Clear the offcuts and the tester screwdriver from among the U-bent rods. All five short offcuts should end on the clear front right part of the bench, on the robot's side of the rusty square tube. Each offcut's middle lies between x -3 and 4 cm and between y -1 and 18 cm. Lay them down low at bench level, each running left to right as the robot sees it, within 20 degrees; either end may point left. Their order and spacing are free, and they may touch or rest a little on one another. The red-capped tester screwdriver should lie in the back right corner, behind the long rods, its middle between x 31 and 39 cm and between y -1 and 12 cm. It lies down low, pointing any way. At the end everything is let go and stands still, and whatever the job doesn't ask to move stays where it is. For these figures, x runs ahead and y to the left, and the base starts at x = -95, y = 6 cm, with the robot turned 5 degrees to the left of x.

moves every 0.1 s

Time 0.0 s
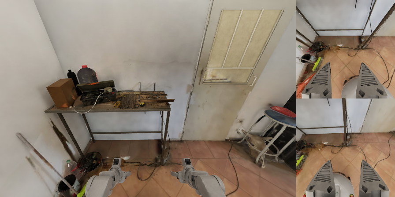C529 R559713348496587550600503502119e555606231 L452712348499586551600500502119e441606230 E500530

L497492502499504501500 B500500501 E498496
L493484503498508502500
L486470506496513504488
L481462508495517506488
L477456510495518507485
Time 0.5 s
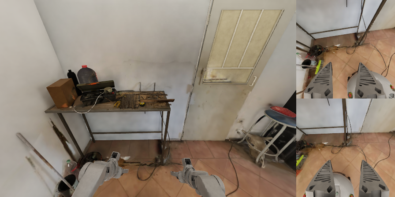C529 R559713348496587550600503502119e555606231 L449701349505589545598503482104e428603236 E500530

L475456510495518507492
L475456511496519506487
L475456511496519506493
L474455511495519507488
L474455511495518508492
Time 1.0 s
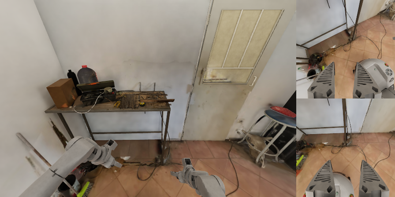C529 R559713348496587550600503502119e555606231 L444681351514593533586505450083e402584254 E500530

L463452516496517511487e450414553
L462448518496518510492e464414547
L459443526499517509487
L470446522498518507492
L473446522498518506488
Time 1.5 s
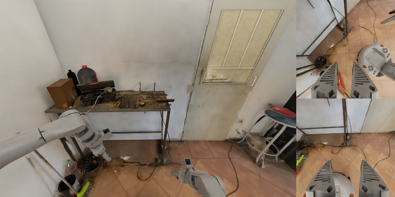C529 R559713348496587550600503502119e555606231 L432662351511598517564507423061e387550273 E500530

L475443526499517505492
L477444525499517505487
L479446522498518505492
L481447520498518505487
L482448518498518505492
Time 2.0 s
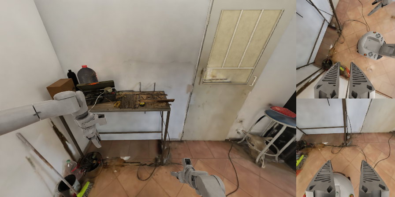C529 R559713348496587550600503502119e555606231 L422639357506600507536504407038e387531280 E500530

L482451515497519505487
L482452515496519505493
L484448521499516503492e511436514
L485444525501514503500e512439511
L489455524503509502500e509458505
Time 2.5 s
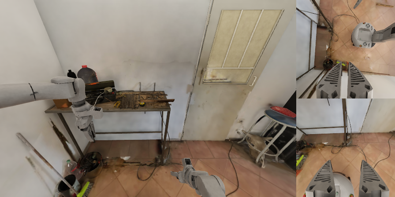C529 R559713348496587550600503502119e555606231 L415627358501600497513496401024e390514285 E500530

L496467524505504501500e504477501
L501487511503501500500
L501498502
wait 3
B505500499
B510500497
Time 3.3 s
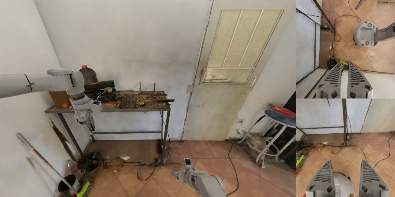C529 R559713348496587550600503502119e555606231 L415621362500600500510500401024e391509286 E500530

B515500495
B519500494
B521500494
B521500494
B521500494
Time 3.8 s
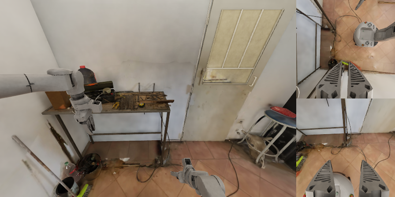C529 R557714348497587550600503501119e551607231 L413622363501600500509500400024e388510287 E500530

B521500494
B521500493
B521500493
B522500493
B522500493
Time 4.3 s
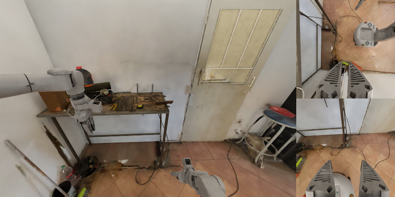C529 R554716350497587550600503500119e548609233 L411624367501600500509500400024e385512290 E500530

B522500494
B522500494
B521500494
B521500493
B521500493
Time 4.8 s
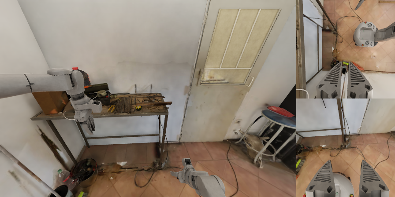C529 R557713349496587550600503502119e552606232 L413621363501600500510500401024e389509286 E500530

B521500493
B521500493
B522500493
B522499493
B522499494
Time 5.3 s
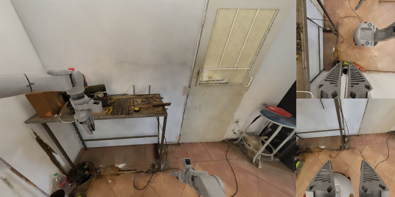C530 R557715346497587550600503501119e551609229 L413623361501600500509500400024e388512284 E500530

B522499494
B522499493
B521499494
B521499493
B521499493
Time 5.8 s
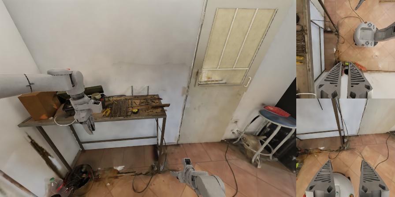C529 R555715345497587550600503500119e549608228 L411623361501600500508500400024e386511285 E500530

B521499493
B522499493
B522499494
B522499494
B522499493
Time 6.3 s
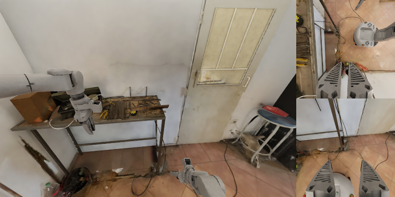C529 R558712345497587550600503501119e553606228 L414620360501600500510500400024e390509283 E500530

B522499493
B521499493
B521499493
B521499494
B521499494
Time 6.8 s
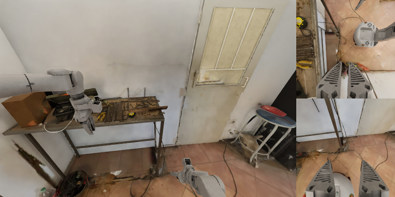C528 R558712346498587550600503499119e550605229 L415620364501600500507500400024e389508288 E500530

B522499494
B522499493
B522499493
B522499493
B522499493
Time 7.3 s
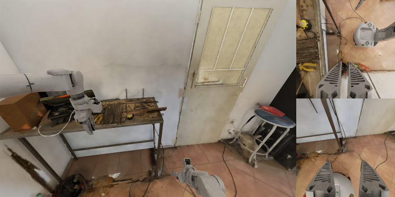C530 R557716348497587550600503500119e551609231 L413624363501600500509500400024e388512287 E500530

B522499493
B522499494
B521499494
B521500493
B521500493
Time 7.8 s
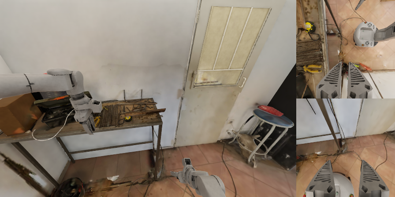C529 R556714347497587550600503501119e551608230 L412623361501600500510500400024e388511285 E500530

B522499493
B522499493
B522499494
B522499494
B522499494
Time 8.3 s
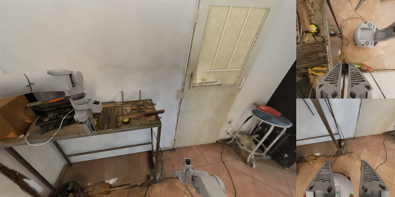C530 R557716347497587550600503501119e552610230 L413625362501600500509500400024e389513286 E500530

B522499493
B522499493
B521499493
B521499493
B521499494
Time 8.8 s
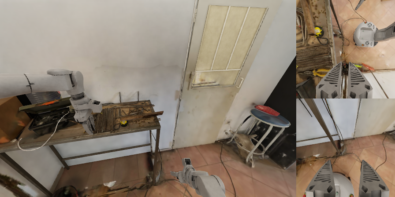C529 R553713344497587550600503501119e548607226 L409621358501600500510500400024e385509282 E500530

B522499494
B522499494
B522499493
B522499493
B522500493
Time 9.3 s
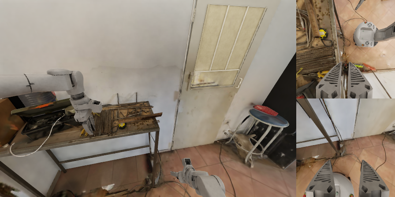C529 R559711348497587550600503501119e554605231 L415619363501600500509500400024e391507287 E500530

B522500493
B522500493
B522499494
B521499494
B521499493
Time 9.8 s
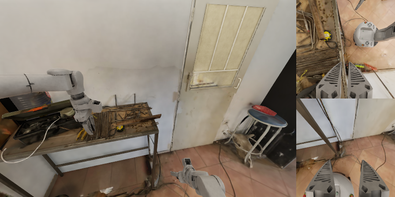C530 R558718347497587550600503501119e552611230 L414626362501600500509500400024e389514286 E500530

B521499493
B522499493
B522499493
B522499494
B522499494
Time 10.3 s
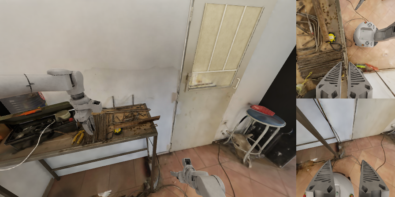C529 R556713347497587550600503500119e550606230 L412621362501600500509500400024e388509286 E500530

B522499494
B522499493
B522499493
B522499493
B521500493
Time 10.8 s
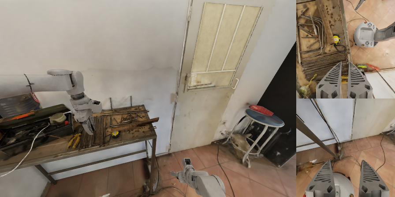C529 R556714348497587550600503500119e549607231 L412622364501600500509500400024e387510288 E500530

B521500493
B521500494
B522499494
B522499493
B522499493
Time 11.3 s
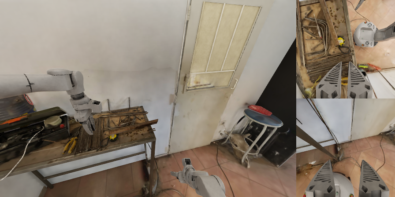C530 R556715346497587550600503500119e550608229 L413623362501600500509500400024e388511286 E500530

B522499493
B522499493
B522499494
B522499494
B522499493
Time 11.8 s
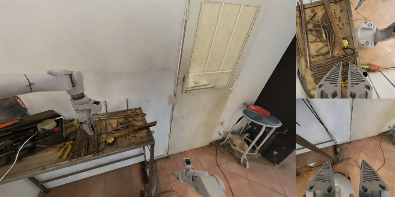C530 R557719344497587550600503500119e551612227 L413627361501600500508500400024e388515285 E500530

B522499493
B522500493
B522500494
B522500494
B521499494
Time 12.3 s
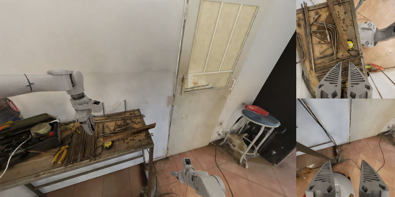C529 R558715348497587550600503501119e553608230 L414623362501600500510500400024e390511286 E500530

B521499493
B521499493
B522499493
B522499493
B522499494
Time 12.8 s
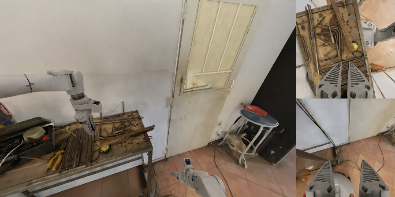C530 R555716349497587550600503501119e550610231 L411625364501600500509500400024e387513287 E500530

B522500494
B522500493
B522500493
B522499493
B522499493
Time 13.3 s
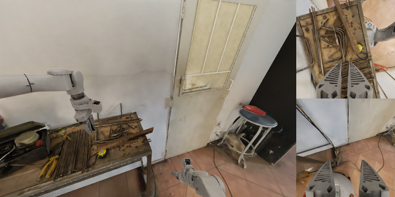C530 R560716351496587550600503501119e555609234 L416624365501600500510500401024e392512288 E500530

B522499494
B522499494
B522499493
B522499493
B517500495
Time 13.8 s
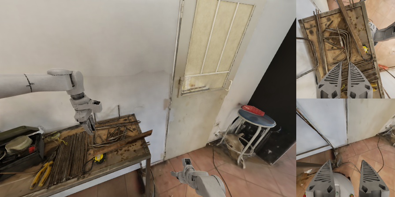C529 R559716348496587550600503502119e555610231 L415625362501600500510500401024e391513285 E500530

B512500497
B507500499
hold
hold
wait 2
L500501502500501500500e501500501
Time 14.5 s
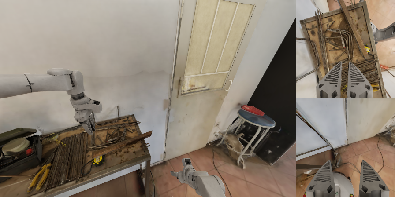C529 R556714348496587550600503501119e551607231 L412622362501600500510500400024e388510286 E500530

L499503506501504501500e502501503
L499506511502509501500e503502506
L498510515502513502500e504502508
L498514517502517502500e506503511
L500516518502520502500e507504512
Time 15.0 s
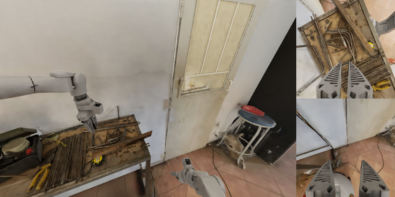C529 R556714348496587550600503501119e551607231 L411625367499600503493503400024e389510288 E500530

L501517516501522502500e508505513
L502519512500523502500e508505514
L503520508500523501500e508506513
L504520504499523501500e508506512
L504519500498523500500e509506513
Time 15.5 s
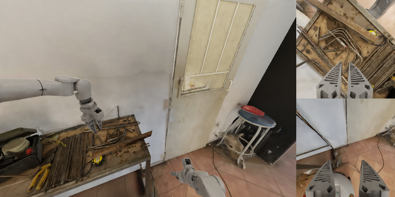C529 R556714348496587550600503501119e551607231 L413634373500600505452504413024e393513294 E500530

L504519495497522500500e509505512
L503516493497519500500e507505510
L503514492497515500500e506505508
L501511492498511500500e505504506
L500508494498507500500e503502504
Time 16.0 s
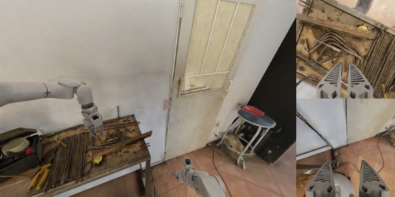C529 R556714348496587550600503501119e551607231 L414640369501600500430501428024e396515298 E500530

L499503499499503501500e502501503
hold
L498501500
L498501500
L498501500
hold
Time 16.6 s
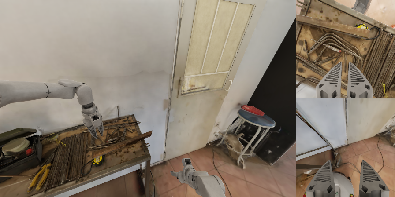C529 R556714348496587550600503501119e551607231 L414640369500600500429500429024e396515299 E500530

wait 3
L500505500
L500508501
L501509501
L500509501
L500506501
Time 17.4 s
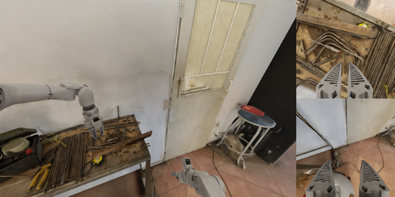C529 R556714348496587550600503501119e551607231 L414643370500600499429500430024e397516300 E500530

L500506500e506495505
L500507501e506494505
L503500507
L503501505
L502504501
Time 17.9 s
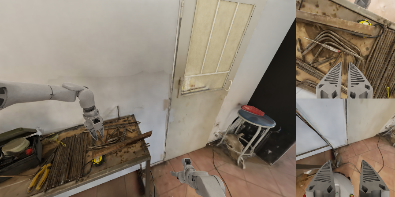C529 R556714348496587550600503501119e551607231 L414646370499600500429499430024e399515302 E500530

L502505500
L501505500
L501504500e504496504
L501503500e505495504
L503498505
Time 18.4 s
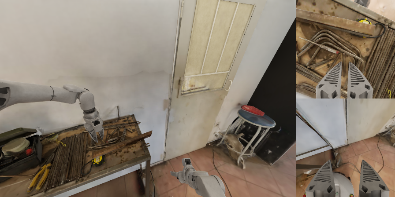C529 R556714348496587550600503501119e551607231 L413648369499600499429499430024e400515303 E500530

L503499504
L502502501
L502502501
L502503501
L501504500
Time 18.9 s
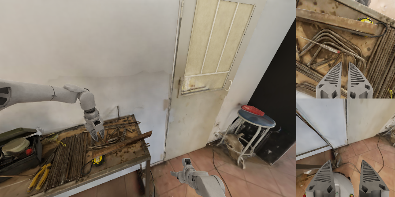C529 R556714348496587550600503501119e551607231 L414649370500600500429499430024e401515303 E500530

L501504500
L501504500
L501503501
L500503501
L500503500
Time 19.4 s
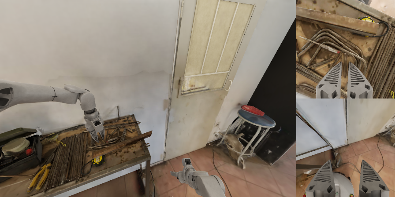C529 R556714348496587550600503501119e551607231 L414650370500600500429499430024e401516304 E500530

L501502500e503496502
Le503496502
hold
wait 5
L501500500
L501499500
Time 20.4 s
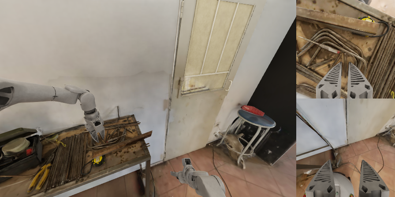C529 R556713348496587550600503501119e551607231 L414650370500600500429499430024e402515304 E500530

L501499500500500499476
L501500500500500499476
L501500500500500499493
L501500500500500499494
L501500500500500499494
L499498502
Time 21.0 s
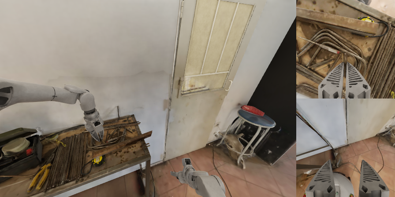C529 R556713348496587550600503501119e551607231 L414650370500600500429500430007e401515304 E500530

L498496504
L499486503
L501477502
L504479500500491500494
L506486498500483500494
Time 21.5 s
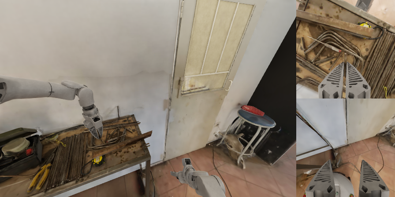C529 R556713348496587550600503501119e551607231 L414644370500600499432500427007e400512302 E500530

L505490497501479500494
L504491496501479500494
L504491495500479500494e499486495
L504491495500479500494e502485498
L505486503501479501494
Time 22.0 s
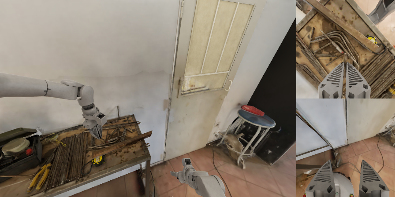C529 R556713348496587550600503501119e551607231 L416639367501600499466500406007e398507298 E500530

L506487501501479500494
L505490497500480500494
L506490497500480500494
L506490498501479500494
L505491497501479501494
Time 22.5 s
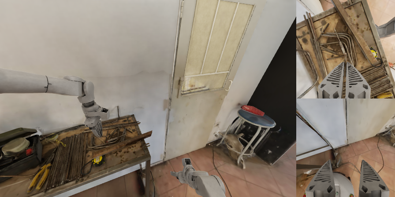C529 R556713348496587550600503501119e551607231 L420635365501600500502500400007e398503297 E500530

L504491496500479501494e503491500
L504491496500479500494e504492501
L502493500501488501494
L500497501501496501494
hold
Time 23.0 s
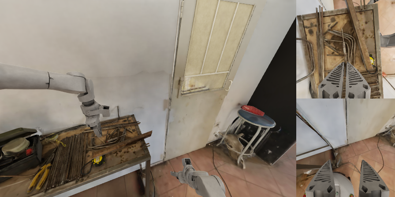C529 R556713348496587550600503501119e551607231 L421632363500600500523500403007e398501296 E500530

hold
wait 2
L505500501e501499501
L515500501501499498494e502498502
L528501499502498496494e504495503
L538500496502497495494e506492503
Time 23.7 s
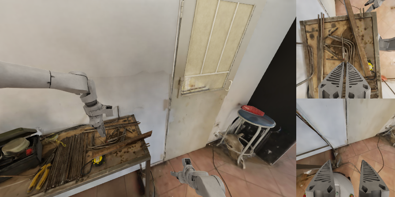C529 R556713348496587550600503501119e551607231 L429632363505600503526501404007e400500297 E500530

L542500490502496496494e508490504
L541500483502496498494e509489503
L535500476501496500494e510488503
L528501469499496501494e510488503
L519501465498497503494e510488503
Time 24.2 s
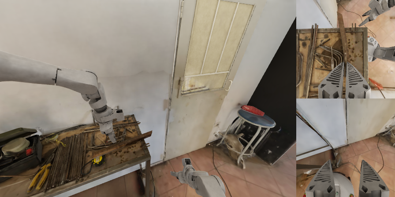C529 R556713348496587550600503501119e551607231 L448632352508600504535501406007e404494298 E500530

L511500464498498505494e510489503
L505500466497499506494e509491503
L500500473497500505494e507493502
L499500484499500503494e504496501
L499500493e502498500
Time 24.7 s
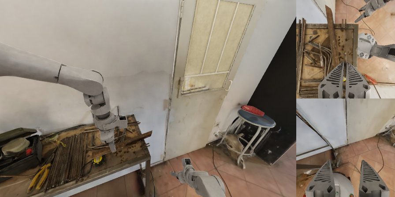C529 R556713348496587550600503501119e551607231 L450632339501600501537500407007e407491299 E500530

L499500498
hold
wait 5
L500507500
L500513500
L500517500
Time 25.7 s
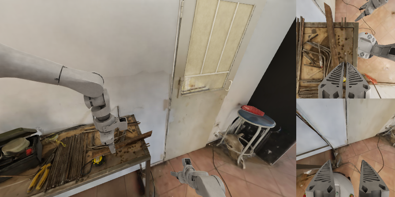C529 R556713348496587550600503501119e551607231 L450635338500600501537500407007e407492299 E500530

L501512501e506502507
L501512502e507502507
L502512504
L502516502
L501513500
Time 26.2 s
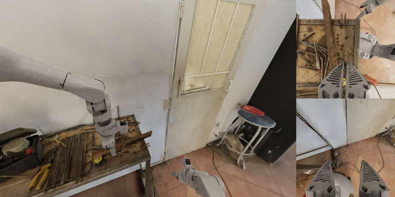C529 R556713348496587550600503501119e551607231 L450641338500600500537500407007e409494302 E500530

L501513500
L501515502
L501517502
L500512502
L500511502
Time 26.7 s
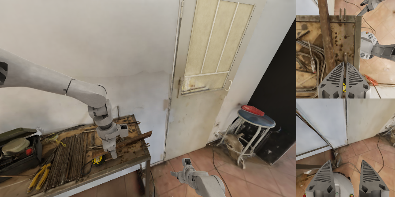C529 R556713348496587550600503501119e551607231 L450646338501600500537500407007e410497304 E500530

L500511503
L500510502
L500508502
L500505503500501500514
L500503503500501500507
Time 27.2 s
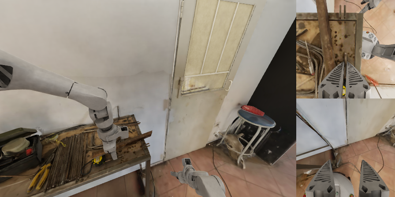C529 R556713348496587550600503501119e551607231 L450649338500600500537500407011e410499306 E500530

L501502502500500500505
L501502501
L501502501
hold
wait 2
L501496500
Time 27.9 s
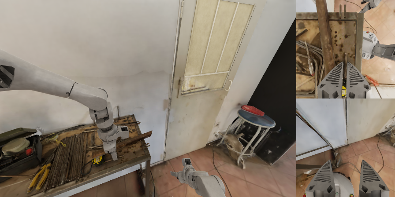C529 R556713348496587550600503501119e551607231 L450649338500600500537500407013e410499306 E500530

L501492500
L500481501
L499473500
L494470508500492500500
L489471516500483500500
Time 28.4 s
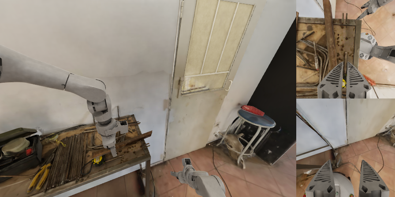C529 R556713348496587550600503501119e551607231 L450640339501600499543499410013e409494302 E500530

L485472522501479501511
L484473522501479501511
L489483514501488501507
L494493508501497501500e504492499
L498499501e505494500
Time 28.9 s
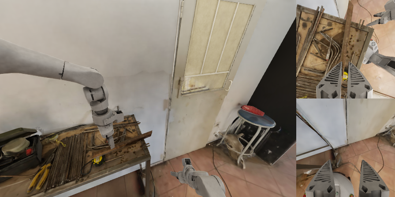C529 R556713348496587550600503501119e551607231 L445632346500600500562500421023e409491300 E500530

L500498502
hold
hold
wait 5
L499501502500498500500e500501501
L497502509500495500500e501503504
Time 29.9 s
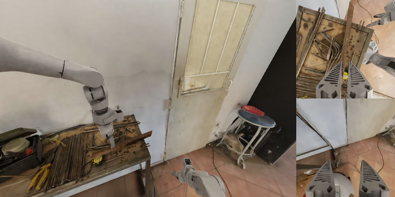C529 R556713348496587550600503501119e551607231 L445631347500600501563500422023e410490301 E500530

L493504518501491501500e503507507
L489506525501486501500e505510510
L484508530501482501500e507513513
L481509534501480502500e509516514
L480510535501478502500e510519516
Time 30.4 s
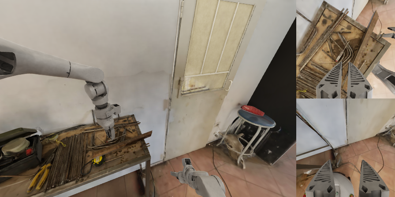C529 R556713348496587550600503501119e551607231 L439633362499600503583503444023e413495305 E500530

L478511533500476501500e510521516
L477512531500475501500e511523516
L477512528500475501500e511524516
L478513524499475500500e511525515
L479512520499476500500e511526514
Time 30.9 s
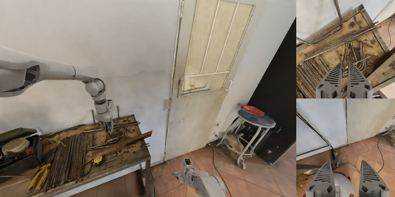C529 R556714348496587550600503501119e551607231 L429636377498600503599502485023e418505312 E500530

L481513516498478500500e511526512
L484512512498481499500e511524511
L486512506498484499500e509521509
L489509504498487499500e506517506
L492507503499490499500e505514505
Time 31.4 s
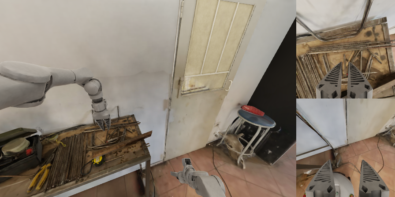C529 R556714348496587550600503501119e551607231 L422639383500600501599500515023e422514316 E500530

L494508499499494500500e503510503
L497504500e502505502
L500502500
L500502500
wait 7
L500507499
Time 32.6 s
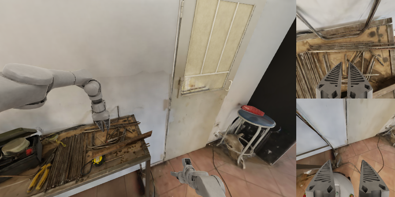C529 R556714348496587550600503501119e551607231 L421641383500600501598500518023e422516317 E500530

L500512499
L499511498
L498511499499499500500
L499513500
L499511498
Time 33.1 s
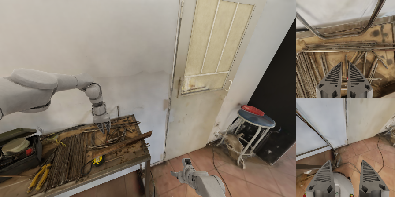C529 R556714348496587550600503501119e551607231 L421646383500600501598500520023e424519318 E500530

L500510498
L499510500
L499509501
L499506501
L499503500500500500477
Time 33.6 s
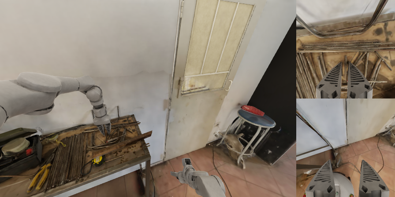C529 R556714348496587550600503501119e551607231 L421650383500600500598500520015e425522318 E500530

L499502500500500500477
L499501500500501500493
L499501500500501500494
L499501500500500500494
L499501500500500500494
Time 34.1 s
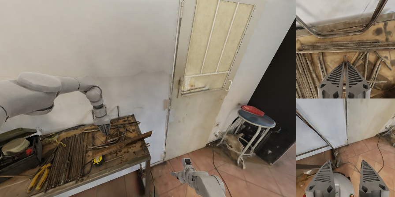C529 R556714348496587550600503501119e551607231 L421650383500600500598500519006e425522318 E500530

L499497500
L499493500
L499485500
L500478501
L505472492500509500494
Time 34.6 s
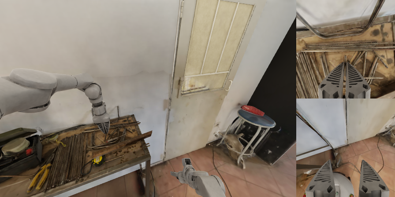C529 R556714348496587550600503501119e551607231 L421645382500600500598500517006e423518317 E500530

L511469484500517500494
L515466481501520500494e481460484
L515465481501520499494e486461484
L510474494502512499494
L504487500501504499494
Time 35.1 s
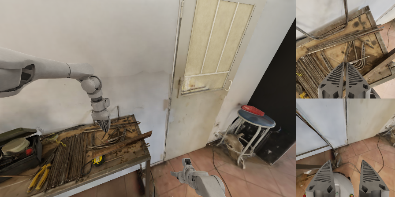C529 R556714348496587550600503501119e551607231 L427632374501600501600500491006e416504311 E500530

L498497500
L498499500
L498499500
hold
hold
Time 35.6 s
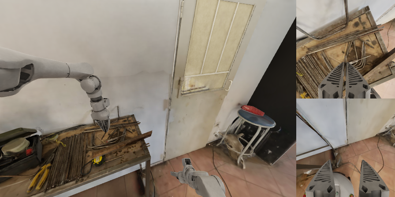C529 R556714348496587550600503501119e551607231 L427632374501600501600500490006e415504311 E500530

hold
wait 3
L501500500500501501494e502499501
L504500499501505501494e502496500
L509500498501510502494e502492499
L516500496502514502494e502489497
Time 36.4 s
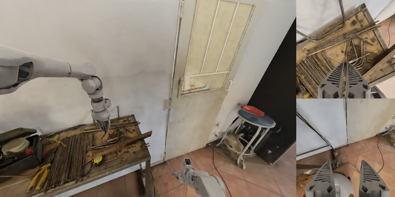C529 R556714348496587550600503501119e551607231 L428632372498600501598502481006e416501310 E500530

L520500492503519503494e502485495
L524499488503523502494e501481493
L529498484503525501494e502480492
L530499478502527501494e503479492
L532499471501529500494e503479491
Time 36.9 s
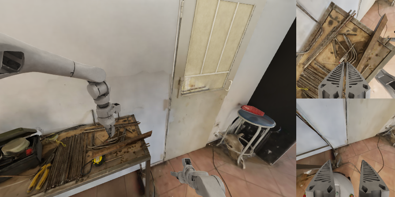C529 R556714348496587550600503501119e551607231 L439633363496600506581507442006e416493306 E500530

L532499464499530499494e502479490
L531499458498529499494e502480490
L527499455498527499494e502482490
L523499455497524499494e502484490
L518498460496520498494e502487492
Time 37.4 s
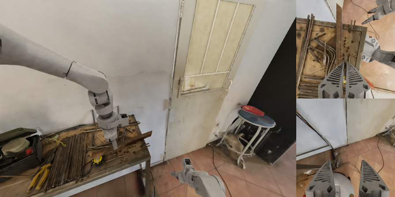C529 R556714348496587550600503501119e551607231 L451633343499600503549503413006e417485302 E500530

L513499468497515499494e501490494
L508499480498509499494e501494496
L504500492499504499494e501497499
L502500499
L502500501
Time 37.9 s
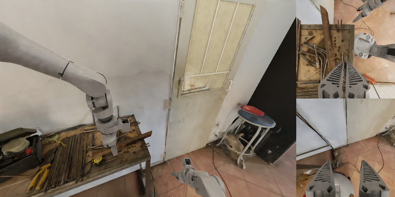C529 R556714348496587550600503501119e551607231 L454633334501600500536500407006e417482300 E500530

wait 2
L502506500
L501512500
L500517500
L499512500
L499511500
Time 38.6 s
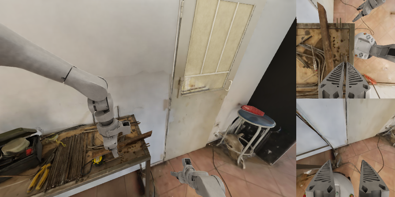C529 R556714348496587550600503501119e551607231 L454637334501600500536499407006e418485302 E500530

L500514501
L500517501
L500512500
L499511500
L499514501
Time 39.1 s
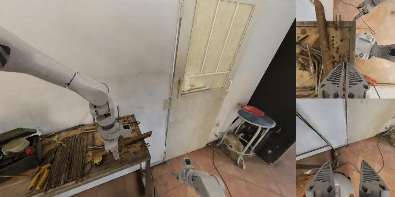C529 R556714348496587550600503501119e551607231 L455643335501600500536500407006e419488305 E500530

L500517500
L500512500
L500510500
L499510501
L499510500
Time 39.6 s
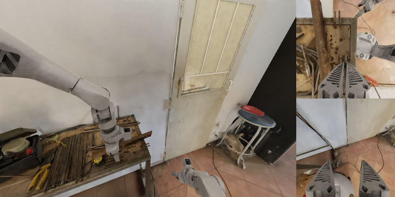C529 R556714348496587550600503501119e551607231 L455648334501600500536499407006e419491307 E500530

L499508500
L500505501500500500514
L500503501501500501507
L500502501501500501506
L500501498
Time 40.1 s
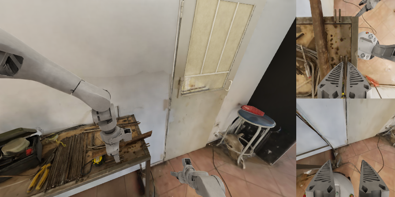C529 R556714348496587550600503501119e551607231 L454649335500600501536501407014e420492308 E500530

L500501497
L500501498
L500497498
L500493499
L500482501
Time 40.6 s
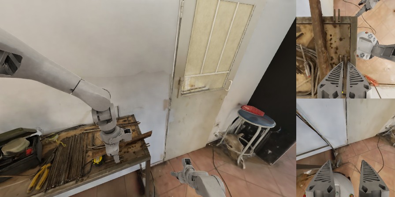C529 R556714348496587550600503501119e551607231 L454648334500600501536501407014e420491307 E500530

L500473501
L496470510
L491470518
L488471524501499500506
L487472524501499500506
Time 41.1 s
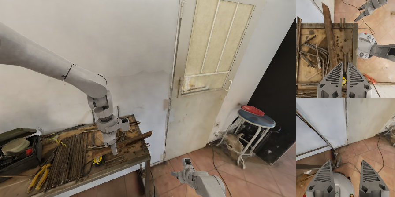C529 R556714348496587550600503501119e551607231 L452634339501600499536499407017e418484302 E500530

L491483517501500500505
L495493508
L498498502
L499499502
L499499502
L499499502
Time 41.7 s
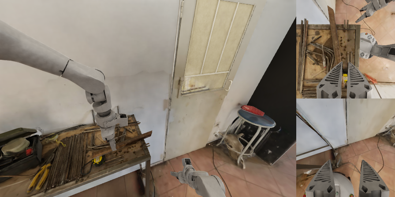C529 R556714348496587550600503501119e551607231 L450631342501600500536500407019e418482300 E500530

hold
hold
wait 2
L500502509501499498500e498503502
L500506529502499494500e493510504
L496510550504499490500e487519506
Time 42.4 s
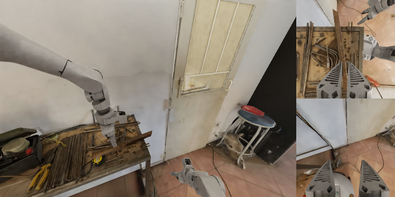C529 R556714348496587550600503501119e551607231 L449632350505600503537501407019e416484300 E500530

L483514556504499489500e483526507
L468515549502500491500e482528506
L461515534501501494500e485525505
L470512517500501497500e490517503
L488506506e495508502
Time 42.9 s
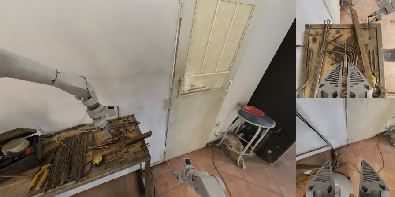C529 R556714348496587550600503501119e551607231 L434637368515599506535500406019e409494302 E500530

L499503501
L502502500
L502501500
L502501500
L502501500
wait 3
L500506501
L500512502
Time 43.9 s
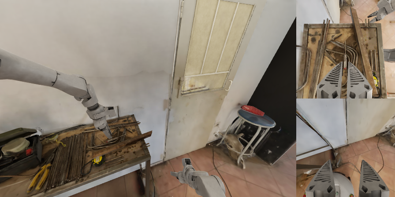C529 R556714348496587550600503501119e551607231 L435638368516599506535500406019e409495303 E500530

L498513502
L498514501
L499515502
L499513502
L499511501
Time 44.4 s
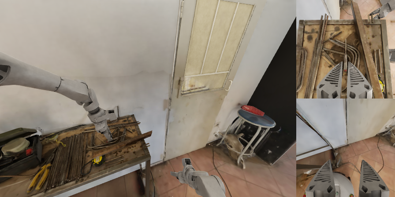C529 R556714348496587550600503501119e551607231 L434645368516599506535500406019e410499305 E500530

L499511501
L499509501
L499506501
L500503501500500500487
L500502501500500500487
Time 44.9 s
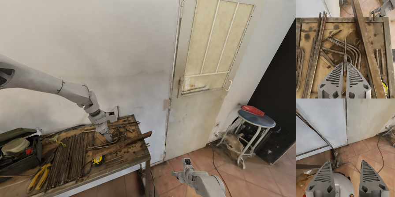C529 R556714348496587550600503501119e551607231 L434648368516599506535500406011e410501306 E500530

L500501502500500501495
hold
hold
hold
L498496500
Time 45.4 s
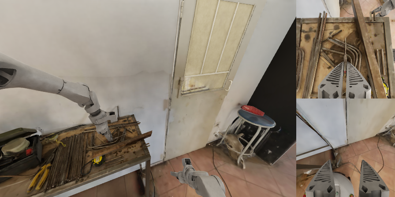C529 R556714348496587550600503501119e551607231 L434648369516599506535500406010e411501306 E500530

L499492500
L500488500
L500486500
L501483506
L503480513
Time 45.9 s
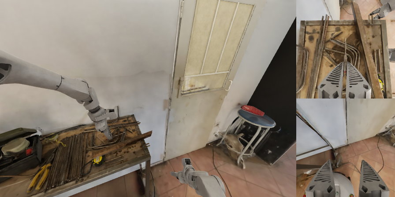C529 R556714348496587550600503501119e551607231 L434642370515599506535500406010e411498305 E500530

L504478518
L505477518
L503486511
L502494505
L502498500
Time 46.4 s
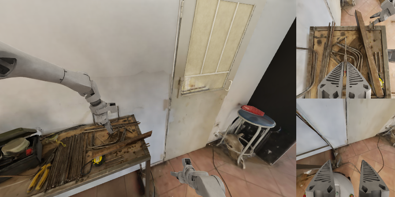C529 R556714348496587550600503501119e551607231 L435636376515599506535500406010e414496306 E500530

L502499499
L502499499
L502499500
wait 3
L498500504e501501501
L492501515502499503490e508504507
L487504530503499507490e518509514
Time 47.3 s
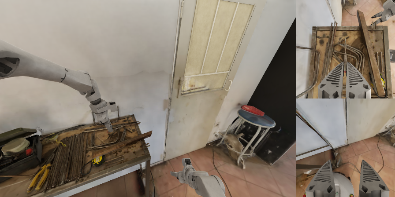C529 R556714348496587550600503501119e551607231 L434635380513599508536502407010e417497308 E500530

L485506543504498510504e528515520
L486508549505498511500e536521524
L493509551505498511500e541525524
L504508553506498511490e546530523
L513510548506498509490e547533519
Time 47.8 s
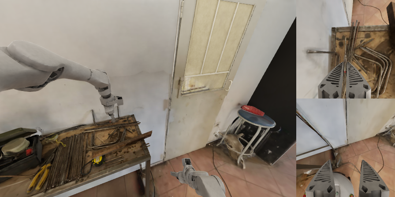C529 R556714348496587550600503501119e551607231 L431636406496598518539518410010e434507318 E500530

L520512539505498507504e546534514
L525513531505498505500e542533510
L526513522504498504500e536529506
L523511514503499502490e528523503
L513510506e517516501
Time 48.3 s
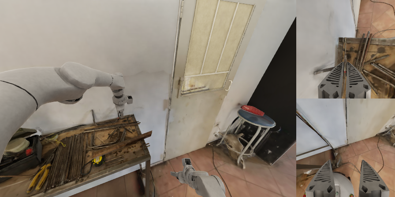C529 R556714348496587550600503501119e551607231 L442639419489596525542527413010e451519322 E500530

L506506503500500501504e507509501
L501504501
L496505498
L497503499500500501490
L497502500
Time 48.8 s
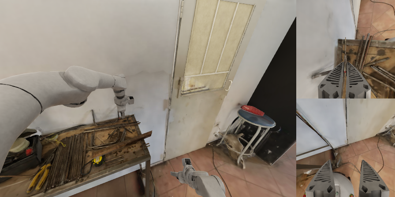C529 R556714348496587550600503501119e551607231 L444640419489596525542527413010e453521322 E500530

L497501501500500501504
L497501501
L500502499
L500502499500501500490
hold
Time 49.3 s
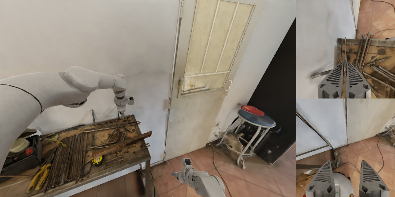C529 R556714348496587550600503501119e551607231 L443641419489596525541527413010e452521322 E500530

L499499502501500500504
L500498502
hold
L501500500500500499490e504500500
Le504501500
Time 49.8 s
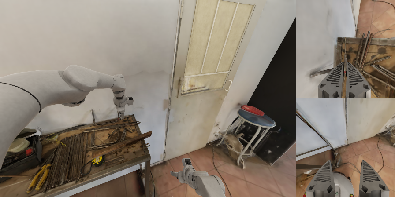C529 R556714348496587550600503501119e551607231 L442641419489596525542527413010e452521322 E500530

L503497504501501500504
hold
L496502499
L497502499499500501490
hold
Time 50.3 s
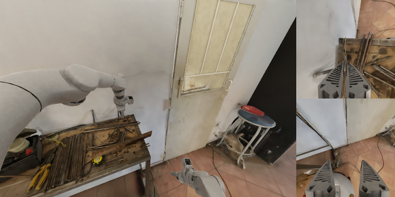C529 R556714348496587550600503501119e551607231 L442640420488596526541528413010e453521322 E500530

L503502499500500499504
L501503498
hold
L500499501500500500490
hold
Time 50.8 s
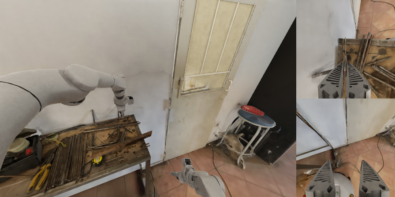C529 R556714348496587550600503501119e551607231 L443640419489596526541528413010e453520322 E500530

L500501500500500500504
hold
hold
L500500500500500500490
hold
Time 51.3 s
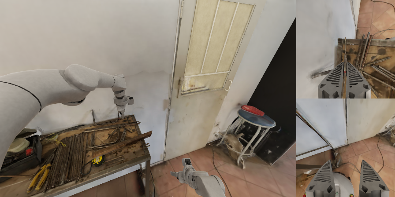C529 R556714348496587550600503501119e551607231 L443641419489596525541528413010e453520322 E500530

L499500501500500500504
hold
hold
L501501499499500500490
hold
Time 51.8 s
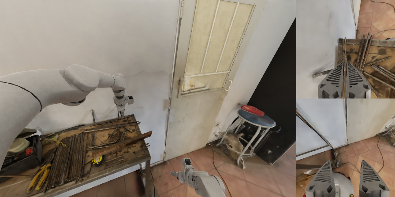C529 R556714348496587550600503501119e551607231 L443640419489596525542527413010e453521322 E500530

L500501500500500501504
hold
hold
L499499501500500500490
hold
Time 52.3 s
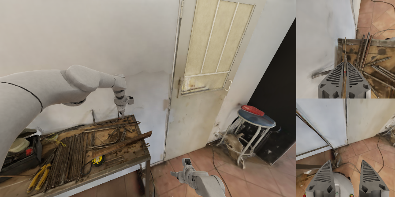C529 R556714348496587550600503501119e551607231 L443641419489596525541527413010e454521322 E500530

L500500500500500500504
hold
L499506501
L499512501500500500490
L501517499
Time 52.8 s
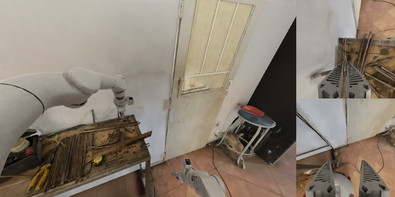C529 R556714348496587550600503501119e551607231 L442643420489596526541528413010e454523322 E500530

L502517498500500500504
L502515498
L502514499
L503511499499500499490
L503508499
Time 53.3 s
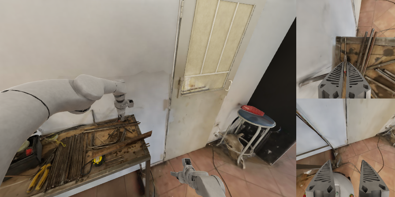C529 R556714348496587550600503501119e551607231 L442648420488596526542528414010e456528322 E500530

L503506499500501500514
L502504498500501500510
L501501499500500500508
hold
hold
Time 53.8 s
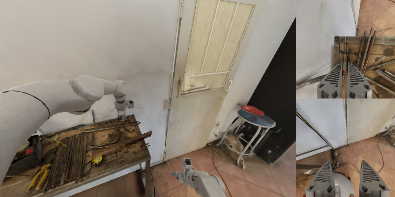C529 R556714348496587550600503501119e551607231 L442649419488596525541528413019e456528322 E500530

hold
L502496500
L502492500
L500487500
L500484501
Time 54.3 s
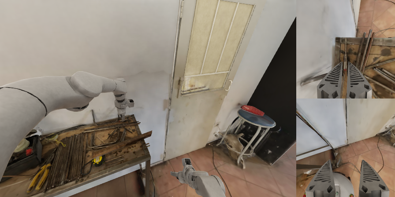C529 R556714348496587550600503501119e551607231 L443646419488596526541528413019e454525322 E500530

L502484498497508500500
L505487493495516500500
L505487493495520500500
L505487492495520500500
L505487493495520500505
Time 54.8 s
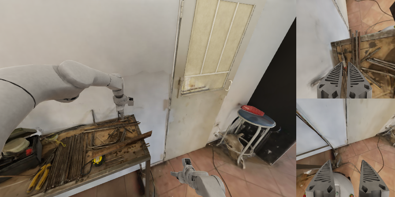C529 R556714348496587550600503501119e551607231 L446639416494598520515521403019e450518322 E500530

L505487492494520500505
L503492495496512500500
L500497499499504501500
L498500500
L498500500
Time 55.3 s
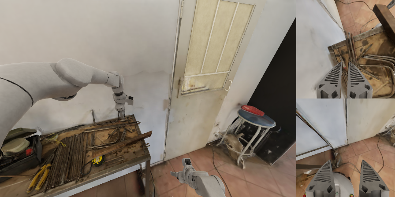C529 R556714348496587550600503501119e551607231 L447637414497599517502517401023e449517322 E500530

L498500500
L498501500
L498501500
hold
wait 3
L505502497499505500500e498498500
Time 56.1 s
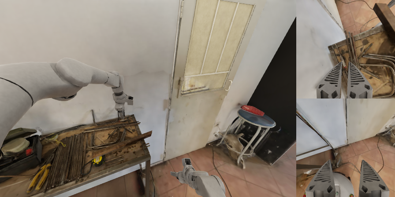C529 R556714348496587550600503501119e551607231 L446636414496598517500517401023e449516322 E500530

L518504488497515500500e498493499
L533507473494527500500e499488498
L538506460492535501500e500483498
L537505450490537500500e500482497
L528504450490532500500e500485497
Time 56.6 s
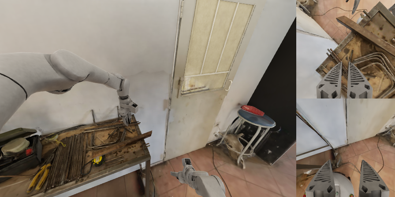C529 R556714348496587550600503501119e551607231 L460641396500600504452504412023e449512321 E500530

L517501463493521500500e500489498
L508499483497509500500e500494499
L503498497
L502499501
L502499502
L502499502
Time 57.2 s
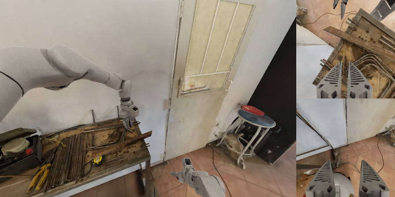C529 R556714348496587550600503501119e551607231 L463641389500600500442500419023e449509320 E500530

L502499501
hold
hold
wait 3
L500506501
L500512500
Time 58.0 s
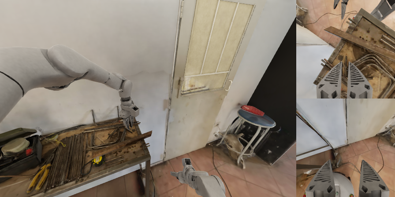C529 R556714348496587550600503501119e551607231 L463642390500600500441500419023e449509320 E500530

L500512499
L499513498
L499515498499501500500
L499512497
L500511498
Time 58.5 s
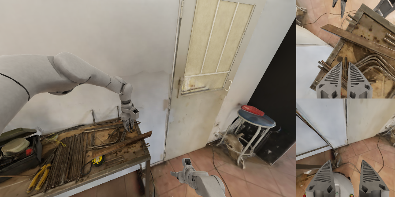C529 R556714348496587550600503501119e551607231 L463646390500600500441500419023e450513321 E500530

L500512499
L500511498
L500509498
L500506498500500500477
L500504498500500500477
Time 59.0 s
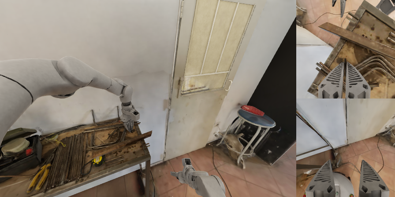C529 R556714348496587550600503501119e551607231 L464650390501600500440500420007e450516322 E500530

L498502498500500500493
L498502499499500500494
L497502499499500500494
L499502499
L506499497
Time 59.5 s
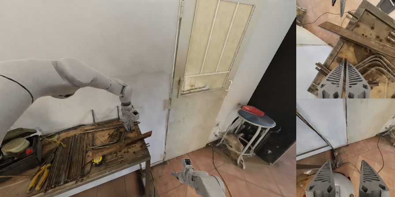C529 R556714348496587550600503501119e551607231 L463650390500600500440500420006e450516321 E500530

L511497497
L509487497
L504477500
L503475497500491500494
L505479493501482500494
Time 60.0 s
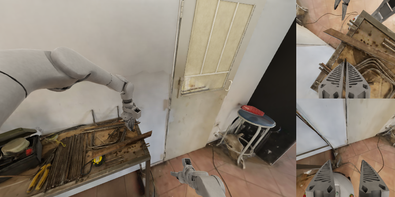C529 R556714348496587550600503501119e551607231 L466643387500600499446499416006e450509320 E500530

L504482491501479500494
L504481492501479500494
L504481492500479500494
L504482491500479500494
L504483491501479500494
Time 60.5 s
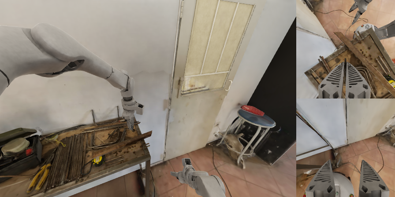C529 R556714348496587550600503501119e551607231 L469636381500600499480499402006e449498317 E500530

L504482491501479500494
L502488496500487500494
L500495501500496500494
L501499501
hold
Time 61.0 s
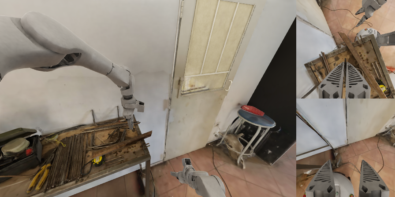C529 R556714348496587550600503501119e551607231 L469632380500600500495500400006e449494315 E500530

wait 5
L504500499500499499494e499498500
L512500496501497497494e501496498
L520501492502493496494e503492497
L522501486502490497494e505489495
L523502480501489497494e506488494
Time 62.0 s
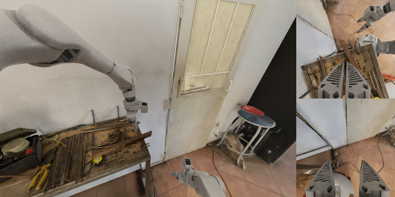C529 R556714348496587550600503501119e551607231 L479633375507600502507501400006e450491314 E500530

L519502475501488498494e507486493
L511502471500486501494e507485492
L501503467499487504494e508486492
L495503465499488505494e507487492
L491502467498490506494e506488493
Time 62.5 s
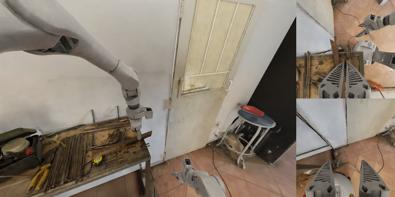C529 R556714348496587550600503501119e551607231 L483634359505600501530500405006e453485310 E500530

L488501473498493506494e505491494
L491500483499496504494e503494496
L494500493e501496498
L496500500
L496501501
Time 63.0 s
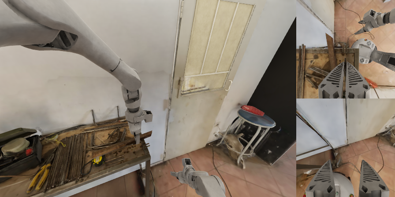C529 R556714348496587550600503501119e551607231 L481634352501600500535499406006e454483309 E500530

L497500501
L497500501
L497500501
L498501500
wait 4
L499506500
L499512500
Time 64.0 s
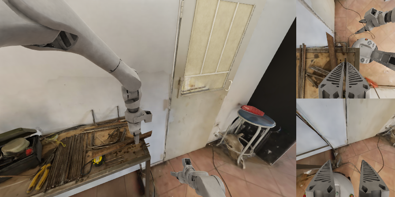C529 R556714348496587550600503501119e551607231 L480635353500600500535500406006e454483309 E500530

L501515499
L502516500
L502517500
L501516500
L502515500
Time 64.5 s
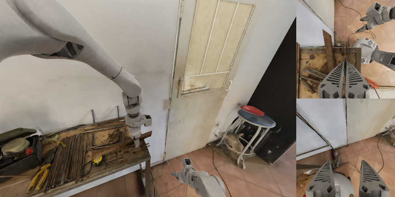C529 R556714348496587550600503501119e551607231 L480642352500600500535500406006e455488312 E500530

L502516501
L501516501
L501514500
L501513501
L501510502
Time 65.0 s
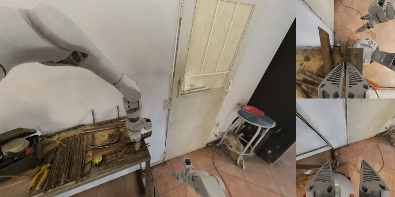C529 R556714348496587550600503501119e551607231 L480648352500600499536499407006e455492314 E500530

L501507502
L501504502501501500514
L501502502501501500507
L501502501500501499506
L501502501
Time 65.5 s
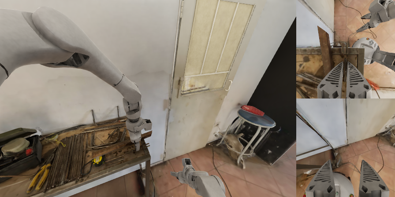C529 R556714348496587550600503501119e551607231 L480649353500600500535500406014e455493314 E500530

hold
hold
L501496500
L501492500
L500481501
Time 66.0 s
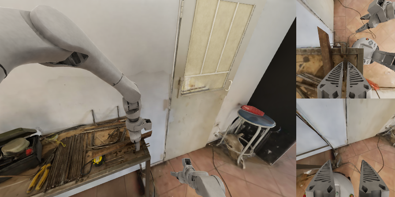C529 R556714348496587550600503501119e551607231 L480648352501600500535499406014e455491314 E500530

L500473502
L492470507503492503500
L483470511506484505500
L478471513507482506504
L479471513507482506500
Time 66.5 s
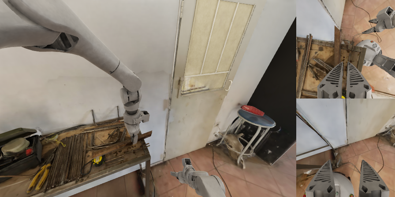C529 R556714348496587550600503501119e551607231 L475635355494600506553508416015e454483309 E500530

L487481509505489504500
L494492505502497502500
L499498500
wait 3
L494502507501497500500e498503503
L477507526505489502500e491512509
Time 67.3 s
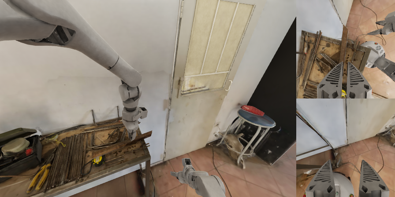C529 R556714348496587550600503501119e551607231 L470631360490599510560514421017e453482308 E500530

L453514544509479504500e483523516
L429520547510472506500e477531519
L415522539508471509500e475534519
L419520525506475509500e478532515
L441516509503483507500e485522510
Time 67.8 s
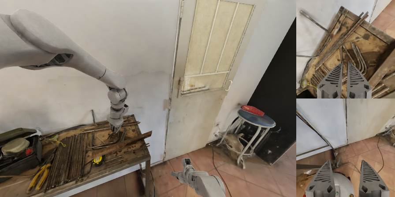C529 R556714348496587550600503501119e551607231 L435639378471594516583533456017e444494315 E500530

L474509501501493503500e493510504
L495504500
hold
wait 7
L498506501
L495511502
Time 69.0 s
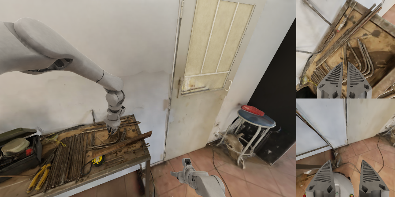C529 R556714348496587550600503501119e551607231 L431642378469594515585534459017e443497316 E500530

L494514503
L494514502
L495513502
L496511503
L497508503
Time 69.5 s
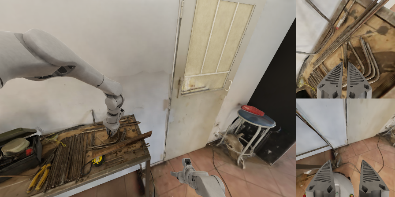C529 R556714348496587550600503501119e551607231 L429647378469594515585534460017e443501318 E500530

L498505502
L499503502500500500483
L499501502500500500483
L500500502500500500494
L500499501500501500494
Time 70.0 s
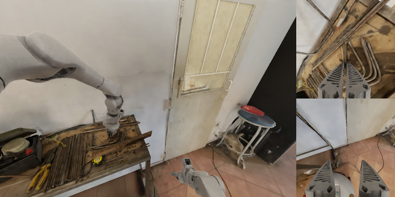C529 R556714348496587550600503501119e551607231 L429649379470594515585534460007e442502318 E500530

L500499501500501500494e496501500
L498498497
L495496494
L496488497
L499480502
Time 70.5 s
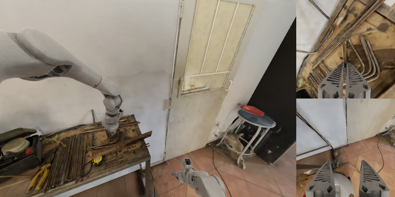C529 R556714348496587550600503501119e551607231 L428646377470594515585534459007e439499317 E500530

L507473496499507498494
L516470488496515494494
L521467485495518492494
L520465485496518492494
L512477492498510495494
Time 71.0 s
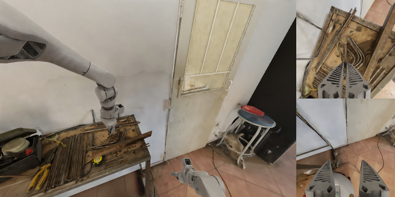C529 R556714348496587550600503501119e551607231 L435633371483597515574523437007e433487310 E500530

L505490498
L501497502
L501498502
L501498501
L501498502
L500498501
L500499501
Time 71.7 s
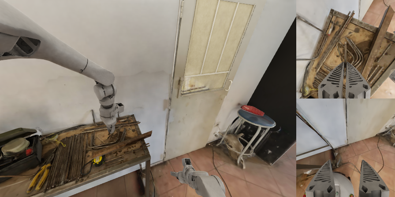C529 R556714348496587550600503501119e551607231 L435632370484598515574522437007e432485308 E500530

hold
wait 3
L510502497500504499494e502498499
L534506485498515495494e504492496
L562509464495527490494e507485492
L575508440492533487494e508481489
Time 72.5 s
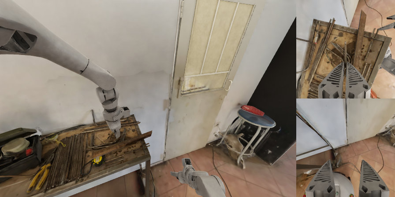C529 R556714348496587550600503501119e551607231 L452635360496599512556512418007e433482307 E500530

L567505428490531488494e508481489
L544501443492522492494e506487492
L518500474496510496494e503494496
L504500494
hold
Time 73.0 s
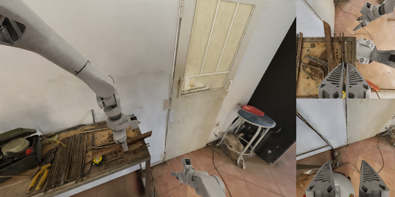C529 R556714348496587550600503501119e551607231 L467635343508600503535500406007e435477304 E500530

hold
hold
hold
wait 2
L501506500
L501512500
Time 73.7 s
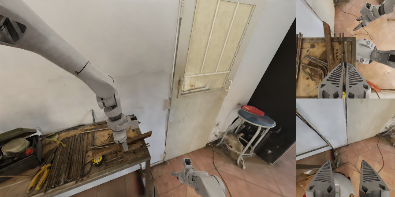C529 R556714348496587550600503501119e551607231 L467636343508600503534500406007e435478304 E500530

L500517500
L499516500
L499516500
L500517501e495515509
L500517501e494516509
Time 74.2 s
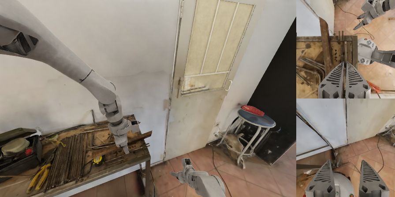C529 R556714348496587550600503501119e551607231 L467643343509600503534500406007e435483308 E500530

L499516499
L498515499
L499513500
L500510501
L500507501
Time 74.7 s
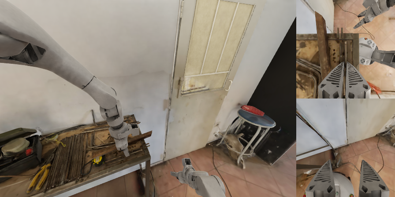C529 R556714348496587550600503501119e551607231 L467649342508600503535500406007e434488311 E500530

L500504501500500500514
L500503501500500500507
L500502501500499500505
hold
hold
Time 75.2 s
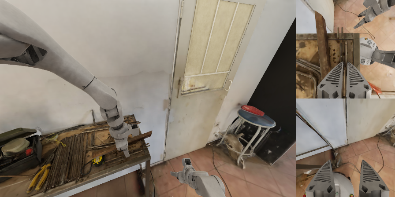C529 R556714348496587550600503501119e551607231 L467650343508600503535500406013e435488311 E500530

hold
L500497500
L500492500
L500481500
L500472499e491482487
L494470507500492501500e490483487
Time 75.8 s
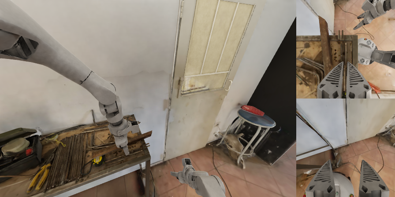C529 R556714348496587550600503501119e551607231 L467642343508600503537499407013e433484308 E500530

L487471514499483502500
L484472521499480502511
L484472522500480502511
L490482514500488501507
L496492507501497501500
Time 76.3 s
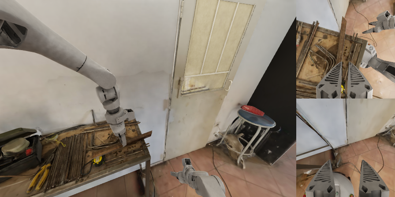C529 R556714348496587550600503501119e551607231 L461632350505600503560499420023e432479304 E500530

L500498501
hold
hold
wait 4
L499500503500499500500e499502501
L495502510500497500500e500505504
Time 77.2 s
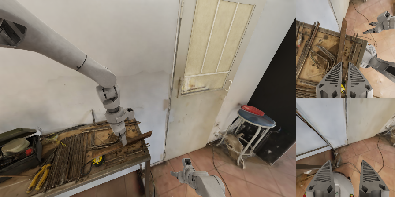C529 R556714348496587550600503501119e551607231 L461631351505600504561500420023e432480305 E500530

L490504521500495501500e502511508
L486507529499493501500e503517513
L482508535499491501500e505521516
L476510538499489502500e506525517
L473511539499488502500e506529518
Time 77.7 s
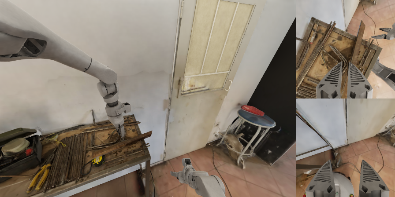C529 R556714348496587550600503501119e551607231 L453633368503600504572501431023e434488310 E500530

L470513537499487502500e506532518
L468514533498486502500e507533517
L469514528498485501500e507534516
L469514522498485501500e506533514
L471513517498486501500e506531511
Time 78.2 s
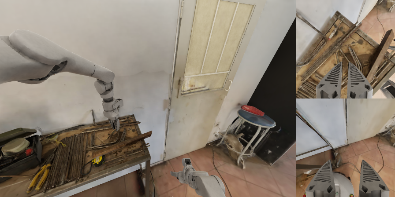C529 R556714348496587550600503501119e551607231 L439637383501600503587501451023e437502317 E500530

L474513512498488501500e506529509
L478512507498489500500e504524507
L483510503499492500500e503518505
L488507500499495500500e502511503
L496504500e501506502
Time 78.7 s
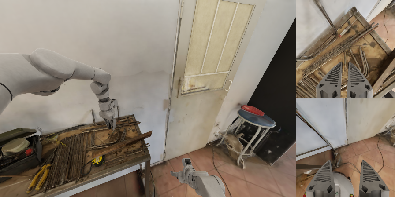C529 R556714348496587550600503501119e551607231 L431640386501600501593500464023e439510320 E500530

L498503499
L498502499
L497502499
L497502499
L498502499
hold
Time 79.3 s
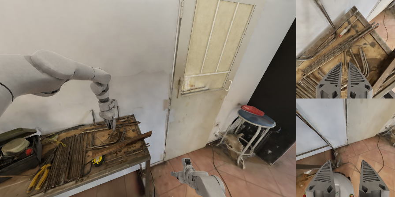C529 R556714348496587550600503501119e551607231 L431641386501600501593500464023e439511320 E500530

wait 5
L499506500
L497512500
L498510501
L499511501
L498513501
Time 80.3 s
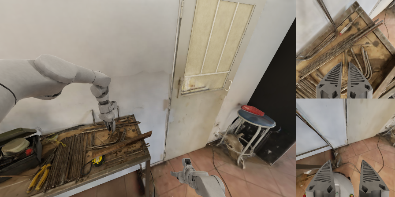C529 R556714348496587550600503501119e551607231 L430645386501600500594499465023e439514321 E500530

L499510500
L500509501
L500509502e508507502
L500509501
L505505503
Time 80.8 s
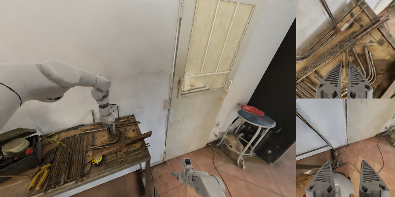C529 R556714348496587550600503501119e551607231 L429650385500600500593500464023e440517321 E500530

L504502502501500500477
L503501501500500500477
L503499502500500499493
L501500501500500500494
L499501500500500500494
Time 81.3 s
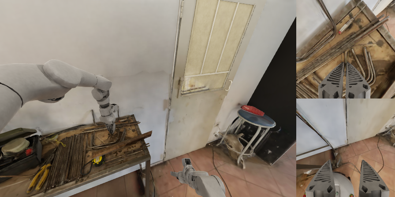C529 R556714348496587550600503501119e551607231 L430650386500600500593500464007e441517321 E500530

L500500500500500500494
L499498498
L498496495
L499485497
L500475501
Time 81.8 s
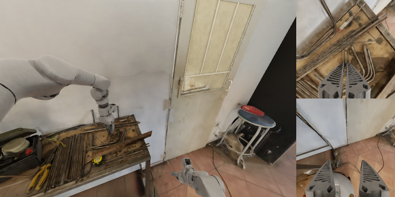C529 R556714348496587550600503501119e551607231 L429647384500600500593500464007e438513320 E500530

L508469496501508500494
L516468488500516500494
L519466487501521500494
L520465488501521499494
L513477494501512499494
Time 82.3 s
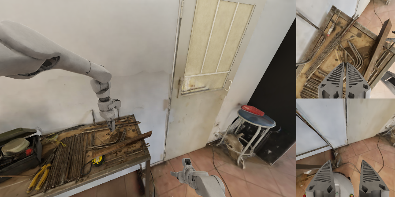C529 R556714348496587550600503501119e551607231 L436634377500600500580500440007e434497315 E500530

L505489500501503499494
L499497502
L499499502
L500499502
L500499502
L500499502
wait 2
L506500499500503500494e501498500
L522502493501508500494e505493498
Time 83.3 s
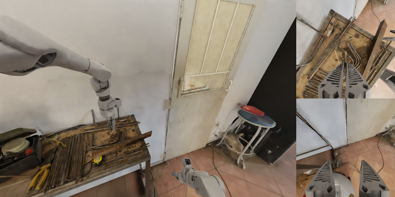C529 R556714348496587550600503501119e551607231 L438632377500600501578500437007e434494314 E500530

L544503483501515500494e511486496
L560504471500520500494e517481494
L567504458500523499494e520478492
L564505447500523499494e521476490
L554505442500522500494e521477489
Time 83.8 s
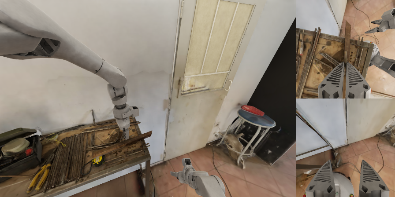C529 R556714348496587550600503501119e551607231 L466635358501600501551501414007e442485310 E500530

L541505442499519501494e519481489
L528504450499515500494e515485491
L515502467499509500494e510490494
L506500486499503500494e505496497
L502500496
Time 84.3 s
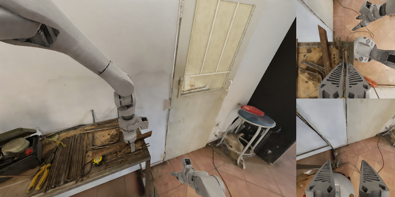C529 R556714348496587550600503501119e551607231 L476636342501600500534500406007e447480307 E500530

L501500498
L501500498
L502500498
L502501498
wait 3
L501506500
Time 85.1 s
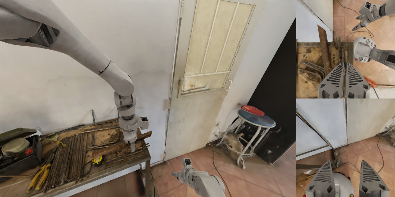C529 R556714348496587550600503501119e551607231 L476636342501600500535500406007e447480307 E500530

L500512500
L500516499
L498514499
L498514500
L498515501
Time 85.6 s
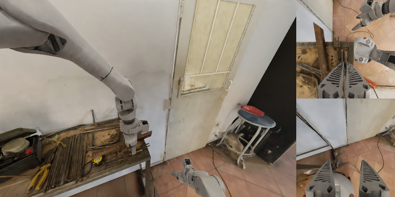C529 R556714348496587550600503501119e551607231 L477642341501600500535499406007e448484310 E500530

L499517500
L498514500
L498512501
L498512502
L497510502
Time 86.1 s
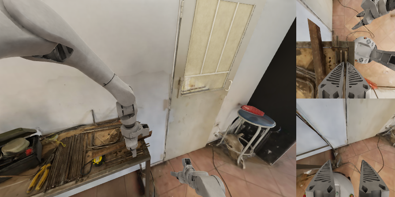C529 R556714348496587550600503501119e551607231 L477648341501600499535499406007e449488312 E500530

L497507501
L498504502501501501514
L498503502501501501507
L498502502501500501505
L498501501
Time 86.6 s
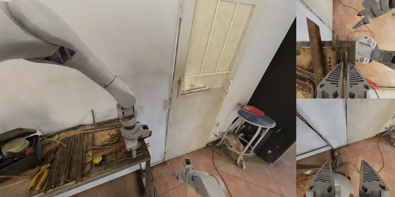C529 R556714348496587550600503501119e551607231 L477649341500600500535500406013e449489313 E500530

hold
hold
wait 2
L499496500
L499492500
L500479501
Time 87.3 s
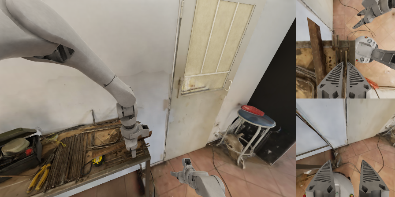C529 R556714348496587550600503501119e551607231 L476648341500600500535500406013e449487312 E500530

L500468501
L500457502
L499450502
L499452503500500500540
L499457504501500500540
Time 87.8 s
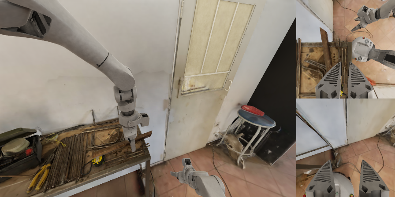C529 R556714348496587550600503501119e551607231 L477628341500600500535500406039e447475304 E500530

L499475504501500500540
L499490503501500500521
L499498501500500500511
L499498501
L499498501
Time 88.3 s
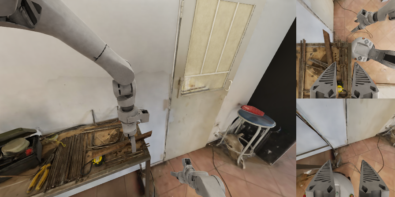C529 R556714348496587550600503501119e551607231 L477624341500600500535500406069e446472301 E500530

L499499502
L499499502
hold
hold
hold
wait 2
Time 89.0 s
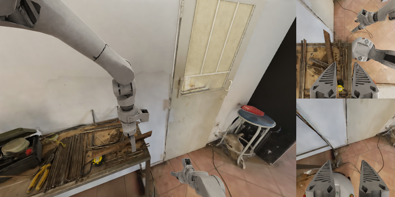C529 R556714348496587550600503501119e551607231 L476623341500600500535500406069e446472301 E500530

hold
hold
hold
hold
hold
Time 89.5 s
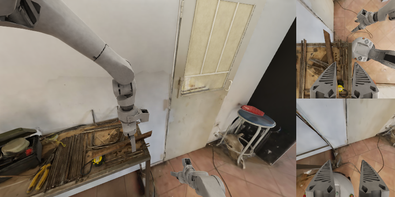C529 R556714348496587550600503501119e551607231 L476623341500600500535500406069e446472301 E500530

hold
hold
hold
hold
hold
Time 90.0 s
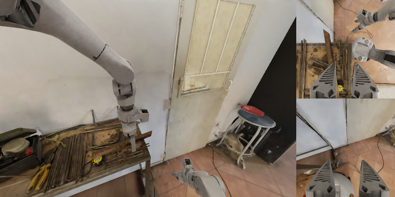C529 R556714348496587550600503501119e551607231 L476623341500600500535500406069e446472301 E500530

done
